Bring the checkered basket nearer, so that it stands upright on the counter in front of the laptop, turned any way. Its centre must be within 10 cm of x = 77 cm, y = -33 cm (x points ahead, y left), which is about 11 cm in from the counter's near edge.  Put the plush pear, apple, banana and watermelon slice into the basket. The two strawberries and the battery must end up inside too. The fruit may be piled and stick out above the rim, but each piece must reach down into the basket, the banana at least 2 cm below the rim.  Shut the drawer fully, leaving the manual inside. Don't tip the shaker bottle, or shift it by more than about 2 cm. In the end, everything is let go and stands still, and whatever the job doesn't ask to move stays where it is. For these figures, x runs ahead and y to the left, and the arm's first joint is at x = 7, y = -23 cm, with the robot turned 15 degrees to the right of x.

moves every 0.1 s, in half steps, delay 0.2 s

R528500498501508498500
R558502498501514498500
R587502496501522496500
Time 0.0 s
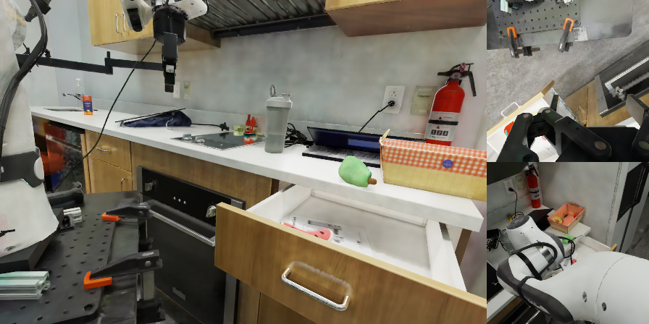C514 R454499402503599483472517595089e372402330

R606500497501526496500
R613498500501530496500
R587498506500522497500
R587498506501524496500
R591496507501526496500
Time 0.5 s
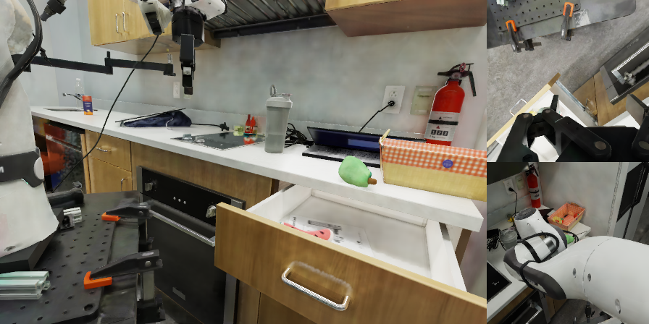C514 R467500400503599484485516597089e377400336

R603494505502530494500
R583494505501524496500
R586498503501526496500
R593498505502528494500
R604498503501532491500
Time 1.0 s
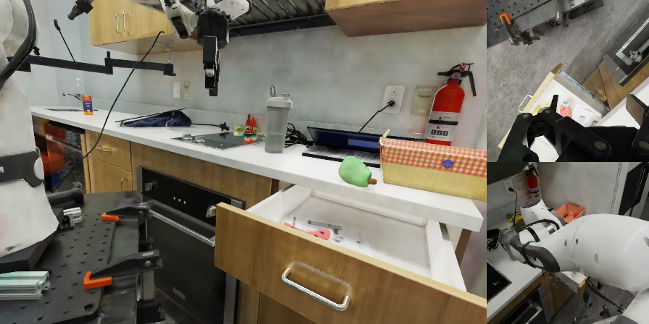C514 R481500400503599484500516599089e387397342

R611498503501534491500
R614500503502536494500
R611500503502536494500
R613502505502536494500
R614502506502538494500
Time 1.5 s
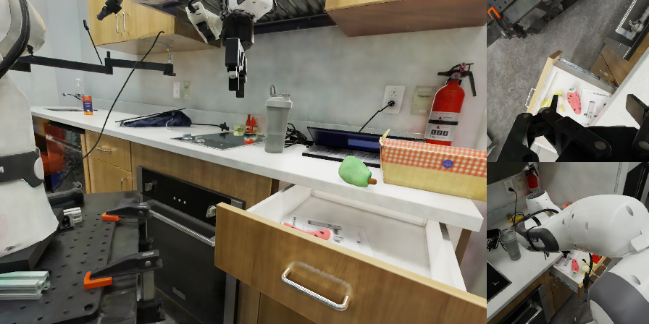C514 R497500399504599485520514597089e399395346

R609502507502536494500
R610502505503536492500
R613504505503536492500
R608504504503536492500
R611506503503536492500
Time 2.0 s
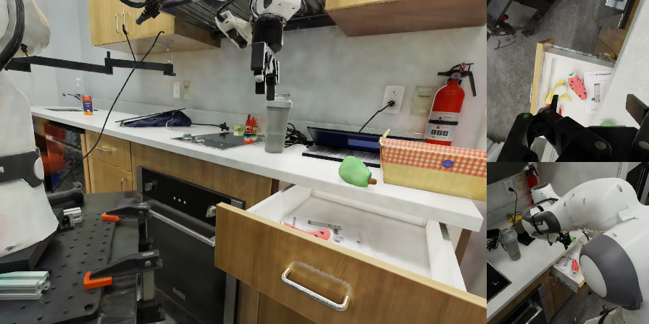C514 R514500399505599485541512590089e415396349

R612506502502536494500
R610506501500536493500
R612508499502536494500
R613510497502536494500
R611512496501536496500
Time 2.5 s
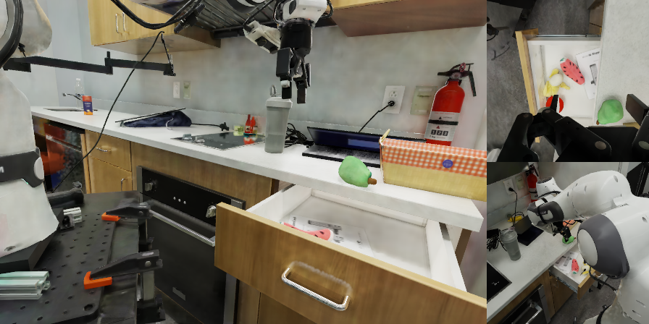C514 R532502398506599486560508580089e429399350

R612514495501536496500
R610518495500536497500
R610518495498536496500
R581512497497526498500
R576518498497524498500
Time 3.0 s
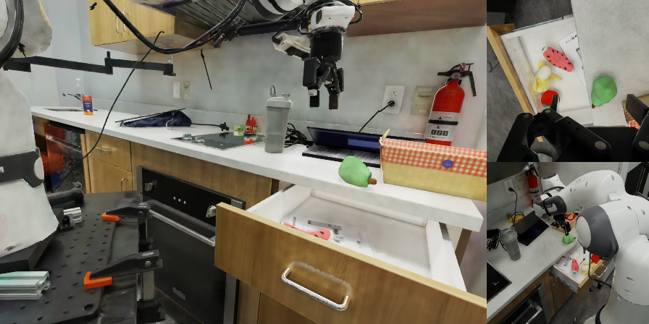C514 R550505397508599487576503565088e443405351

R568522498498522499500
R568522495497522498500
R563522494496520499500
R553516494496516499500
R541516495497514500500
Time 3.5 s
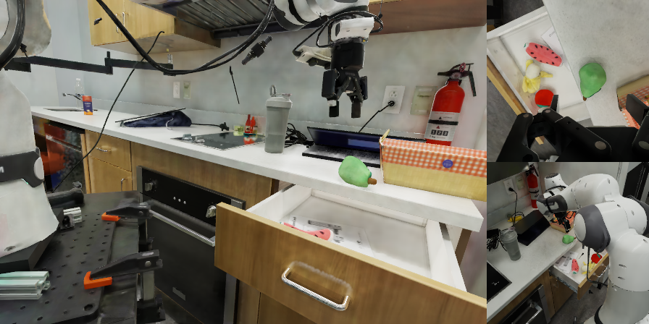C514 R563510397508599487584500554088e454412352

R531514495497512500500
R522514494494510501500
R519512494494510501500
R516512494496508499500
R516510494496508499500
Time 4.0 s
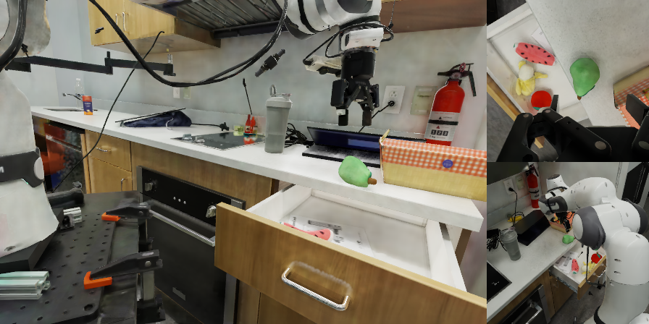C514 R569514396508599487588499548088e459417353

R516510492496508499500
R515506493496506499500
R514502495496504499500
R512498497
R510496497
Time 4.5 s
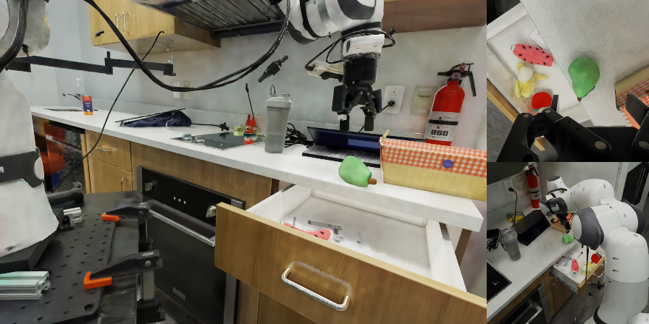C514 R570517396507599486589500545088e461419354

R508494496
R508494496
R505496496
R502498497
hold
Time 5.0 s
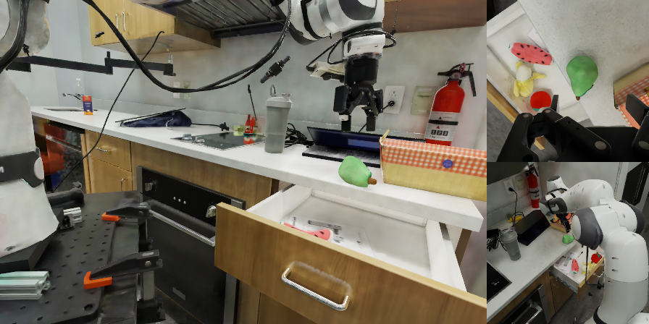C514 R571517395508599485589500545088e462420354

hold
hold
hold
hold
hold
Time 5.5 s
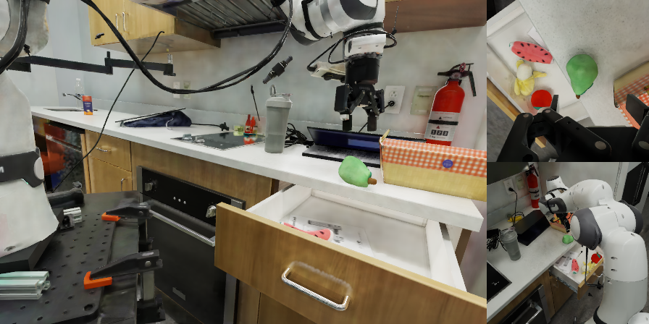C514 R572516395507598484590500544088e462420355

R488516516
R478532531
R481560526
R488582513
R498586499
R507586490
R508578489504500495500
R507566493504500495500
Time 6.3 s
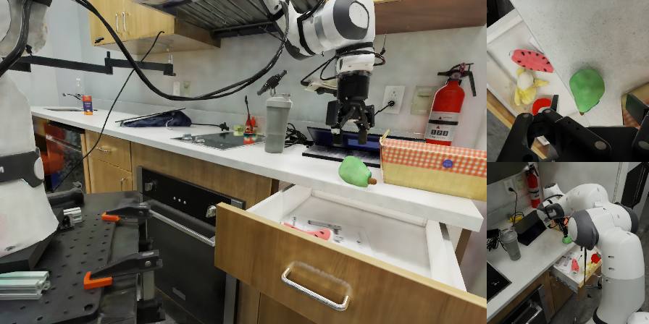C514 R569527398505598483590503544088e464423357

R505554496504500495500
R504540498504498495500
R504532501505498494500
R504526501505498494500
R503524500504498495500
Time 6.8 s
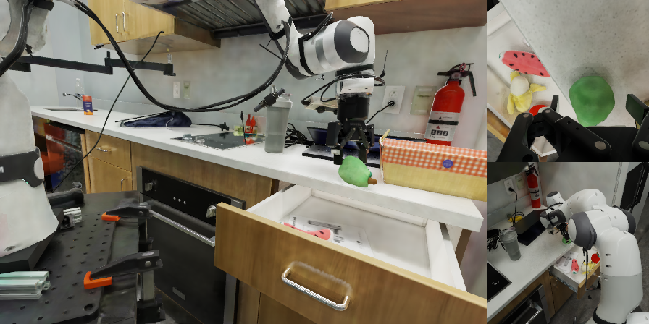C514 R570538396505598482590503543088e468427357

R501524498
R502524501504500495500
R502524501504500495500
R502522501504500495500
R502516501504498495500
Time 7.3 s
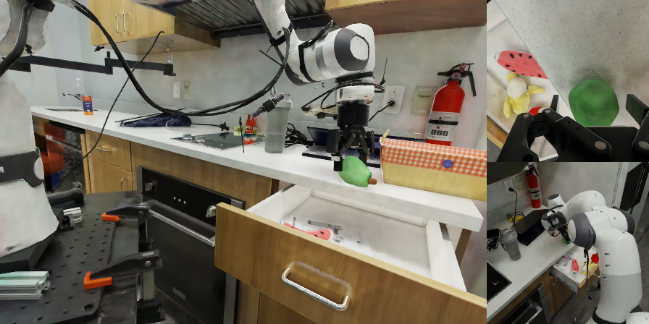C514 R570542395505598482590503544088e469429357

R502510504504498495500
R502506504504498495500
R502504504504498495500
R502502504504498495500
R502504504504498495500
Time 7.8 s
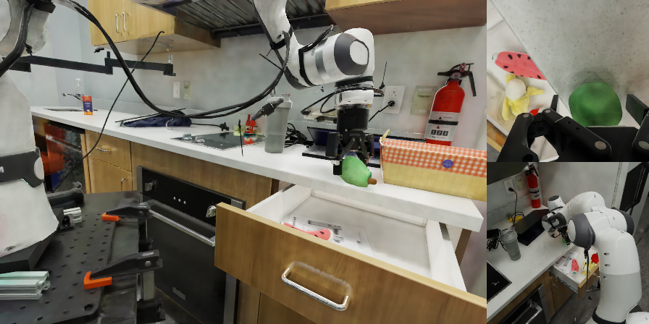C514 R570544395505598482590503544088e469430357

hold
hold
R496498499
R497494498
R497492498
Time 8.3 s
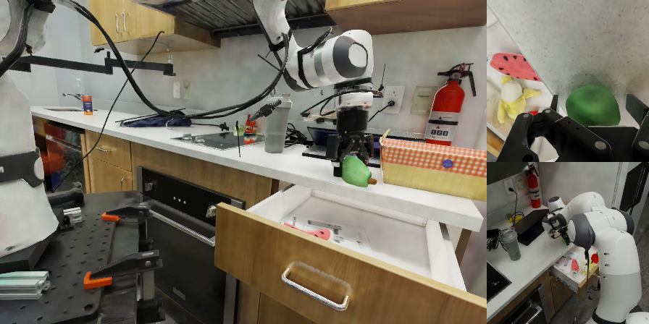C514 R571545396507598484590501544088e469430357

R497492498
R497494498
R497496498
hold
hold
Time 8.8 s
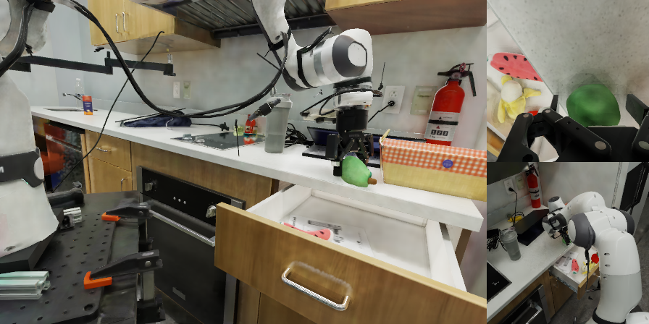C514 R571545396508598484590500544088e469429357

hold
hold
hold
R500500500502502501460
R500500500502502501460
R500500500502502501460
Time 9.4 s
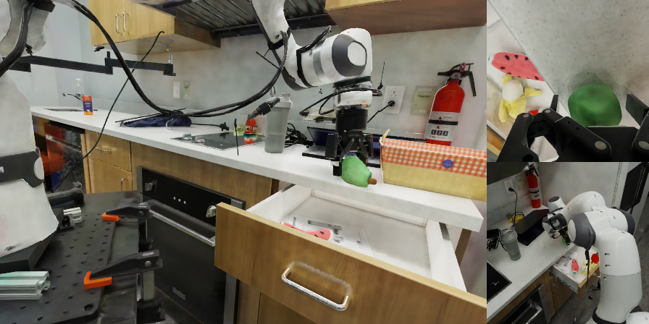C514 R571545395508598484590500544087e469429357

R500500500502500501460
R500500503502500501460
R500502503502500501460
R500502503502500501460
R500502503502500501460
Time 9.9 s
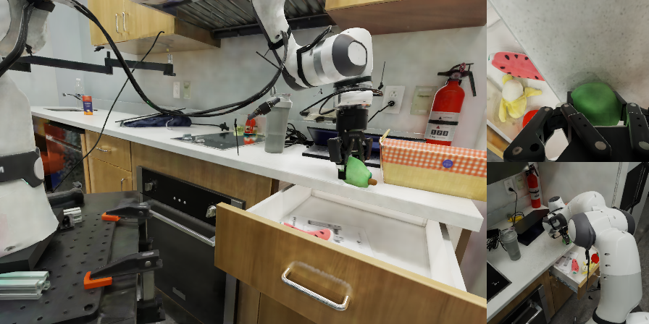C514 R571544395508598484590500544054e469429357

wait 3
R499502504
R491474513
R479446522
R476402522
R471366516
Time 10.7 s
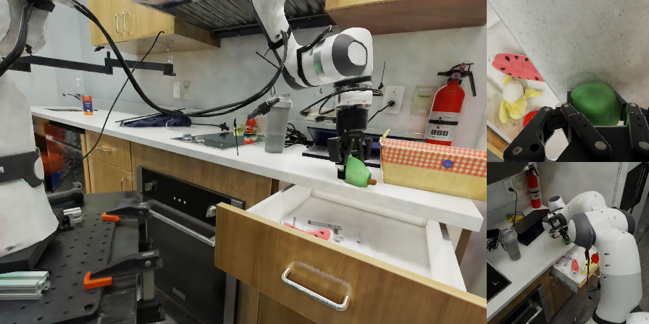C514 R570544396507599485590500544054e468428357

R482356504494482498490
R494360498491466496490
R512384494489456495490
R527406490487450493490
R545426486486448492490
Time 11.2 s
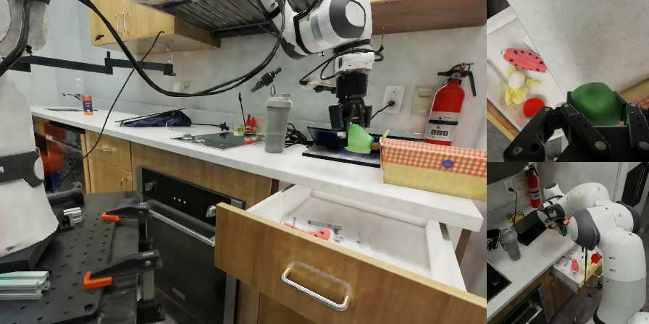C514 R570522400512598486586497552054e462420356

R561438484484446491490
R572450485485446489490
R581458490485446489490
R590472495488446489490
R596482500489446487490
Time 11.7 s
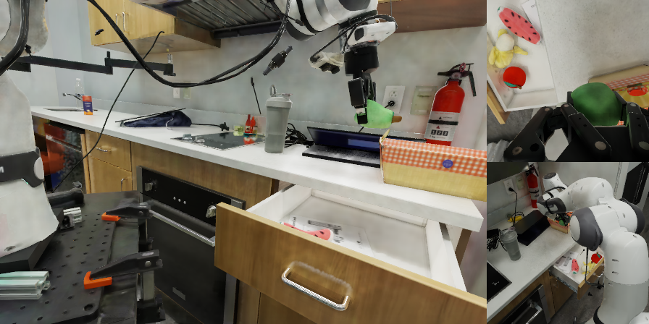C514 R578508399521597486565497576054e460418355

R602494502489444487490
R602500502489444487490
R604506503489444487490
R604510503489444485490
R603516505489444485490
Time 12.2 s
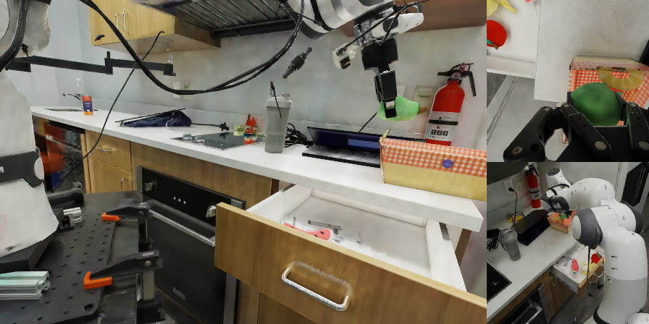C514 R591504398531595490537498593054e464422354

R601522504489444485490
R598528504491446486490
R598532504491446486490
R595540505489446485490
R594546506489444485490
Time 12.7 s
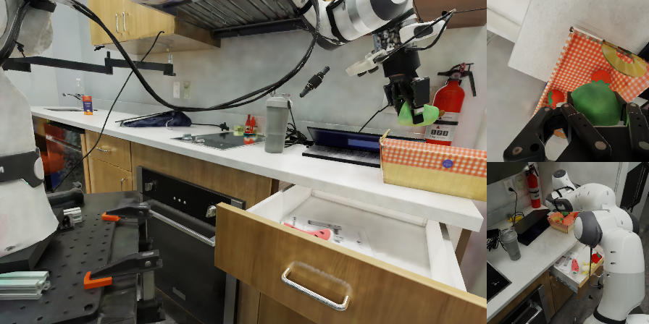C514 R605507398539592498504501600054e471431352

R590556505489444485490
R585562505490444483490
R578572505490446483490
R574580504490446483490
R561580504492450484490
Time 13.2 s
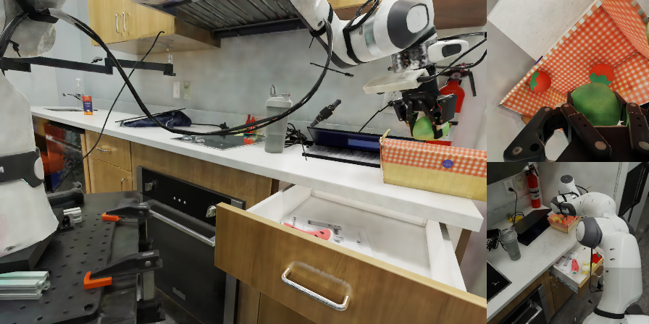C514 R618516398544590508471506595054e479444350

R551574505493456485490
R542564503493464485490
R535548503494472488490
R526538504495480489490
R521530505494484491490
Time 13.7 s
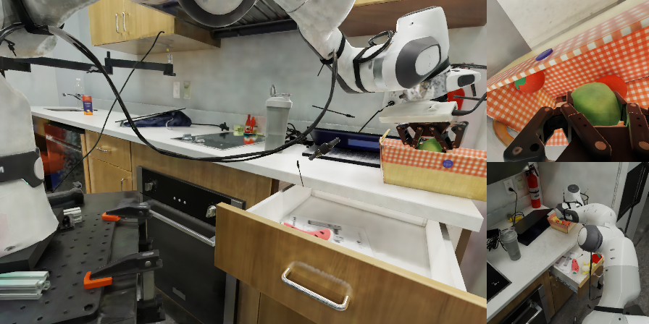C514 R624530398545588517446511584054e484459349

R518526506496488492490
R515524503496490492490
R515524503496490492490
R513524502496492492490
R513526502496492492490
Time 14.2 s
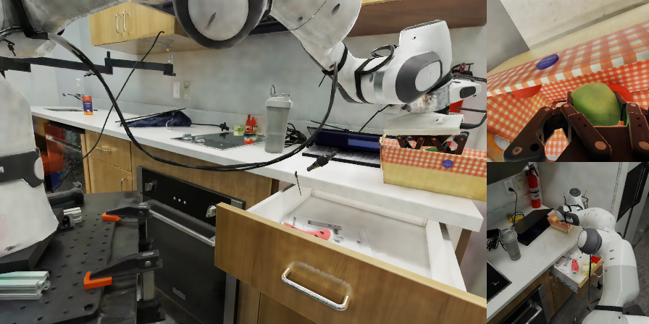C514 R626535399545587520440513579054e485464349

R513522502497492493490
R512516504497494493490
R510510503497496493490
R510506503496496495490
R510504503496496495490
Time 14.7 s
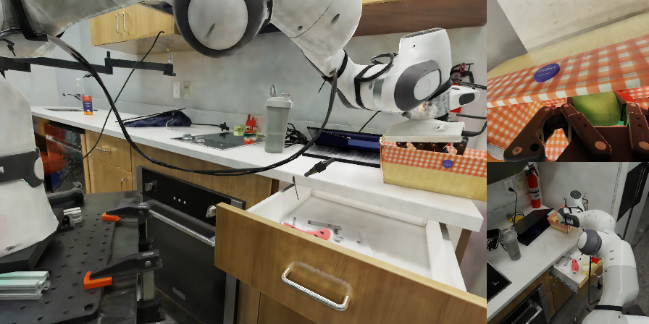C514 R626538399546587521438514577054e485467349

R510504503496496495490
R509506501496498495490
R506506502
R505504504
R502500504
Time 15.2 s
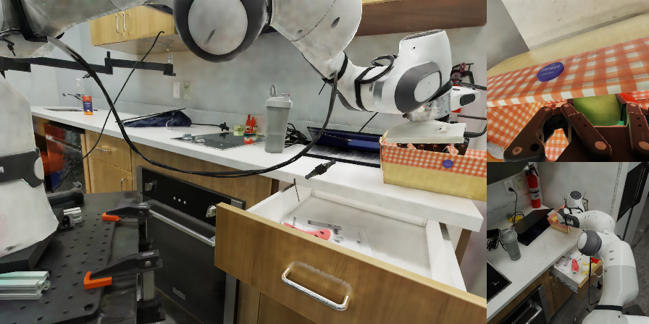C514 R627539399547586521437516576054e485468349

hold
hold
hold
hold
hold
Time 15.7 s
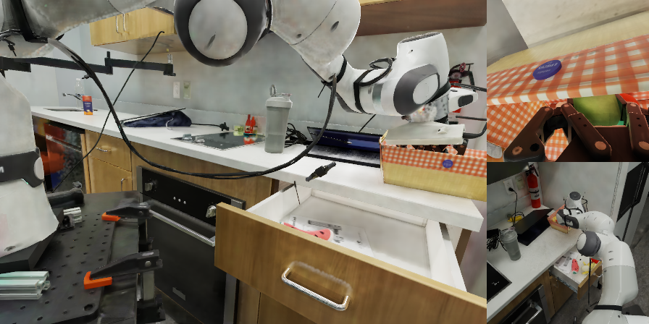C514 R628539399548585521437517576054e485469350

hold
R498500499499500502517
R498500499499500502517
R498500499499500502517
R498500499499500502510
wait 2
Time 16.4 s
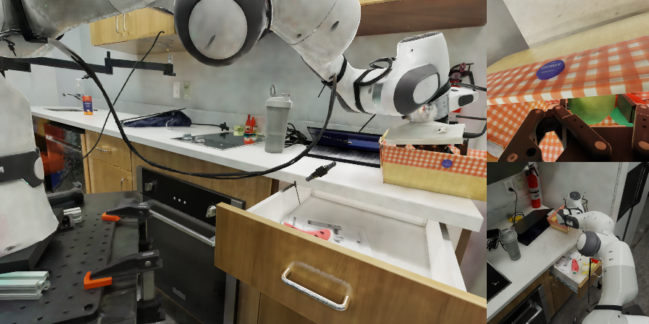C514 R628539399548585521437517576071e485469350

hold
hold
R497502498
R497502498
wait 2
R486478495502502501500
R474454488
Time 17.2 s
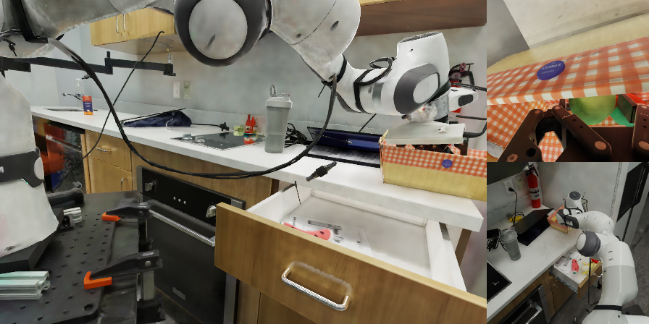C514 R628539399547586520437517576071e485468350

R463438483508518506500
R455430477510532510500
R450434474512544514500
R445446473514548518500
R444456472516550519500
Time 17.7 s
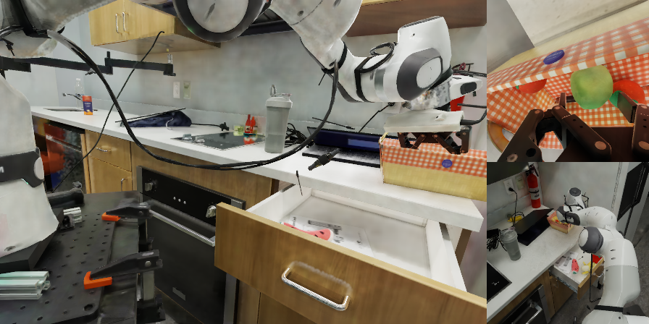C514 R626531398548586518445513582071e484461348

R445462470515552521500
R446464469515552521500
R447466471515552521500
R447466471515552521500
R449468471515552521500
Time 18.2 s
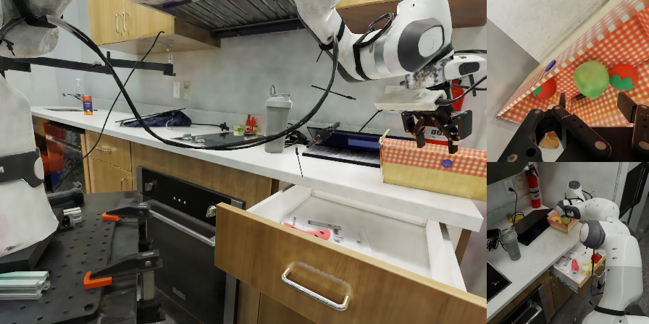C514 R621522394544589513473500596071e481449347

R451468469515552521500
R451470469514552518500
R450470467514552518500
R449472465514552518500
R450476464514548518500
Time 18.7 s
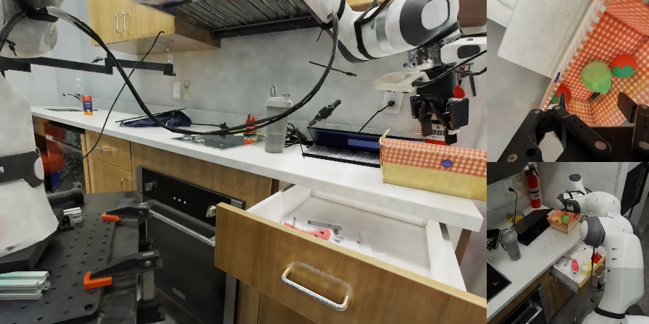C514 R616516389539592508506489599071e478442347

R453482466513542517500
R457488471511536515500
R462494478508526513500
R468504482507522510500
R472512485506520509500
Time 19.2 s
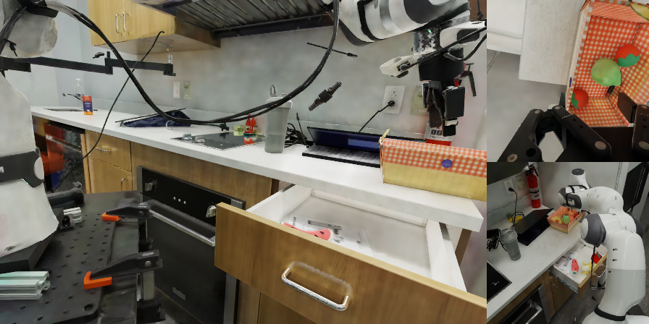C514 R612511383533594506533483593071e476437346

R473520486506520509500
R474522484506520509500
R476522485507520510500
R478516489506514509500
R481512496504510505500
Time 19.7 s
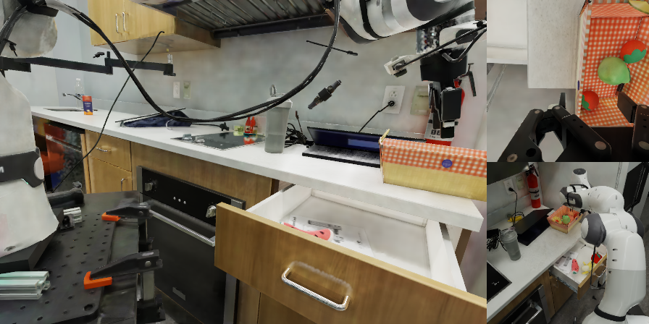C514 R611512380530595505545481587071e476437346

R484510498502506504500
R484508501
R484508501
R484508501
R486506499
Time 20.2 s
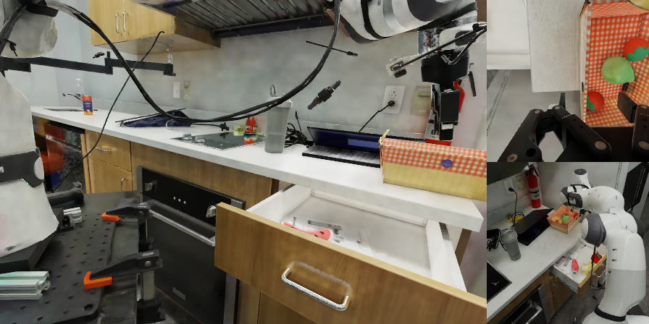C514 R610513380529596505550481585071e476437346

R488502499
R491498499
R494496498
R498496499
hold
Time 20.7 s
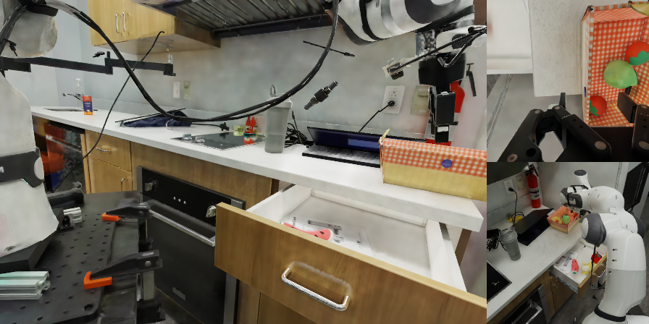C514 R608514380527596505551481584071e475436346

hold
R503502500
R504502501
R504502501
R504500501
R504500501
R504500501
R504500501
R503500502
R503500502
R503502502
hold
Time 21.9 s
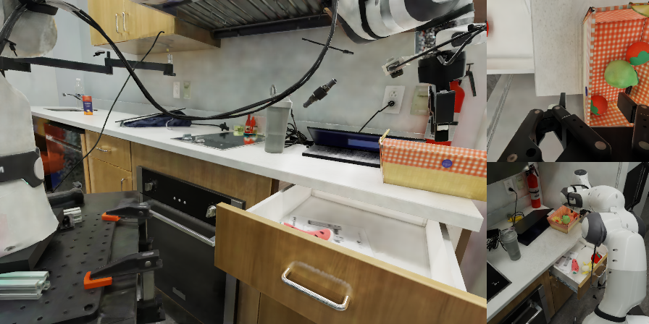C514 R608514379527596505551481584071e475435346

hold
R513522499502498501465
R524542498502498501465
R531558498500498500468
R537564500501496498479
R536558501500496497489
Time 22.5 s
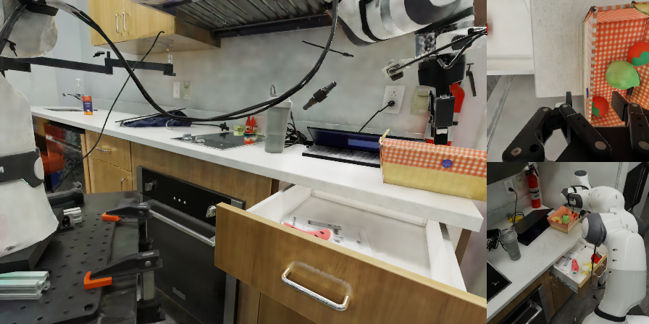C514 R608516379527596505551481584052e476436346

R533548502
R530534502
R528524503
R525520503
R523518502
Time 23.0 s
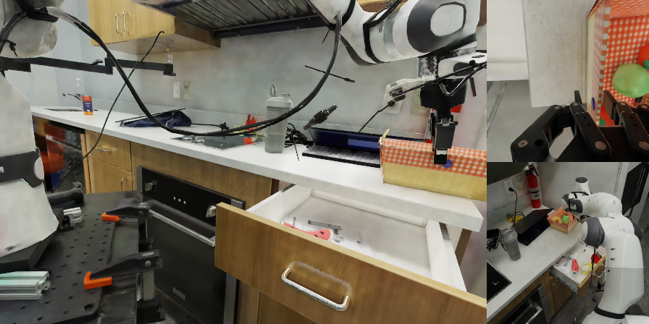C514 R611526379526596507551480584036e479443346

R522520501
R522520501
R520518500497496498500
R519512501497496498500
R517508500497496498500
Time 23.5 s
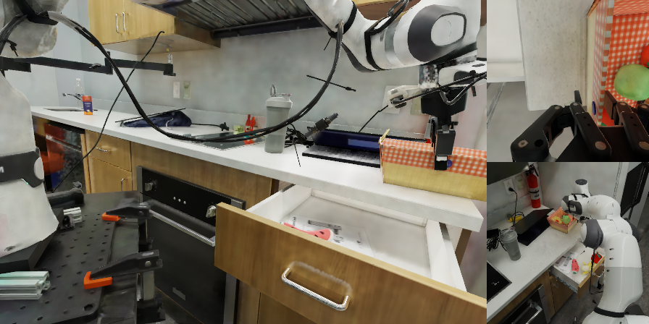C514 R612529380526596507551480583036e480447346

R514504501497496498500
R514502501497496498500
R512502501497496498500
R510502500
R506502499
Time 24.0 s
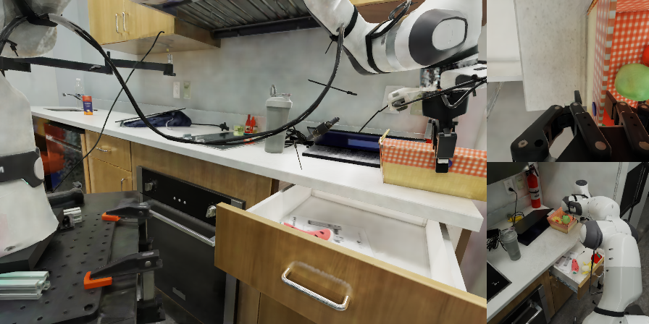C514 R614530380527596507551479584036e481448347

hold
hold
hold
R497500498
R496500499
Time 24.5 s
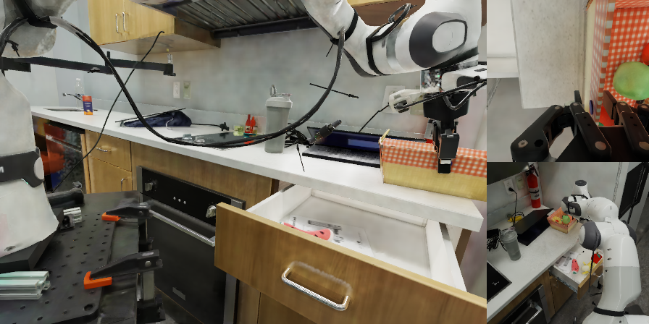C514 R615531380528596507549480585036e482450347

R496500499
R496500499
R496500499
hold
hold
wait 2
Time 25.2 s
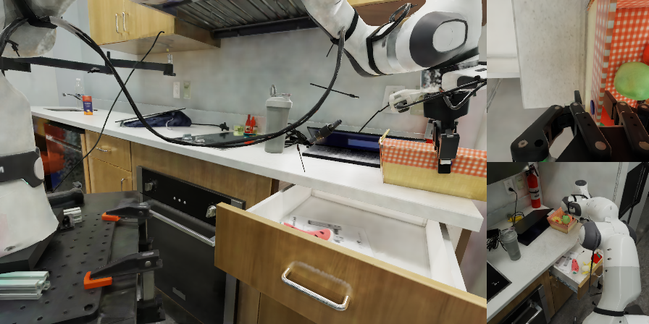C514 R615531380527596507549480585036e482450347

R498498499499500502464
R498498499500500500464
R500498500498500499468
R500500500498500499479
R500500500498500499489
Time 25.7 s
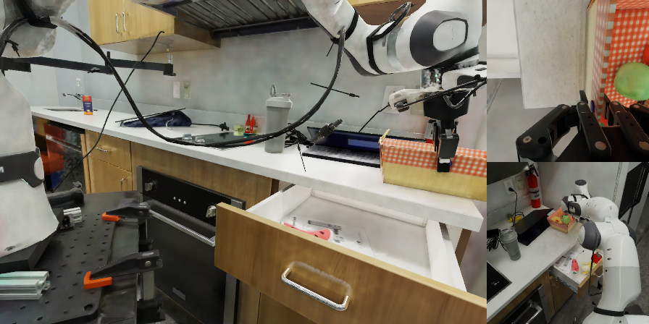C514 R615531380527596506549480585017e482450348

R500502497500500500494
R500502497500500500494
R500502497500500500494
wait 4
R492486501
R485472504500502500494
R455464514500504500494
R430460526500508500494
R431462524500508500494
R417464526500510497494
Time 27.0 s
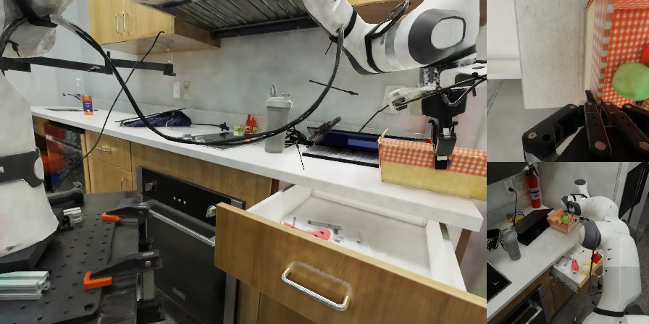C514 R613530381527596506550481585006e481448348

R409470528500510497494
R419476523500510497494
R411480524500510497494
R405480525501510496494
R420480522501510496494
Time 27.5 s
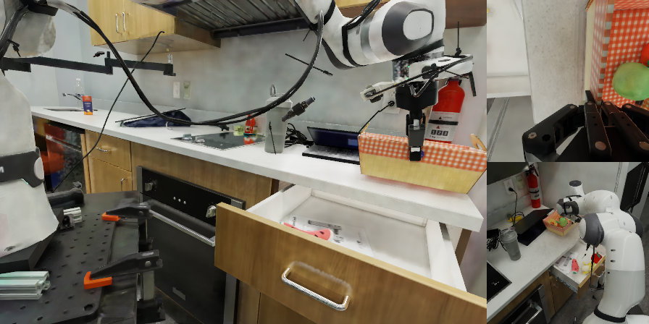C514 R601527386526597505553482583006e474434348

R414480524501510496494
R410478526501510496494
R422478523502510494494
R417478526502510494494
R411476527502510494494
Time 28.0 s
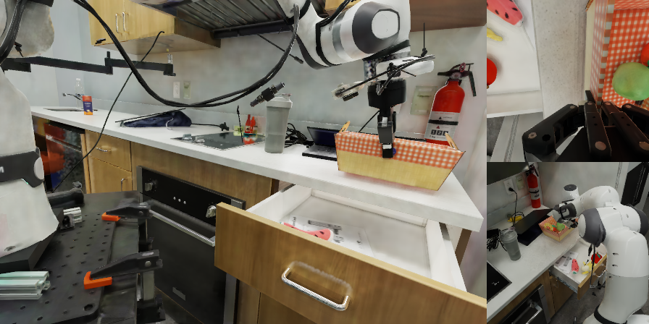C514 R587527391525597503556483581006e466424349

R424478524502510494494
R419478528502510494494
R415478530502510494494
R428478525502510494494
R421478527502510494494
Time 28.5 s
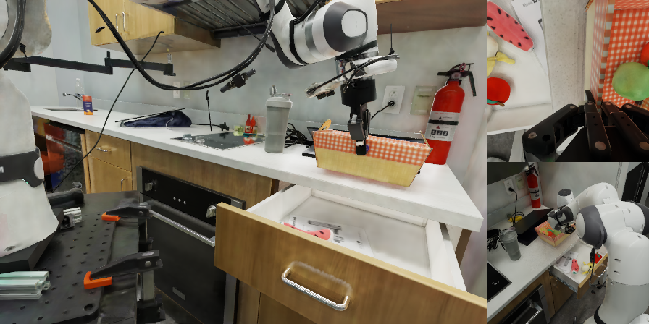C514 R574527395525597502560483578006e459416351

R420478529503510492494
R430480526503508492494
R432484525505508494494
R441486524505508494494
R448488521505508494494
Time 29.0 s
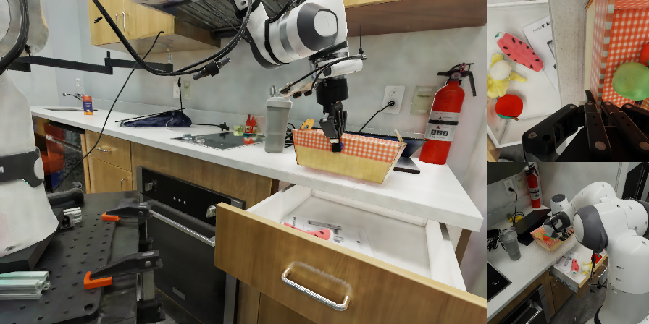C514 R560527400525597500563484576006e451410352

R456488520503506492494
R466486517503506492494
R475490514505504494494
R482494512504504495494
R486498509504504495494
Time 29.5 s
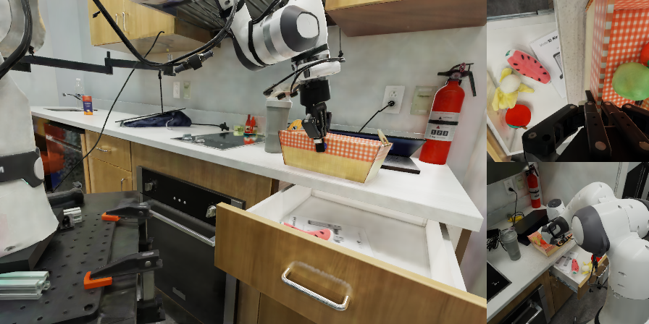C514 R552529403526597499565483574006e447408353

R487502511504504495494
R485506511504504495494
R485508511
R485504511
R487502511
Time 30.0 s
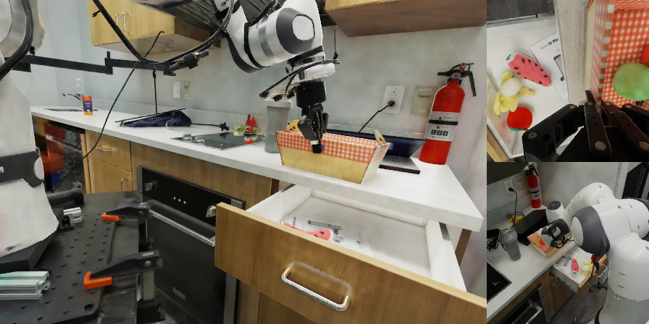C514 R550530404527596499566482573006e446407353

R489500509
R490500507
R490500507
R490500507
R490498507
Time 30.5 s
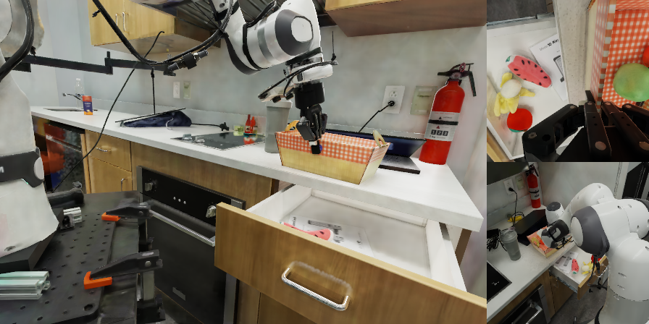C514 R550530404527596499566482573006e446407354

R494498505
R495498504
hold
hold
hold
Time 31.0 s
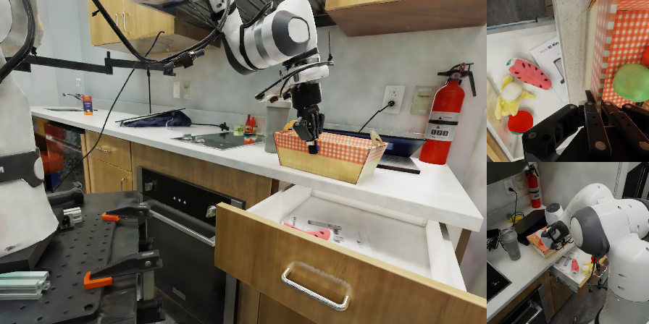C514 R548530405528596500566481572006e445407354

R504498501
R504498501
R504498501
R504498501
R504498501
R504498501
R504498501
R504498501
R504498501
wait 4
R502498501500500500540
R502498501500500500540
R502498501500500500540
R498500499499500502540
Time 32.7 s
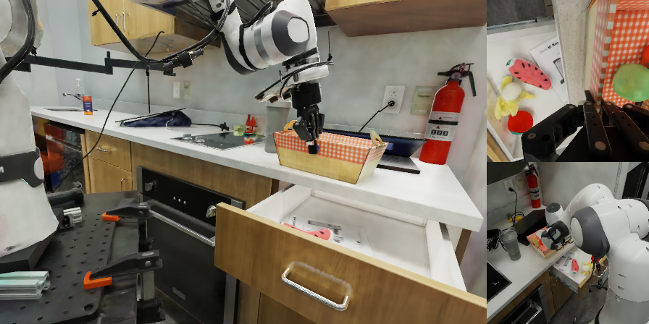C514 R549530405528596500566480572013e445407354

R487472498499498502540
R477442498499496504540
R470404476499482512540
R461376455495470521530
R475402425495464524521
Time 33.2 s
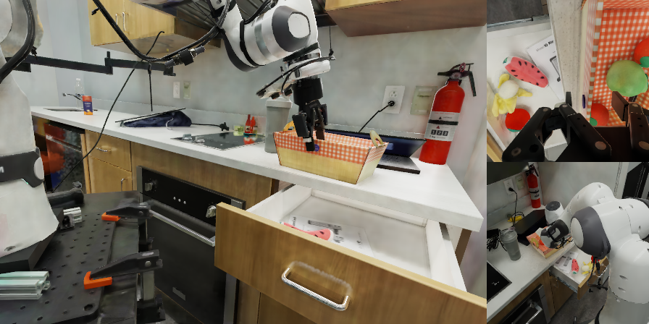C514 R549526405529596501566479573063e443406353

R488440410495462524511
R500484404497462525500
R510522411496462526500
R517540418497460528500
R522546432498462526500
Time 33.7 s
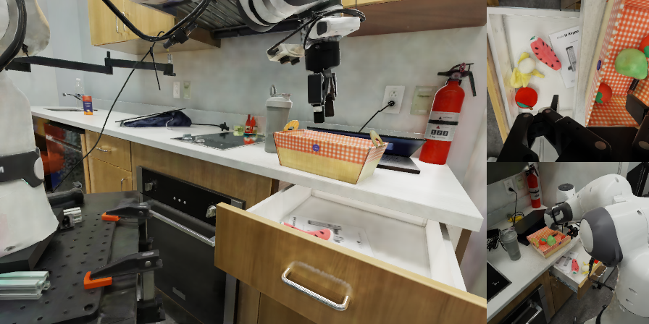C514 R549511391519598503552488584088e435401348

R528554437500462527500
R530560438500462527500
R530556445501464526500
R531560446503464527500
R533562445503462527500
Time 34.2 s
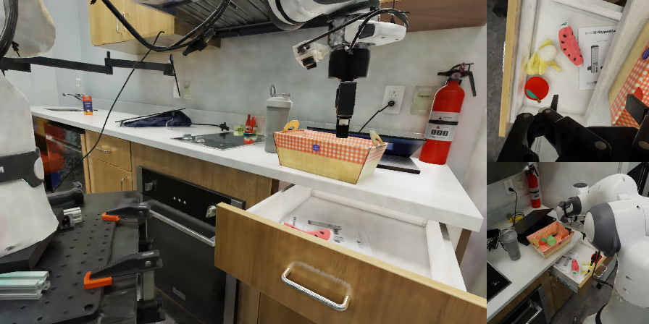C514 R553518375505600502534496594088e444405345

R530560448503464527500
R531564446501464526500
R533568445501462526500
R531566446500464524500
R532570442500464524500
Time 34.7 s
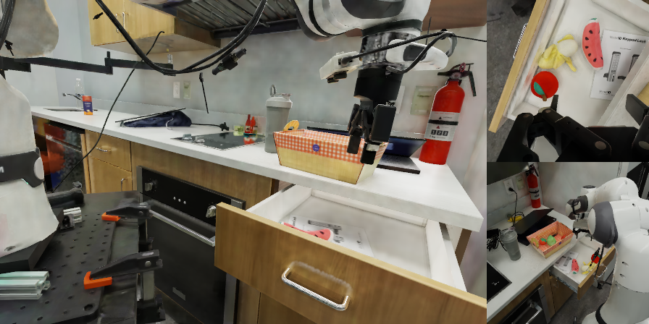C514 R557528364492600502515500599088e455413342

R533574440498464526500
R532576439498462526500
R530582441498464523500
R529580447499466522500
R524574453500470520500
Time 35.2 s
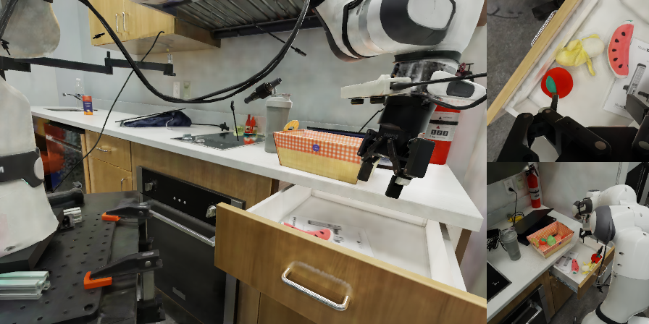C514 R562540353480598497494502600088e467424339

R519564460500474517500
R515548469499480514500
R509540477501484513500
R503534482499486512500
R501530486500488510500
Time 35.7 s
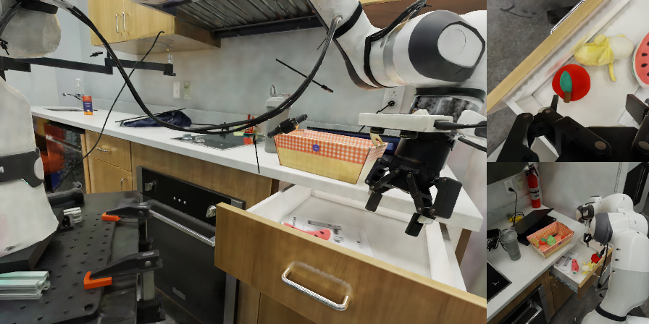C514 R565552345473596493479501598088e476436338

R498528486500488510500
R498526486500490510500
R497524488500490510500
R497524488499490509500
R497524488500490507500
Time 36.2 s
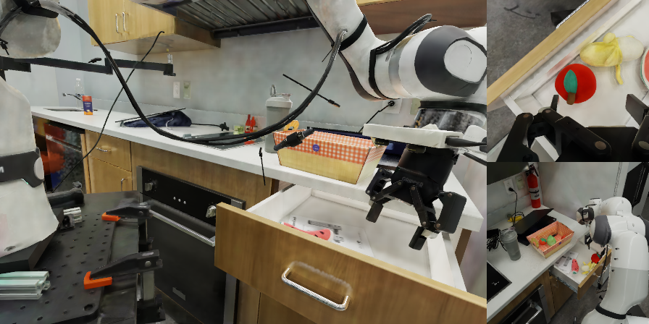C514 R566556343470595492475501597088e478440337

R495518489500492507500
R496512492500494507500
R496508492501496506500
R496506495501496506500
R495506494501496506500
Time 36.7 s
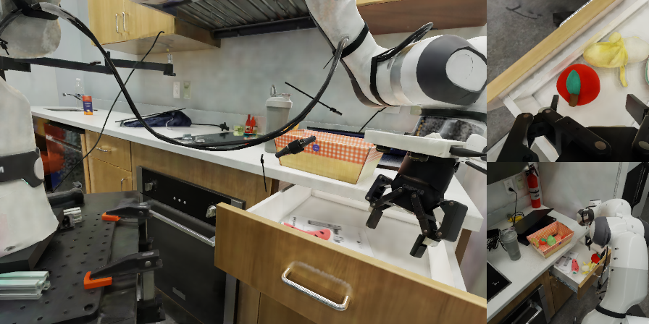C514 R566559342469595491472500596088e479442337

R494506495501496506500
R496506495499496504500
R498506496
hold
hold
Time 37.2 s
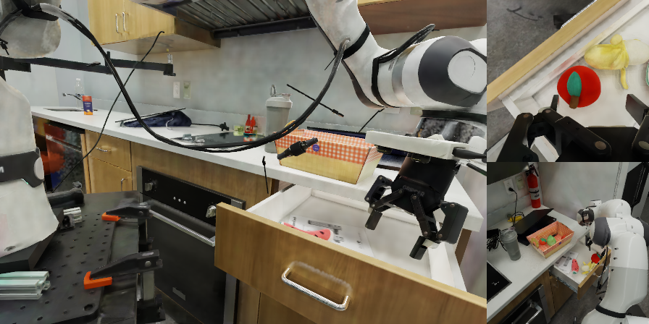C514 R565559342468594490471500596088e479443337

hold
hold
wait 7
R498526496500490500500
R500554490500482500500
R494576488500480500500
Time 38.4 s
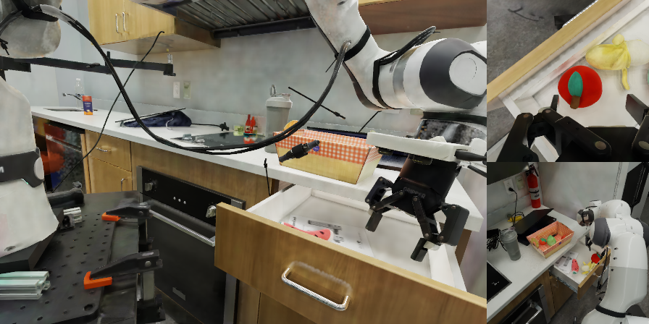C514 R565560341467594490470500595088e480445337

R491586489501482498500
R493582490502486497500
R494568491502490497500
R496550492502492494500
R497538493502496494500
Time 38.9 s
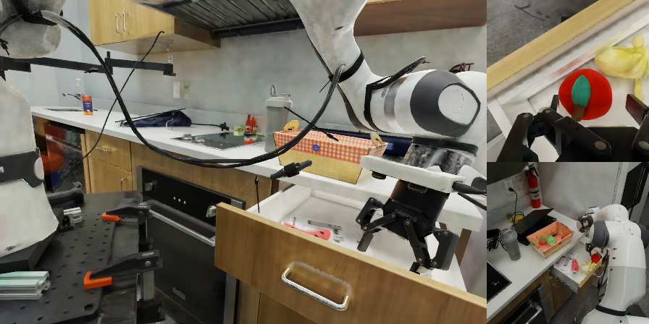C514 R563571339466593486461500592088e482449337

R499532494502498494500
R499528494502498494500
R499528494502498494500
R498528496
R496528495
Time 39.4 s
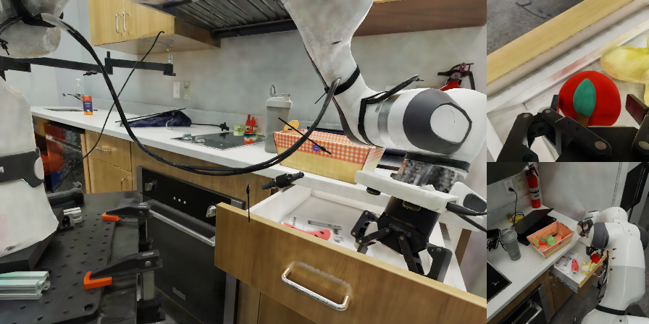C514 R561577339466593485459500591088e482451337

R498526496
R501520496
R502516497
R504512498
R504510498
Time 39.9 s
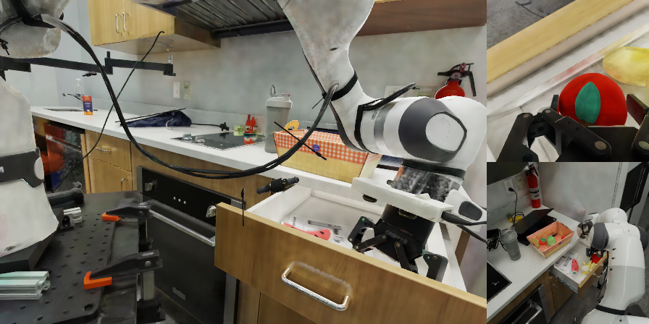C514 R560580338466593485458500591088e483452337

R504510498
R504510498
R501508498
R500504497
hold
hold
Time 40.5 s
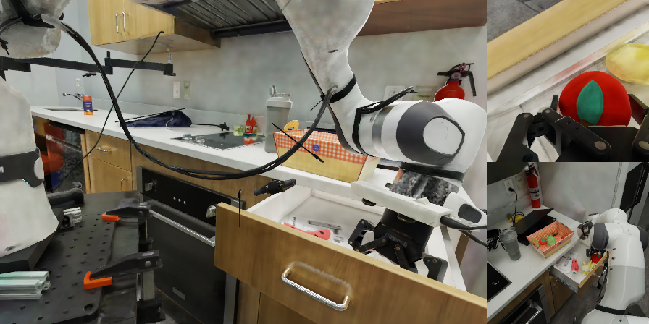C514 R561581338468594485458500591088e483452337

R500496500
R499494502
R499494502
R499494502
R499496502
R496496502
R496498502
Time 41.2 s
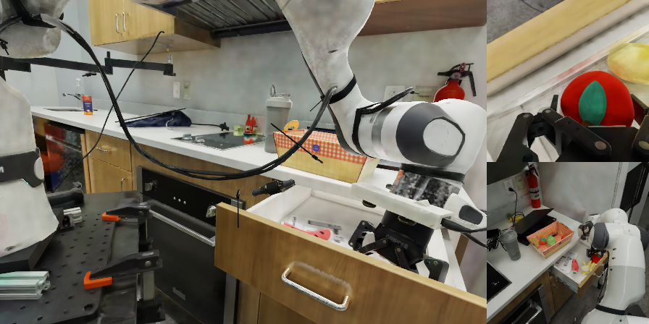C514 R561581338469594486458500591088e483452337

hold
hold
hold
hold
R500500503500502500460
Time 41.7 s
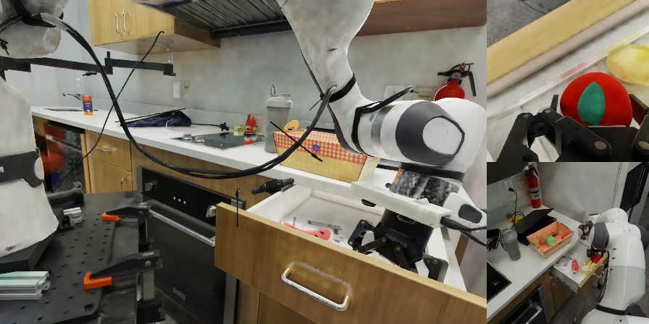C514 R561581338469594486458500591088e482451337

R500500503500502500460
R500500503500502500460
R499502502500502500460
R499504502502502501460
R499504502502502501460
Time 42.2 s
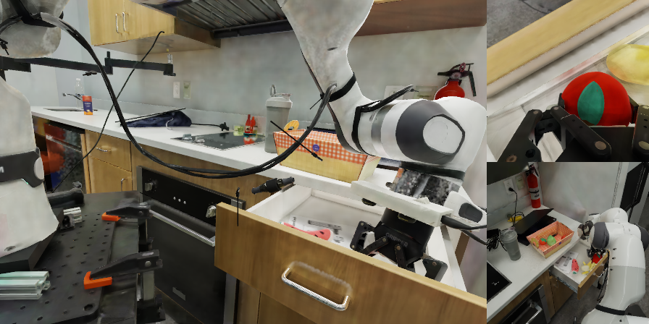C514 R561580338469594486458500591074e482451337

hold
hold
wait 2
R508476506
R519448508
R532404518
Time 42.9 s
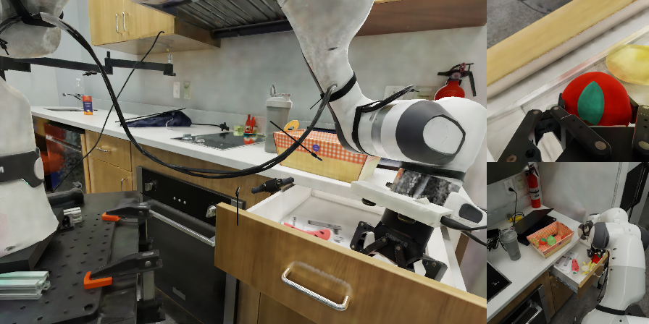C514 R561581338469594486458500591074e482451337

R541366522499504502490
R540340534499508502490
R536334543497510500490
R526338556497512500490
R516346566496514502490
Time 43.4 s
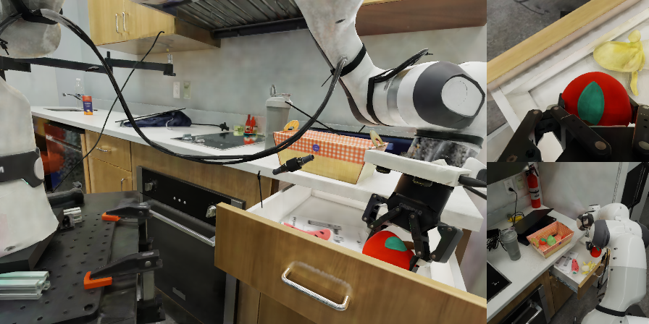C514 R566564342469594488461498592074e481447338

R505356575496516502490
R502360580496518502490
R494366587496518502490
R489368591497518500490
R483374596496518499490
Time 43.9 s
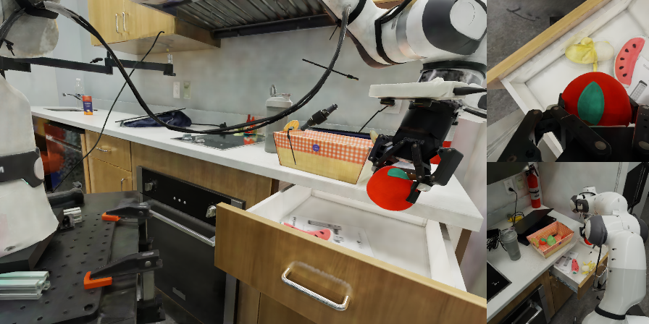C514 R568537355467594491469498595074e477439343

R479378598496520499490
R472384603494520501490
R470388607496520502490
R465396613496520502490
R465404617497522500490
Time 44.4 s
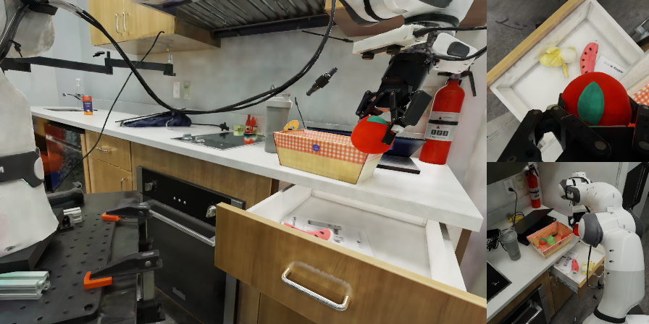C514 R565515375466594495480498598074e474434349

R466420606497520500490
R467434594496516499490
R469446584496514499490
R479462556497512500490
R478470558497512500490
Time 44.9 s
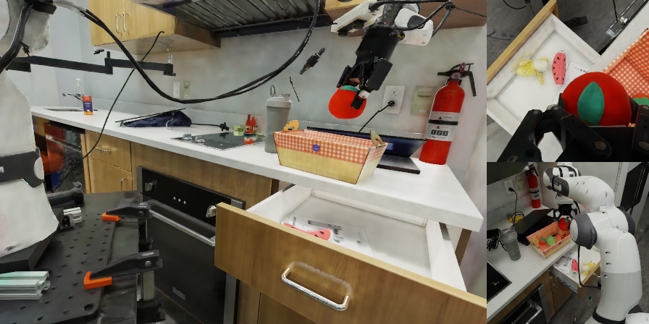C514 R558501396466594498491498600074e471431356

R474474563497512500490
R468474575497512500490
R473476562496510502490
R472490563497510500490
R470506565497512500490
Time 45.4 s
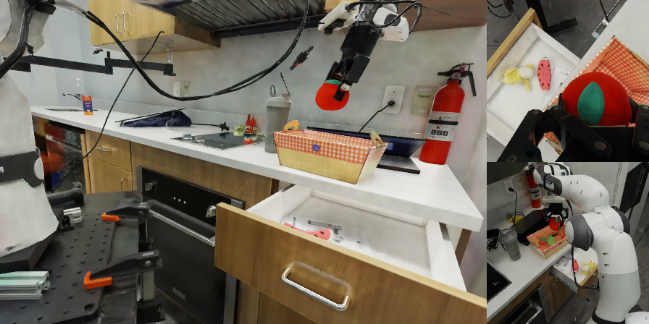C514 R553497409466594500497498600074e469431360

R470520572497512500490
R479520556497510498490
R485542548497510498490
R490560542498510496490
R488578541500512497490
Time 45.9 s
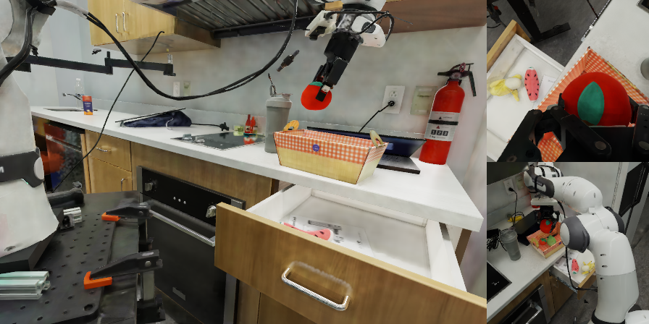C514 R547498421464593501502499600074e468431364

R491564530500510497490
R495570521500508497490
R498576513500508497490
R502588511500508497490
R503572507500508497490
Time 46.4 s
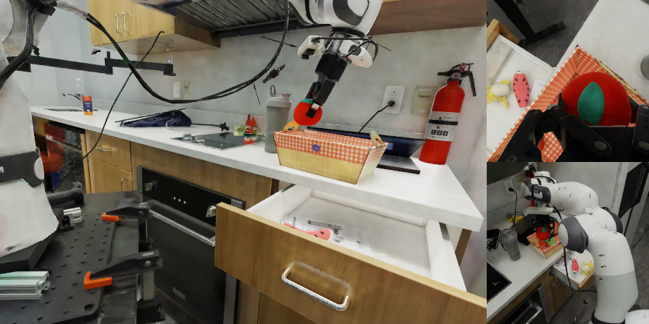C514 R545511427464593502506500600074e468431365

R505574504500506497490
R507570500
R508568499
R508564499
R508552499
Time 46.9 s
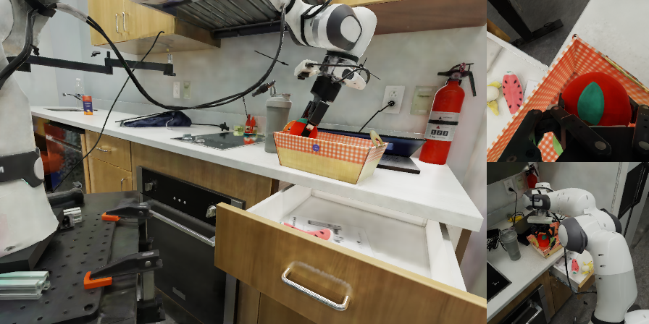C514 R544525428464593503508500600074e469433365

R510542500
R511534498
R511528498
R511526498
R511524498
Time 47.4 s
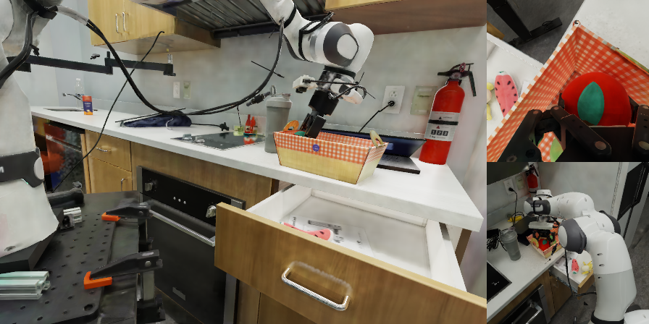C514 R544533428464593504509500600074e470435366

R511524498
R511526498
R511522498
R511516498
R511510498
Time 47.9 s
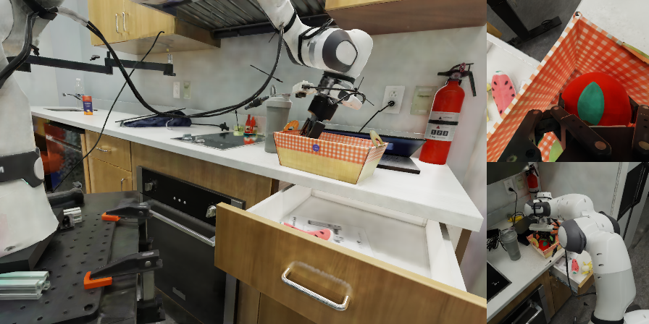C514 R544537428464593504510499600074e471436366

R511508498
R510506500
R507504500
R504502501
hold
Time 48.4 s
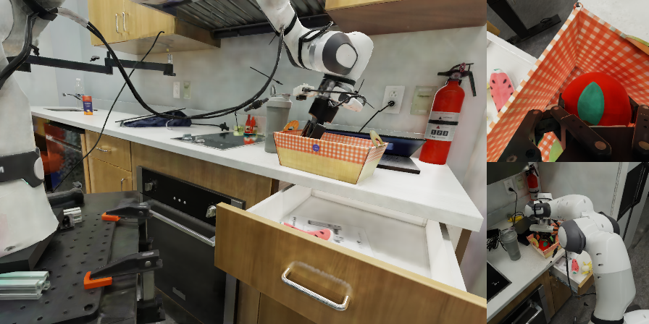C514 R545538428465594504510499599074e471437366

hold
hold
hold
hold
R501498498500500500515
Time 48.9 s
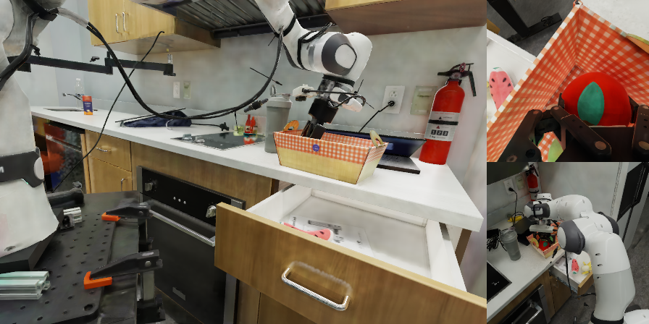C514 R545539428466594504510500600074e471437366

R501498498500500500515
R501498498500500500515
R501498498500500500508
hold
hold
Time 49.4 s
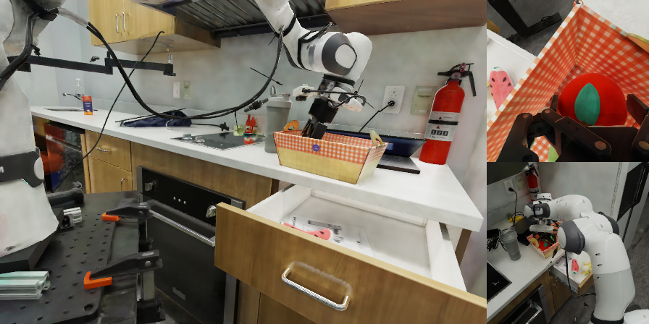C514 R545539428466594504509500600089e471437366

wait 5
R510470497
R521438495498498499500
R528408461499492494500
R529390429499486492500
R519402405500484490500
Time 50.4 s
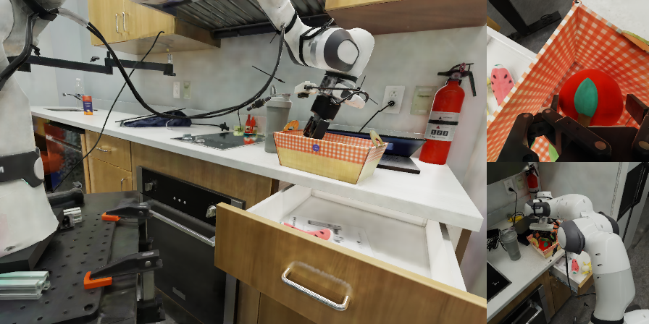C514 R547535428467594504509499600088e471436366

R504422395499484492500
R490442394500486493500
R478466418498488496500
R477476419497488493500
R481484417500486490500
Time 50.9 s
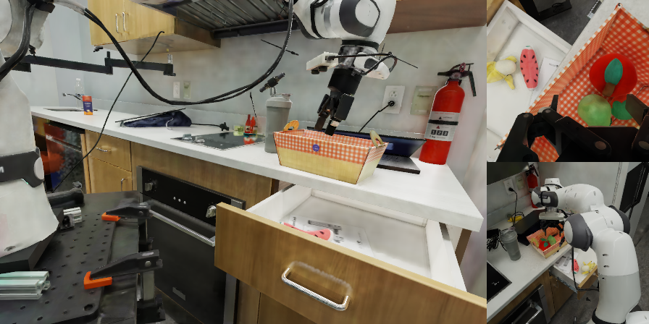C514 R554520413473596502500498600088e467428360

R483486407499484487500
R483486421501488488500
R481490417501488488500
R480494414501486488500
R480498404501484486500
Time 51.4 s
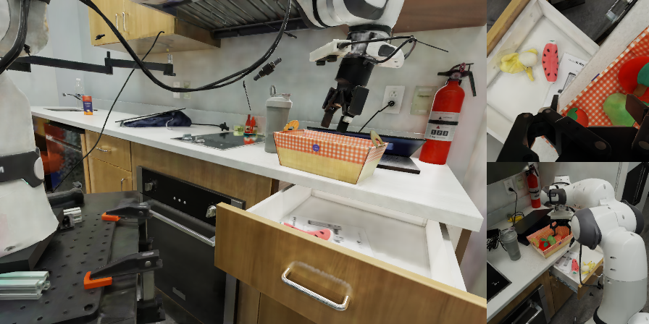C514 R555516398478598501492498600088e462420353

R480500422501488488500
R478508420501488488500
R480516419499486487500
R480522412501484486500
R479520426501488488500
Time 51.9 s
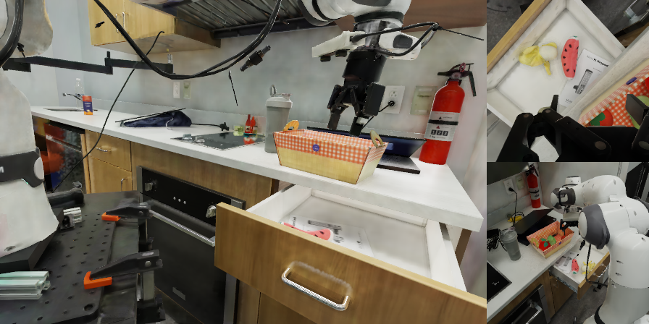C514 R555517383484599500484497599088e456414348

R479530430501488488500
R480542436501488488500
R482556433501486486500
R480548446501490488500
R482558457501490488500
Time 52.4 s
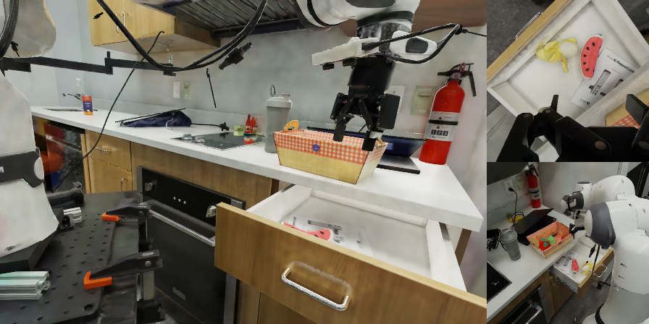C514 R555523369491600500476498597088e453411344

R483566468501488488500
R484578474501488488500
R487566481500490490500
R489576487500494493500
R494578495
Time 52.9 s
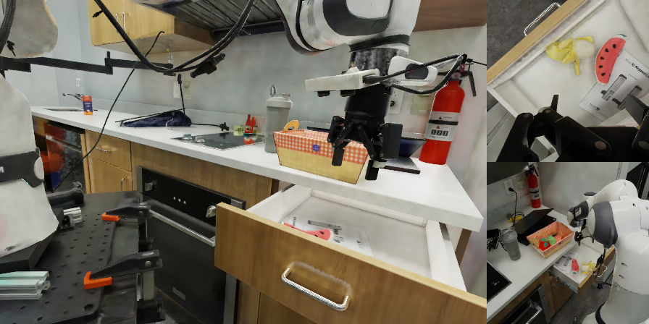C514 R553535361497600500470499595088e453411342

R496578499
R497574500
R500558500
R502546501
R502538501
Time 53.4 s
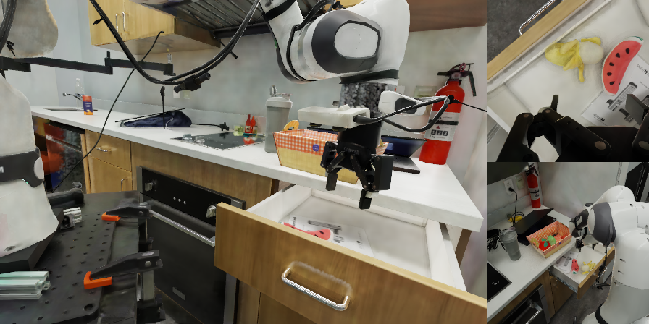C514 R552548360499600500467499595088e458414342

R502532501
R500528503
R502526504
R502526504
R502526504
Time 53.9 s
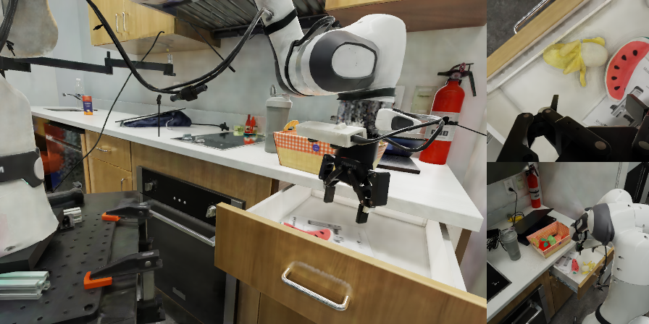C514 R552554360499600501467499594088e461417342

R503524502
R503518502
R503512502
R505508504
R505506504
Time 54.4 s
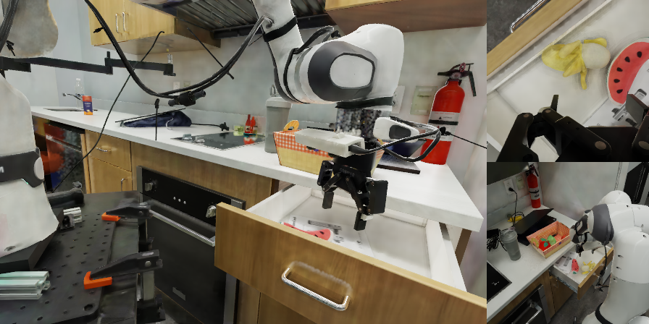C514 R552558360499600501467499594088e462419342

R502504504
R502504504
hold
hold
hold
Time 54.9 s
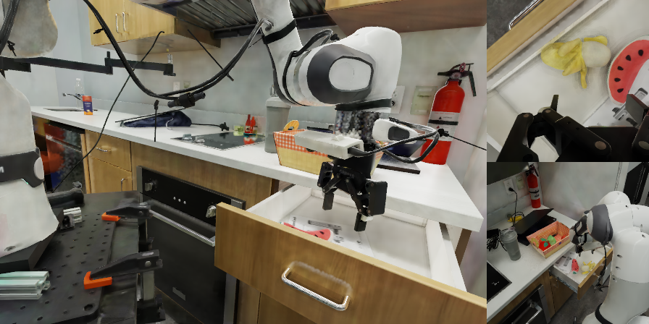C514 R552558360500600500467500594088e463419342

hold
hold
R500530500500498500460
R502560501500498500460
R500560503500498500460
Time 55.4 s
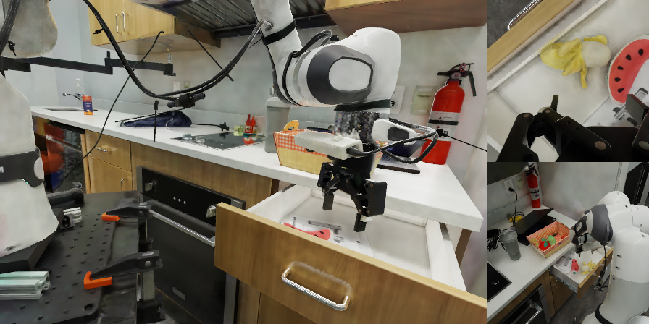C514 R552559360500600500468500595086e463420342

R500574503500500500464
R503572502500500500475
R506568502500500500485
R509562501
R509550501
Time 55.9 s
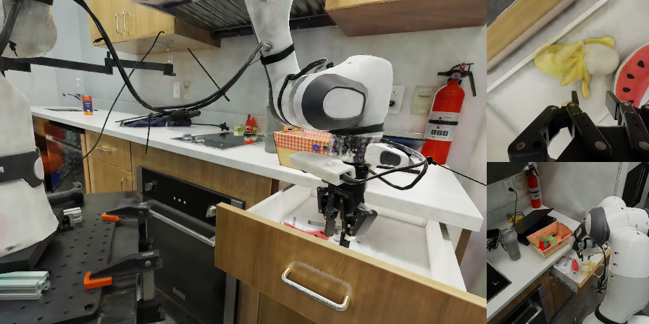C514 R551570360500600500467500594041e468425343

R509540501
R509532501
R509526501
R506522502
R506520502
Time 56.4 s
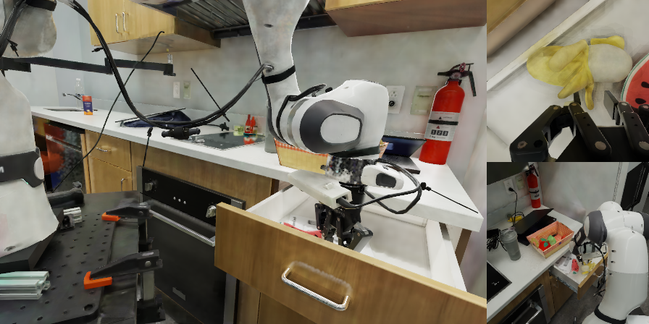C514 R552579360500600500467500594038e472431343

R504520501
R504520501
R504516501
R504510501
R504504501
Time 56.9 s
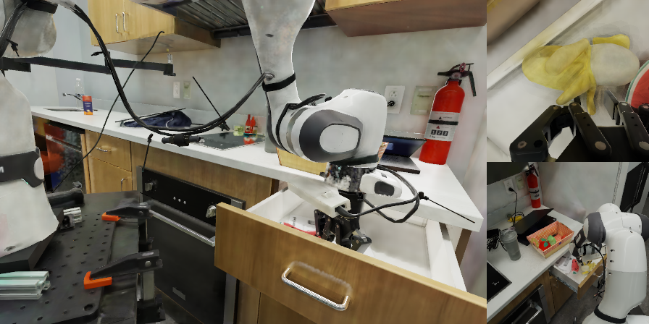C514 R552583360500600500467500594038e474433343

R504502501
R504500501
hold
hold
hold
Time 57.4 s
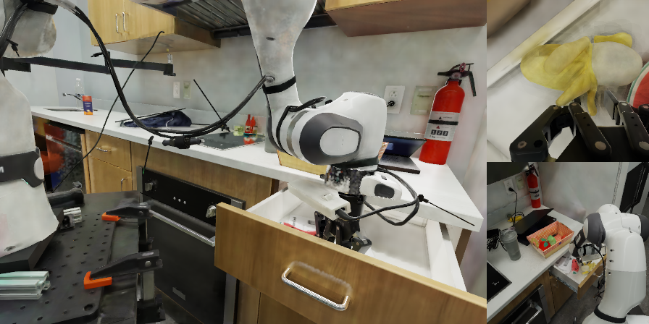C514 R552583361500600500467500594038e474434344

hold
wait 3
R498500499500500500462
R498500499500500500462
R498500499500500500465
R498500499500500500476
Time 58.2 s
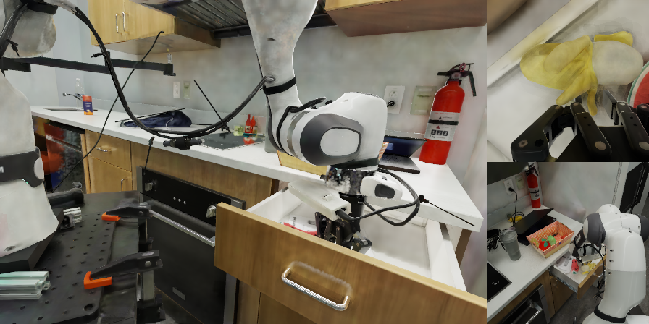C514 R552584361500600500467500594030e475434344

R500500500500500500486
R500500500500500500495
R500500500500500500495
R500500500500500500495
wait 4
R500470500
R500440500
R498394499
R493356500
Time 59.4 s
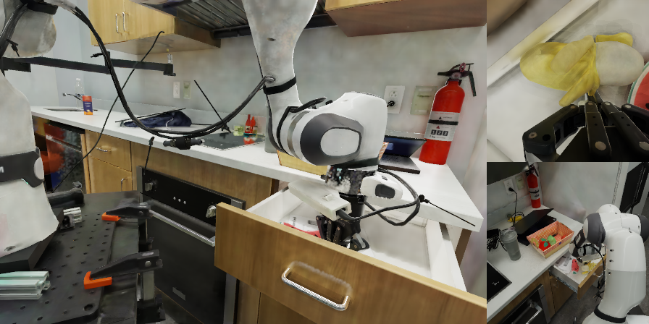C514 R553583360500600500467500594005e474433344

R484330501499500502495
R474320506498500499495
R471322513498502496495
R469328519496502495495
R475336531495500494495
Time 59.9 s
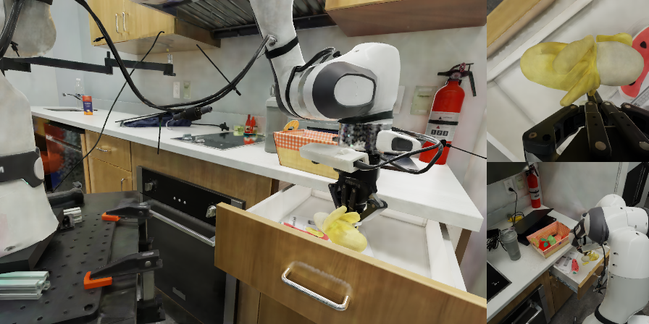C514 R558560361505600498467503594005e465422344

R481340540494500491495
R490350555493500490495
R496358561491500489495
R506370573489500487495
R519378583489500487495
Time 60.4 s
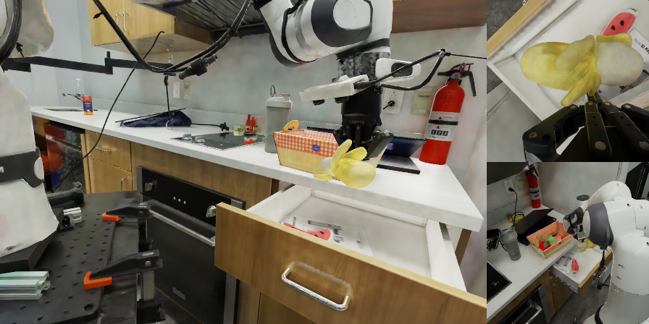C514 R560531368514599495468509594005e452410346

R526404583491500489495
R530426581491500491495
R532444575493502493496
R523466551494502495496
R527484554494502498496
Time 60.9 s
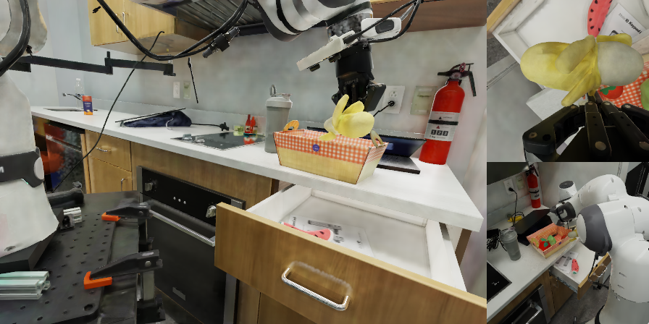C514 R565512384525596490469517593005e446407350

R534498562492500497496
R541502576494500495496
R533504561494500498496
R532524558494500498496
R533540553494502495496
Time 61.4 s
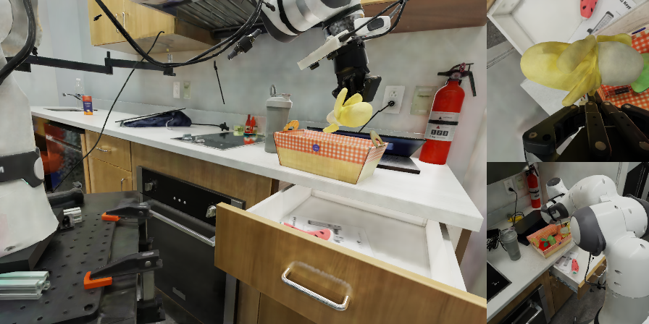C514 R571508396530594488470522593005e449410355

R537554559492502494496
R529544545495502496496
R526554536496500495496
R524556525496500495496
R522558518497500493496
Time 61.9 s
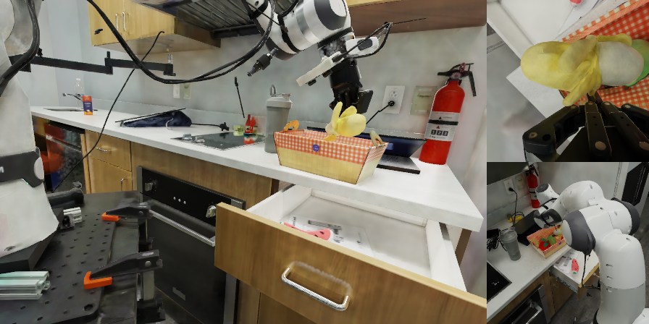C514 R575516406533593484472526592005e455416360

R520556517497498493496
R517544514
R513536512
R511528508
R509522504
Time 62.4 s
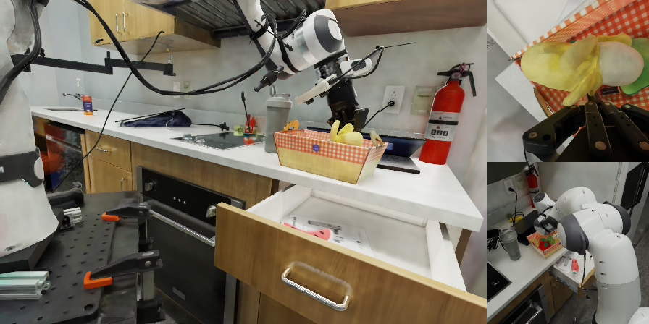C514 R577526409536591482473529592005e459421364

R509520504
R508520503
R506520505500500497496
R506520505
R505516506
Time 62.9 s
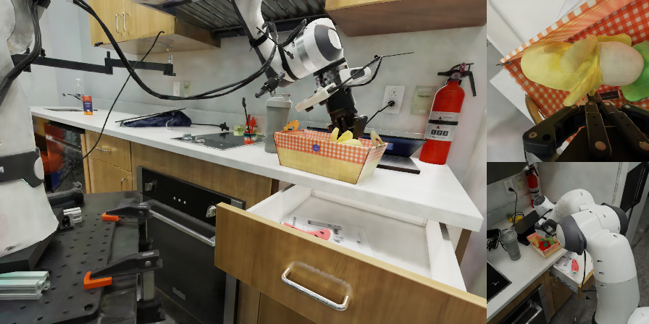C514 R578530409537591482473529592004e461423365

R505512506
R506506505
R506504502
R506502502
R506502502
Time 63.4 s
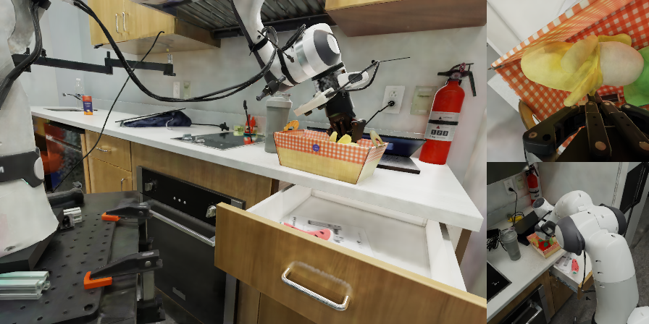C514 R578533409537591481473530592004e461424366

R506502502
R503502502
hold
hold
hold
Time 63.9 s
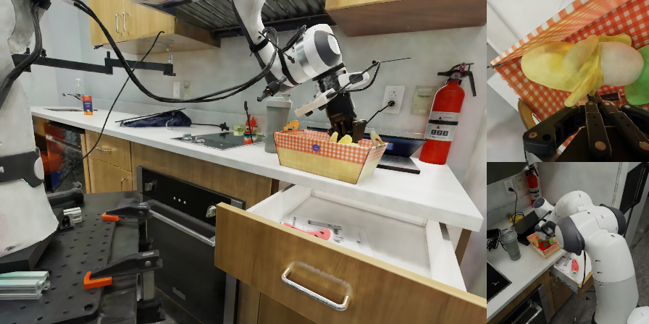C514 R578533410538591481473530592004e462424366

hold
hold
R500500500500500500528
R500500500500500500528
R500500500500500500526
R500500500500500500516
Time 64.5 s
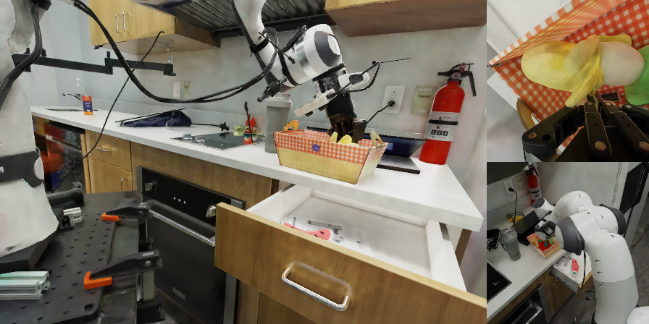C514 R579533410538591481473530592011e462425366

R500500500500500500506
hold
hold
hold
hold
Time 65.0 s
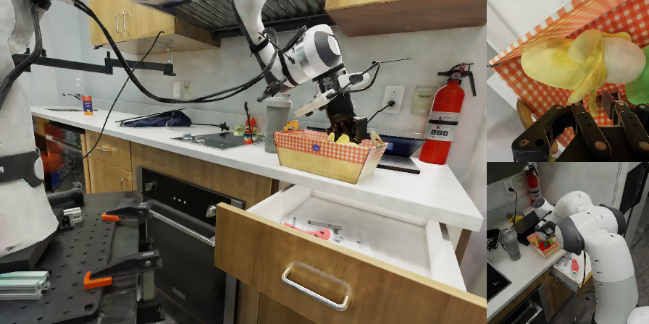C514 R579533410538591481473530592033e462425366

hold
hold
hold
R486472505
R476444510
R453406510505504504500
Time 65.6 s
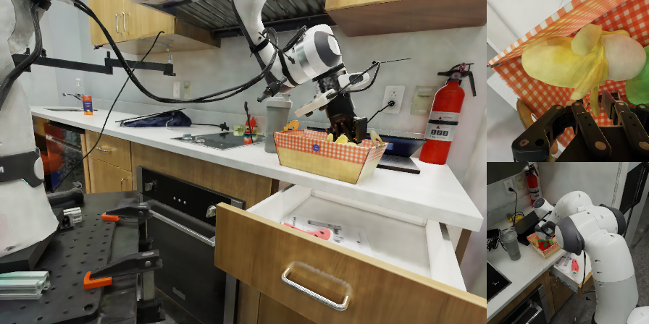C514 R579533410538591481473530592033e461424366

R428378505507508507500
R394374480509512511500
R366382457508512516500
R381422453507508515500
R383456440507508515500
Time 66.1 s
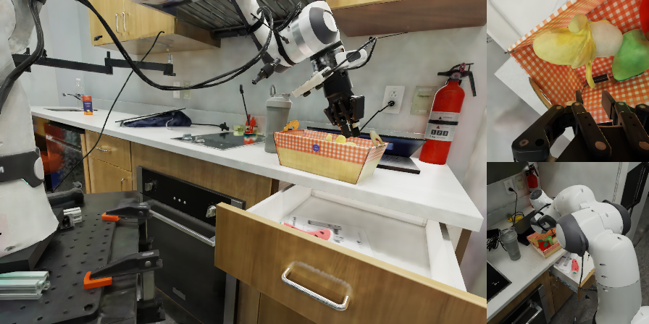C514 R575517413538591485477526594033e455417364

R386484433507508515500
R385496424507510515500
R404498441506506512500
R409506442509506509500
R410516440509506509500
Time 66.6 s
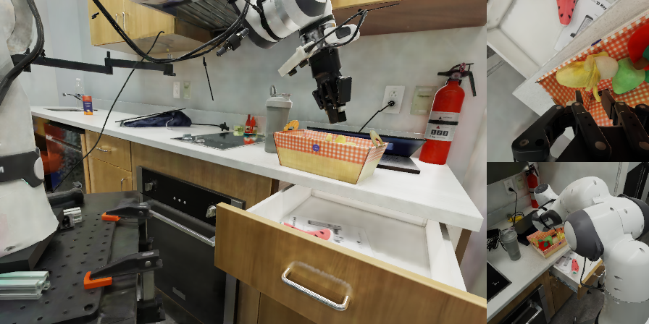C514 R560510404532594486481521596033e443407357

R406528432511506508500
R424522445510504507500
R427530445510506507500
R429538444510506507500
R427550437511508508500
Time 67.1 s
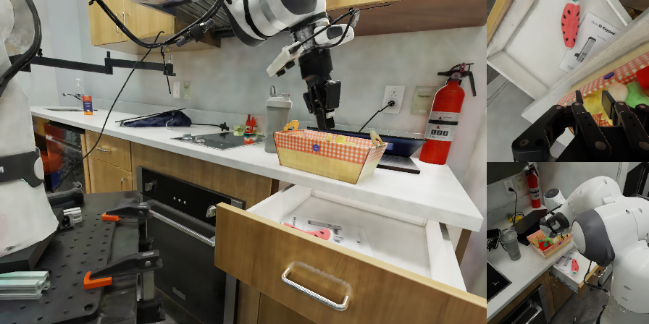C514 R550514395528595489485515598033e436402352

R439538448508506506500
R445544450508506506500
R447552454510506507500
R446564451511508508500
R455550460508506506500
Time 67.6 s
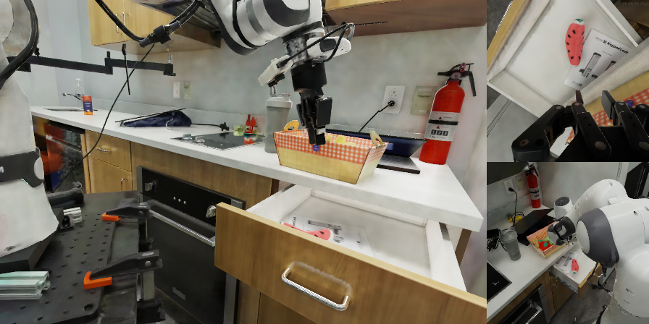C514 R543523386524597492489510599033e434401349

R464560464508506506500
R471572472508506506500
R474588471510506507500
R479572478508504506500
R486574482506504505500
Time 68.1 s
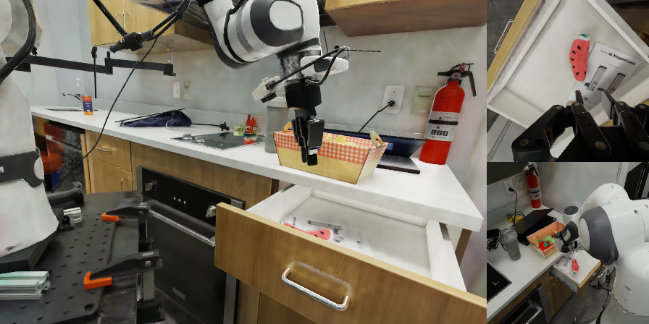C514 R538533380521598496494505600033e437402349

R493570490506504505500
R493570493506504505500
R495566494506504505500
R496552495505504504500
R500542497
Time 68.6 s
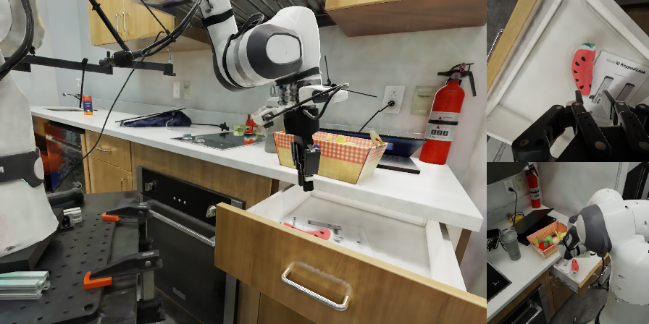C514 R537547377519598499497502600033e445406350

R503534500
R503528500
R502526501
R500524500
R499522502
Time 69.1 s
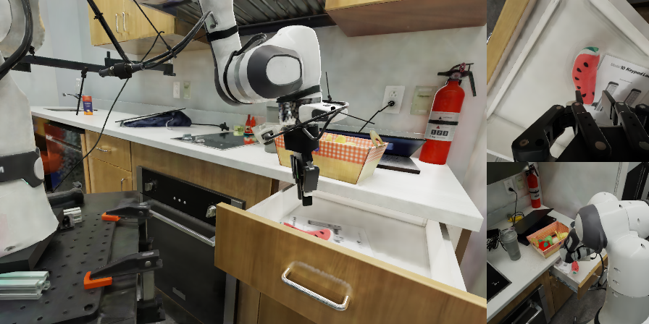C514 R538554376518598500498501600033e450409351

R499522502
R499518502
R499512502
R496506502
R496502502
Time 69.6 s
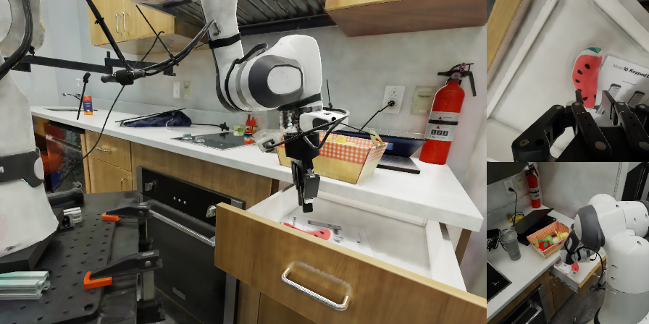C514 R538558376518598500498500600033e453411351

R494502501
R494502501
R494502501
R494500501
R494500501
R494500501
R494500501
R494500501
R494500501
R494500501
R497498500
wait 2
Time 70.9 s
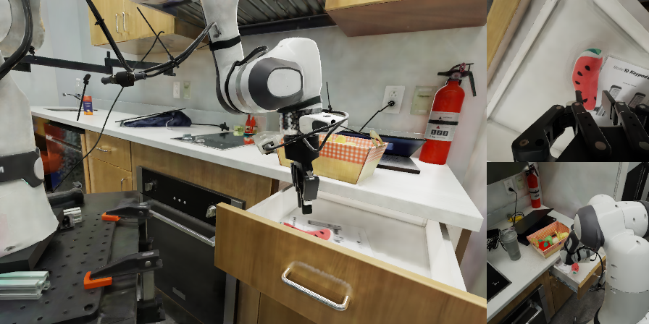C514 R538559376517599500498500600033e454412351

hold
R506526502500500500540
R514556505500500500540
R514558505500500500540
R520576502500500500529
R527580500500500500520
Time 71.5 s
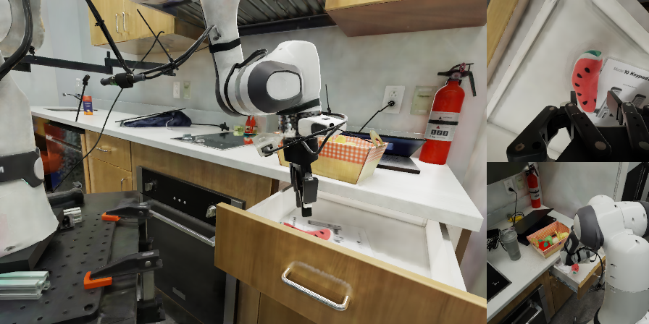C514 R537561377517599501498500600051e455413352

R533578499498500499510
R533572499
R530560499
R527550500
R524542500
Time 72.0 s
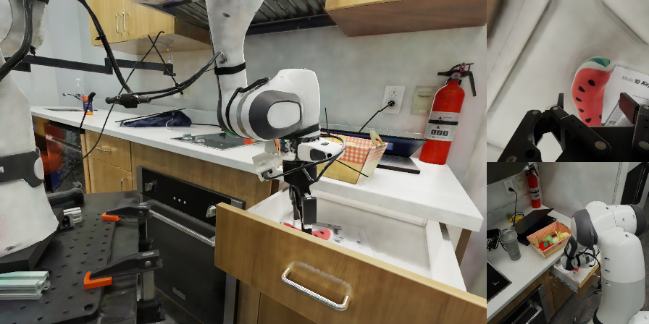C514 R539573377516599501499499600075e462421354

R523536499
R523532499
R521530498
R521530498
R520530497
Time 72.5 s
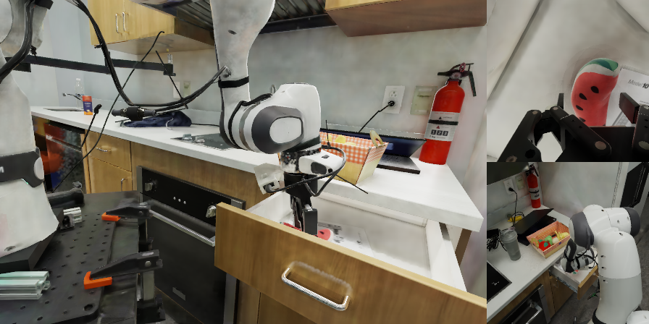C514 R540579377516599501499499600075e466425356

R518524496
R517518497
R515514496
R514510498
R514510498
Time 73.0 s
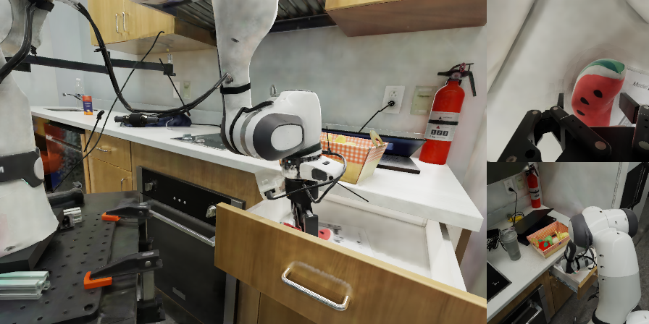C514 R541582377516599501499499600075e468428356

R514510498
R512508497
R508508499
R504504498
hold
hold
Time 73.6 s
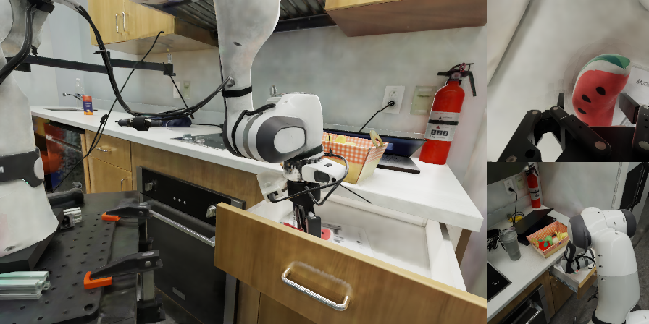C514 R542583377517599500498500600075e469429357

hold
hold
R498498499500500500460
R498498499500500500460
R498498499500500500460
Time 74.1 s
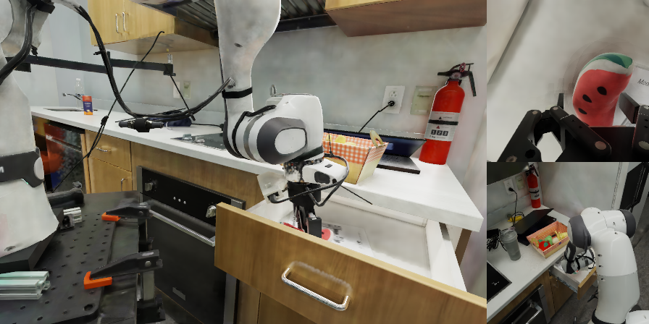C514 R543583377517599500498500600074e469430357

R498498499500500500460
R498498499500500500460
R497498500500500500460
R497498500500500500460
R497498500500500500460
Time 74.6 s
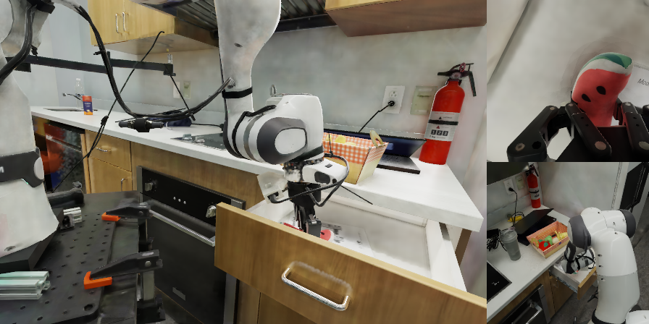C514 R543583377517599500498500600045e469429357

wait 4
R493466500
R487434498
R478388496
R468352497
R456330496
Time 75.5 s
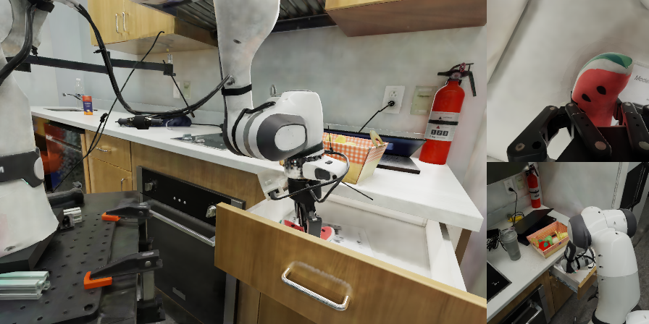C514 R543580377519598501498500600045e467427356

R447320494500500507490
R451368492500500507490
R453370493500498507490
R456370496500498507490
R469356512500498507490
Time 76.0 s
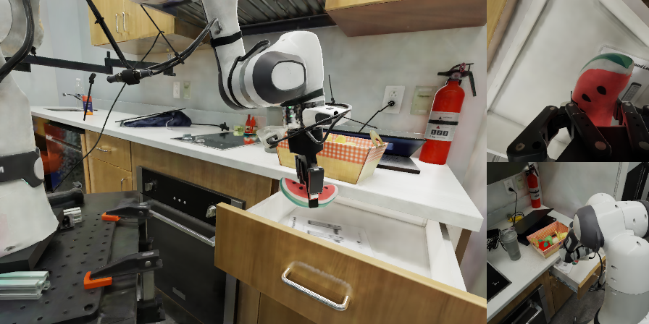C514 R541553378520598500499500600045e451410351

R481340523500496507490
R500340544501496506490
R520348561501496506490
R536384573503496507490
R545420577501496508490
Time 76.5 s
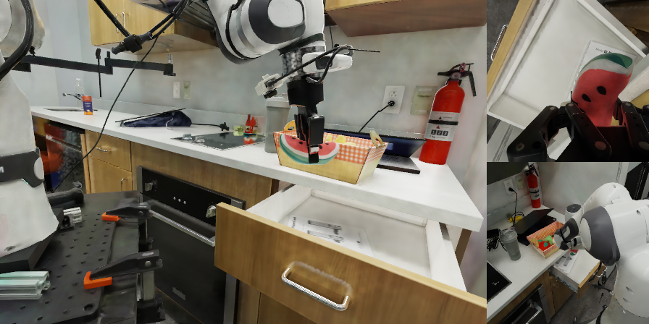C514 R539527381520598500500501600045e435401348

R552448579501498508490
R545474564501498508490
R552490567503500510490
R559502572501500508490
R569504582501500508490
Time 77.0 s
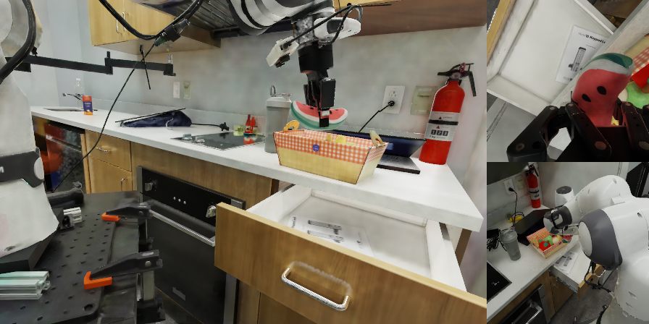C514 R546512393521598500498501600045e433400349

R560506570501500508490
R563516570499500509490
R566524570499500509490
R572530574500500507490
R562530564500500507490
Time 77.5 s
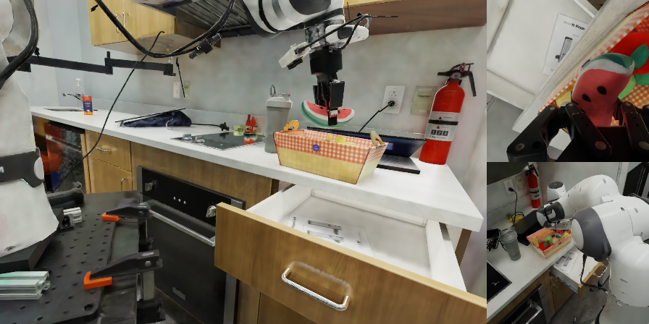C514 R555512404520598501498499600045e442405354

R560544560500500507490
R555552554498498506490
R550556551498498506490
R546552546498500506490
R538542537498500506490
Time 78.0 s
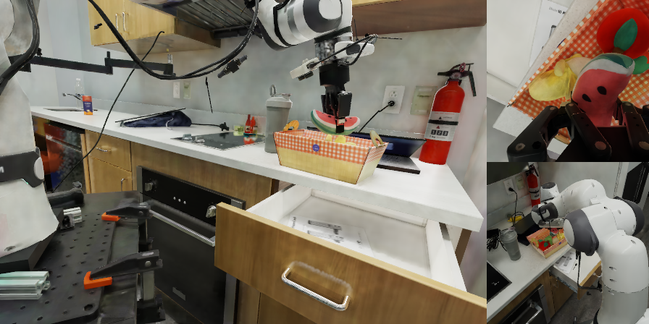C514 R565518414520598501498499600045e453413359

R528536525498500506490
R520532517
R513530509
R510528507
R509526509
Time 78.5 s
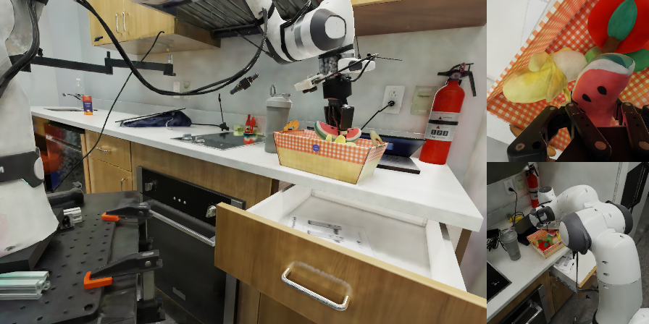C514 R569525418519598501498500600045e459420363

R509524509
R509524509
R509524509
R510520510
R510514510
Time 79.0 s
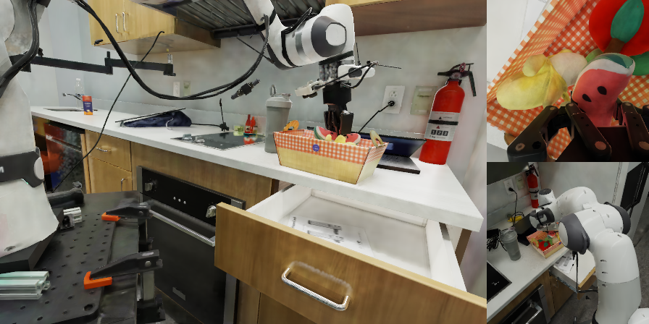C514 R569528419518598500498500600045e461422363

R510512510
R509510509
R510510507
R510510507
R508510506
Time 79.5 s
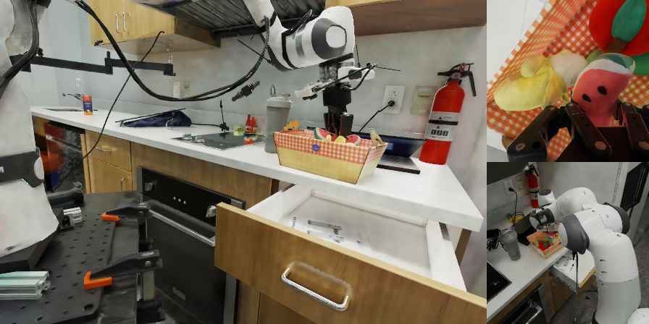C514 R570529419518598500498500600045e461423364

R504508505
R500504503
hold
R496498499
R494496498
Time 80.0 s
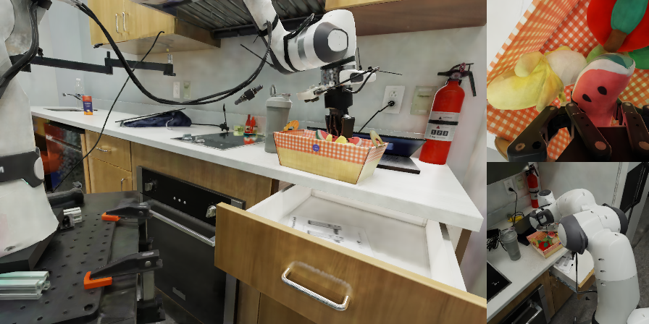C514 R571531420518598500498500600045e463424364

R494496498
R496496499
R496498499
R496498499
R497498500
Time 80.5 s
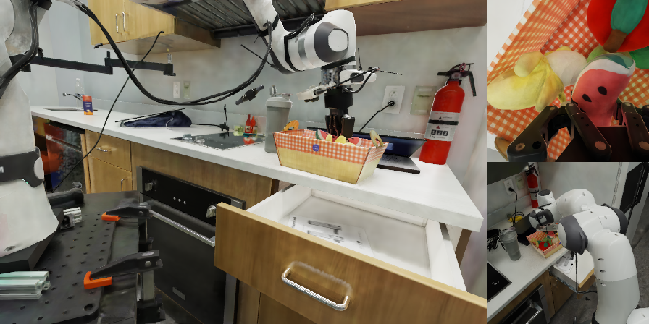C514 R571531420517598500498501600045e463425364

R497498500
R497498500
R497498500
R497498500
R497498500
R497498500
R497498500
R498498499
R498498499502500501514
R498498499500500500514
R498498499500500500514
R500498497500500500508
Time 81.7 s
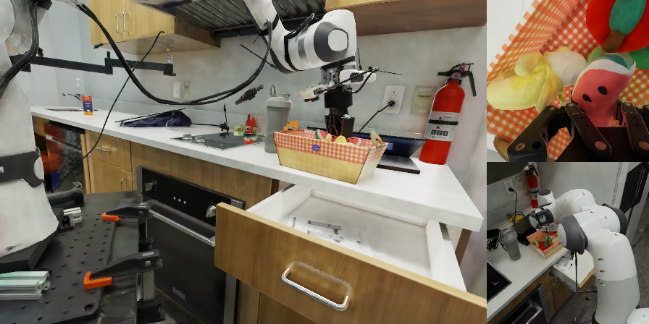C514 R571531420517599500498500600048e463425364

R499500494
R499502494
R500502497
hold
hold
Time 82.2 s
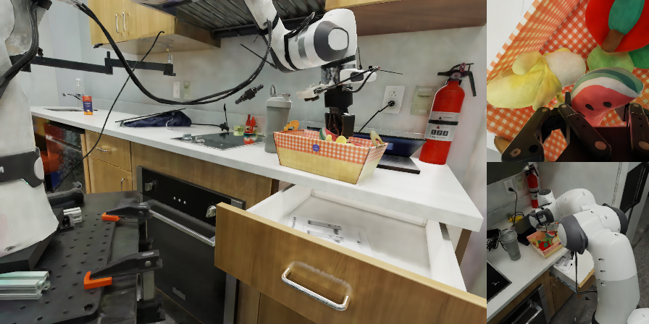C514 R571530420517599500498500600059e463424364

hold
hold
R494472498
R487440498
R469412471500492500500
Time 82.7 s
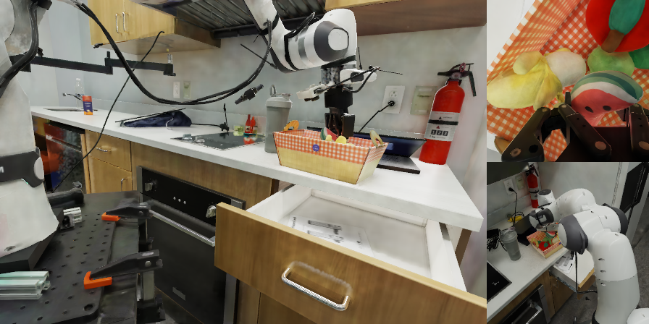C514 R571530420517599500498500600059e462424364

R452394443500484500500
R442414419500482500500
R437442406500482500500
R436468404500482500500
R450486432501486498500
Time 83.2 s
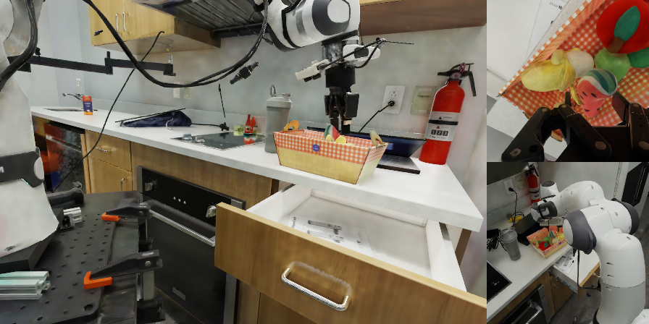C514 R567517413517599501491500600059e455416359

R458496438502486497500
R461500438504484495500
R463504429505482494500
R473500441505486494500
R473502439505484494500
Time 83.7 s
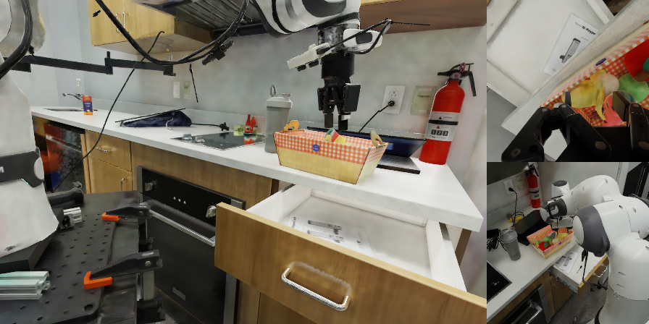C514 R557515397514599501481501598059e446407352

R471502437505482494500
R468506428505480494500
R478504442503486492500
R477506439503486492500
R476508438504484491500
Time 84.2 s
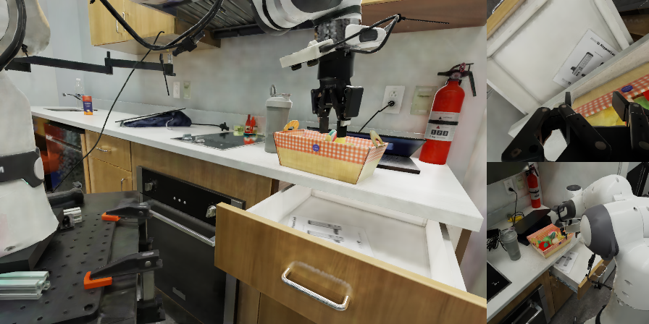C514 R550517384513599504470500595059e439403347

R474514430504480491500
R483508441503484492500
R483510438503484492500
R482512436503482492500
R481518424503480490500
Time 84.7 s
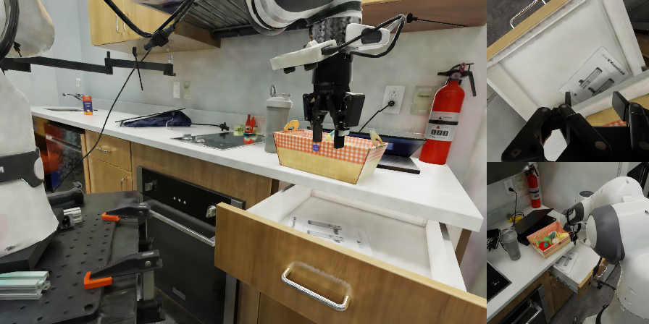C514 R543521371512599506460499592059e434400344

R488514437501486491500
R488516435501486491500
R487520436501484491500
R485524428501480491500
R492518440500486490500
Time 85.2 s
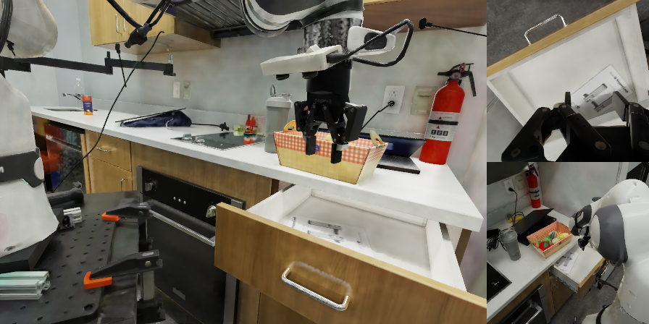C514 R537526359510599509450498586059e431399342

R494522437500486490500
R492526435500484490500
R488532427501482491500
R494524439501486491500
R497530439500486490500
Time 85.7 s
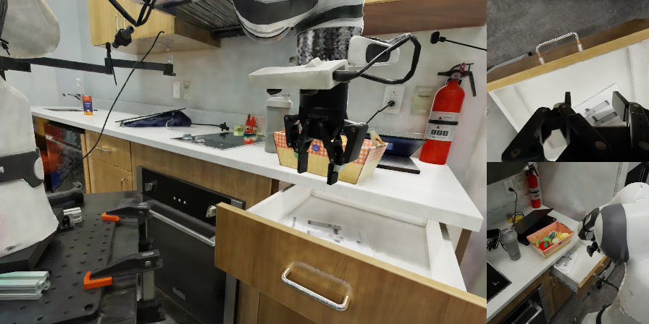C514 R531532348509599511440497580059e430399339

R500538438500486490500
R498550432499484492500
R503544441499488492500
R506552440499488492500
R508560441499486492500
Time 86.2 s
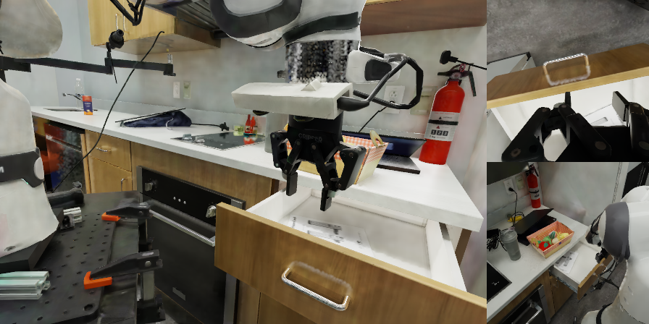C514 R525539337509599513432496573059e432399337

R506570437497484493500
R511560447496488492500
R515568452496488492500
R518576458496488492500
R516588460497488493500
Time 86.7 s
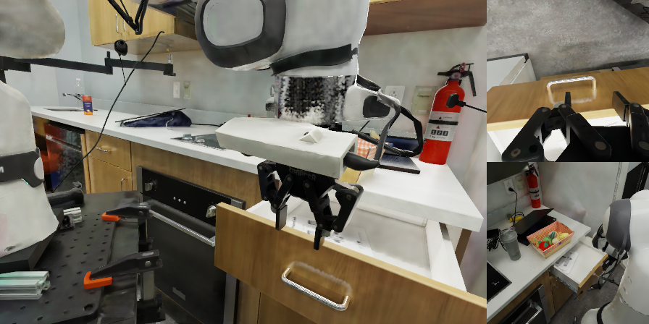C514 R521549328508599515425496566059e438402334

R521574468497490493500
R526580474497494493500
R536578481497496493500
R539576486497498493500
R538572488497500493500
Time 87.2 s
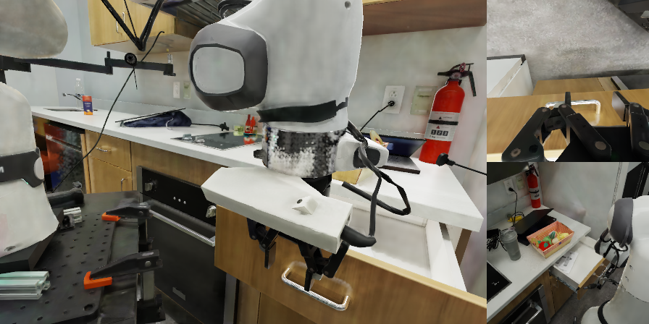C514 R518562323507599515421496561059e447407330

R539562486497500493500
R539552486497502493500
R539544486496502492500
R537538487496502492500
R535534489496502492500
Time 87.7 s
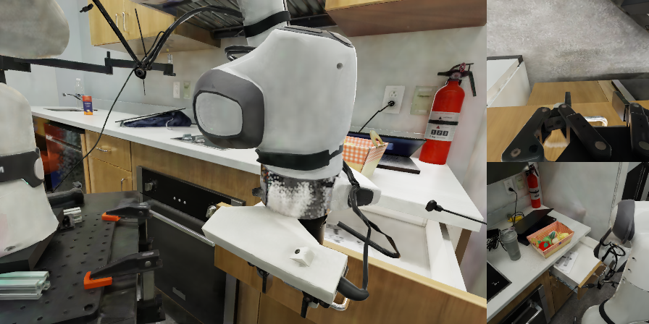C514 R518573323507599516420496559059e455413326

R534530487497502493500
R534530487497502493500
R535528486497502493500
R535526486496504492500
R534520487496504492500
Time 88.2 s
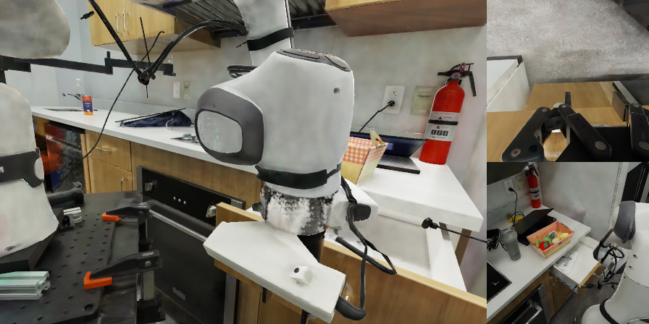C514 R519577323507598516419496559059e458416324

R532516486496504492500
R531512488497502493500
R532508486497502493500
R532508486497502493500
R531508488496502495500
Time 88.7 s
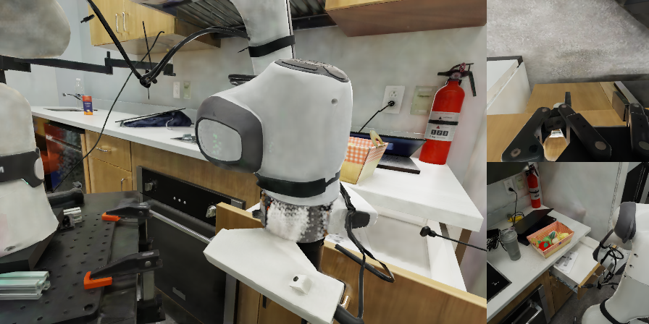C514 R519579323507598516419496559059e460418323

R525508489496502495500
R517508493
R508506496
R503504500
hold
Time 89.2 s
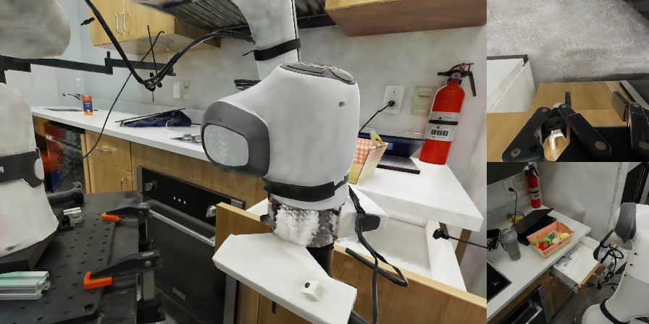C514 R523580322510598514420499560059e461420323

hold
R499496502
R497496500
R498496499
R497496498
R497496498
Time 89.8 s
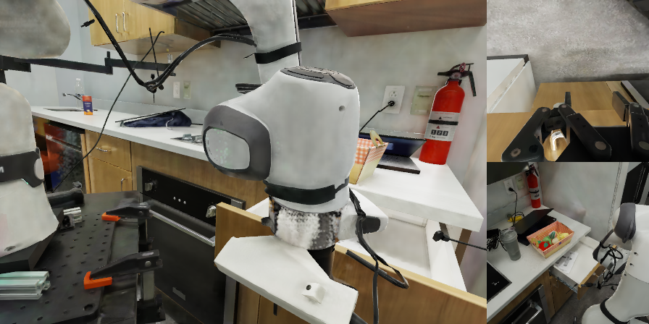C514 R523581322510598514420500560059e462420323

R497496498
R497496498
R498496499
R497496500
R497496500
R497496500
R497496500
R496498502
R494498501
R494500501
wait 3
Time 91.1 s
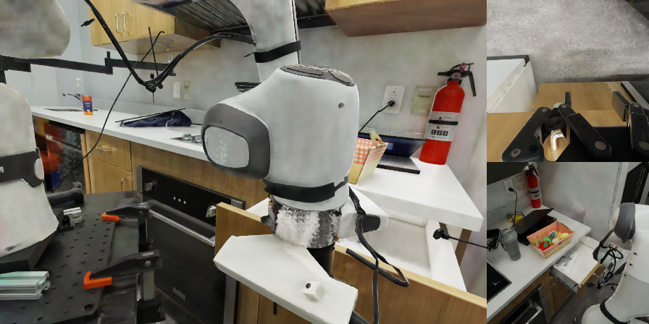C514 R523580322510599514420500560059e462420323

hold
R509500511503500500460
R517500524504500498460
R535500547509500494460
R553500570513500492460
R550502558511502491466
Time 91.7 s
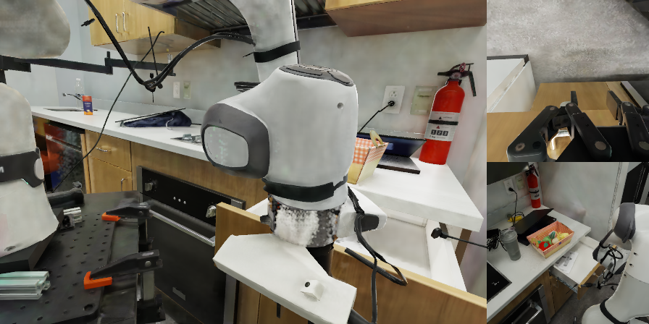C514 R523580323510598514420500560040e462420323

R557508558511502491476
R565514564514504491486
R580514577517504487500
R592514591518504486500
R599514599519504484500
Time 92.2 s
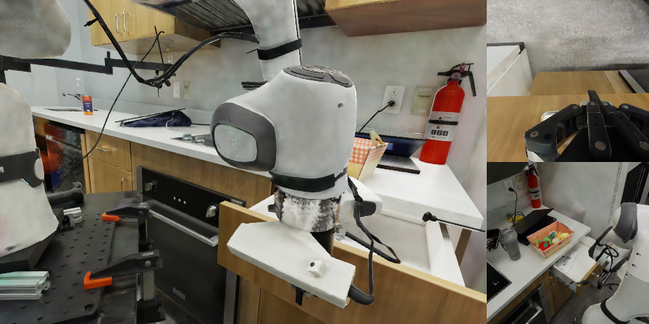C514 R528579333513597520419499559000e462421323

R601514600519504484500
R581514576514504488500
R581514573515504489500
R582512574515506489500
R588512583517506487500
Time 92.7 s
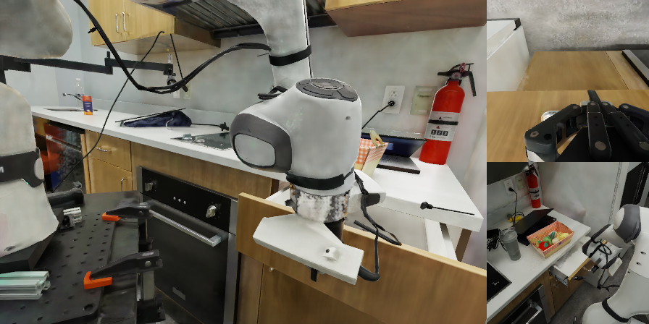C514 R538579347519594527419499558000e466426321

R576510569515506489500
R581508576517506487500
R583508580517508487500
R588508586519508487500
R576508569515508489500
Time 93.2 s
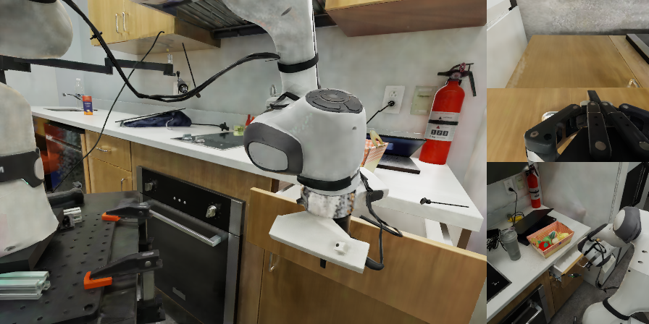C514 R546579358523592533418500557000e470431320

R579508575514508491500
R581506576513506492500
R583506577510506493500
R576506569509506494500
R572504564506506495500
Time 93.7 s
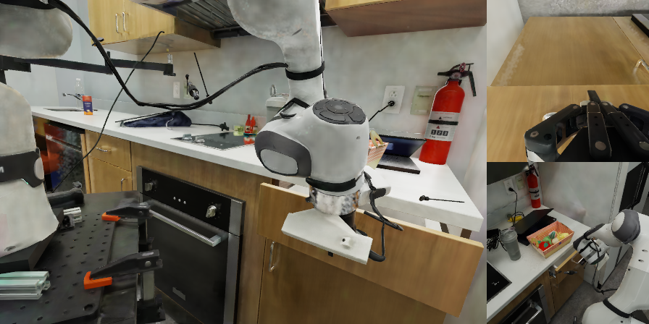C514 R555580368526589538419499558000e474437321

R565504554505506496500
R558506547505506496500
R554506539504504498500
R550506533504504498500
R545506527
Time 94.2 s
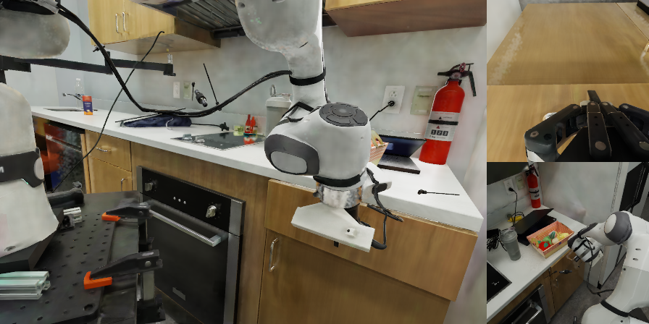C514 R561580378528588539419500559000e477440326

R542506528
R540506526
R540506526
R540506526
R536504521
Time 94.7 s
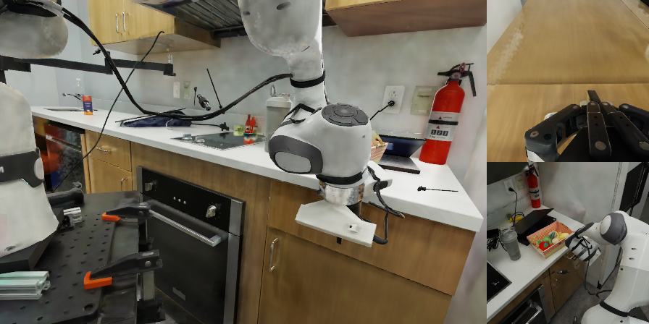C514 R564580381529587539419501559000e478441329

R533504519
R529504514
R529504514
R529504514
R529504514
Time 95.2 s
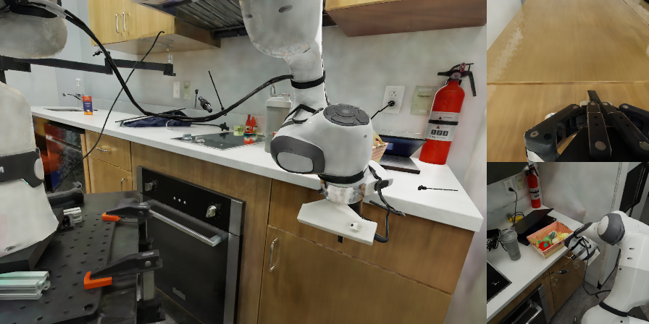C514 R565580382529587539419501559000e478442331

R527504514
R524500515
R520498517
R518496516
R516494516
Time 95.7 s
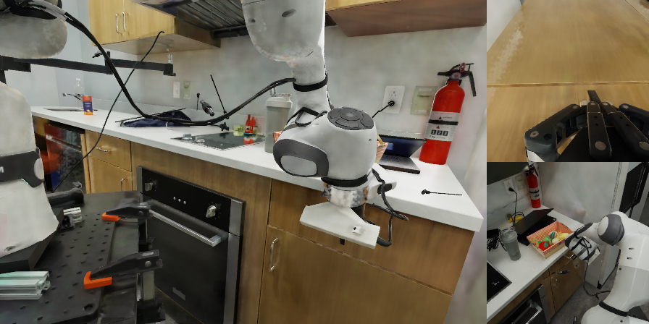C514 R567581382529587539420500560000e479443331

R516494516
R499494492
R479494468
R475494462
R458484442
R443476429
R437470430
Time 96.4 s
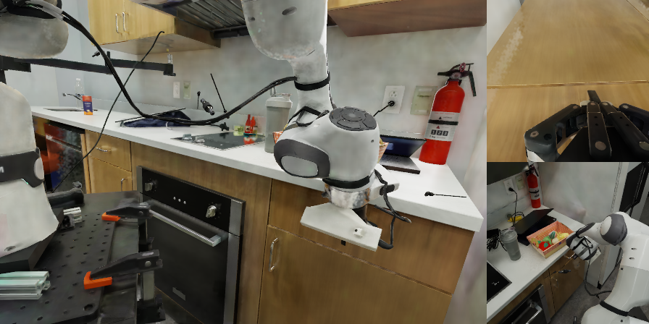C514 R567581380529587540421498561000e478443328

R436438434
R439410441497496498500
R449400458494496498500
R454402472494496498500
R456432483494494501500
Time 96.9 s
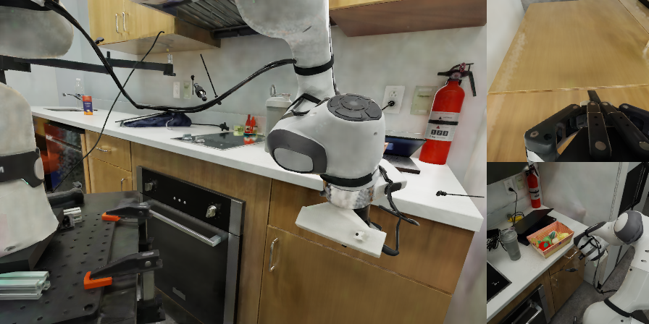C514 R562574370531586542421498562000e473437318

R458460490
R461484489
R464496489
R468500489
R475496490
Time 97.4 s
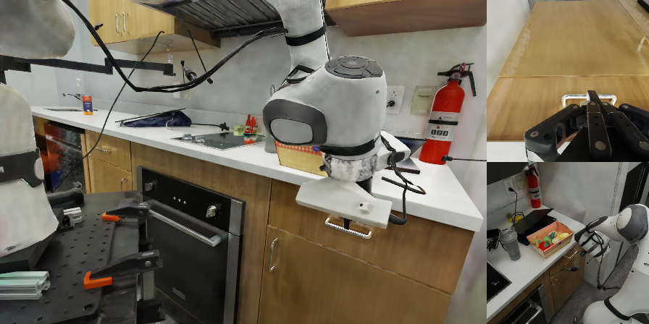C514 R560563368531586540420501560000e467428318

R485494494
R494492498
R499494502
R503498502
R503500502
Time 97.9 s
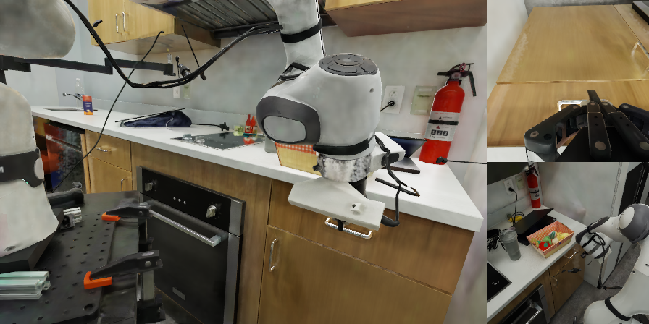C514 R556563366530587540420500560000e466426318

R504502501
R504502501
R504502501
R504502501
R504502501
R504502501
R504502501
R504502501
R504502501
R504502501
R503502502
R502504501
R502504501
R502504501
R502504501500502500540
R500504500500502500540
R501504498500500500540
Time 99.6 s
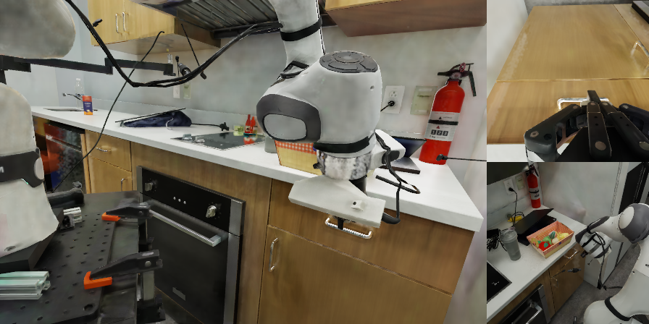C514 R556563367530587540420500560002e465426318

R501502498500500500540
R502500497500500500540
R501500498500500500540
R500500500500500500540
R500500500500500500536
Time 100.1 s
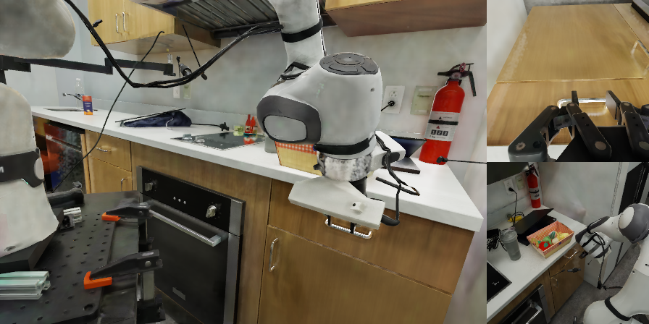C514 R556563367530587540420499560048e466426318

R500500500500500500526
R500500500500500500516
R500500500500500500506
hold
hold
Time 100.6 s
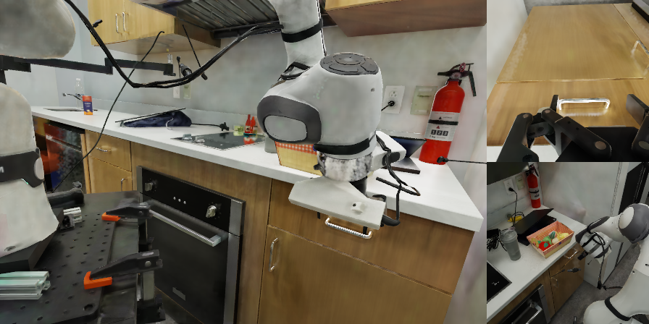C514 R557563367530587540420499560089e466426318

hold
hold
hold
hold
hold
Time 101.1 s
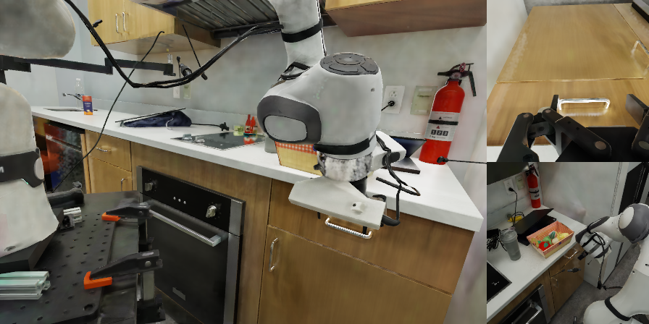C514 R557563367530587540420499560088e466426318

hold
hold
hold
hold
hold
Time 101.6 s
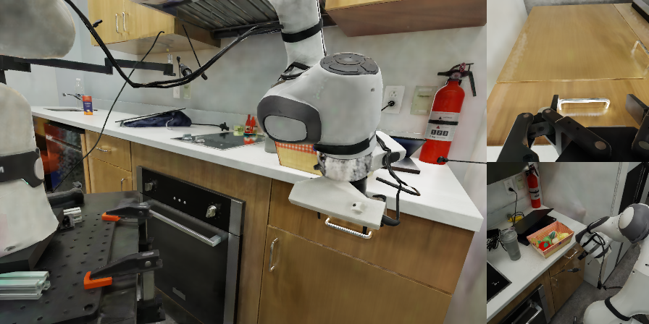C514 R557563367530587540420499560088e466426318

hold
hold
hold
hold
hold
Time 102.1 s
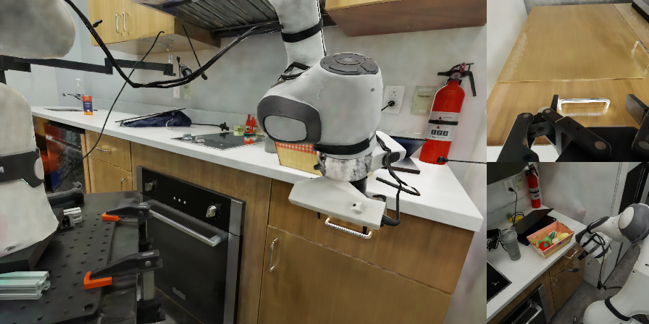C514 R557563367530587540420499560088e466426318

done
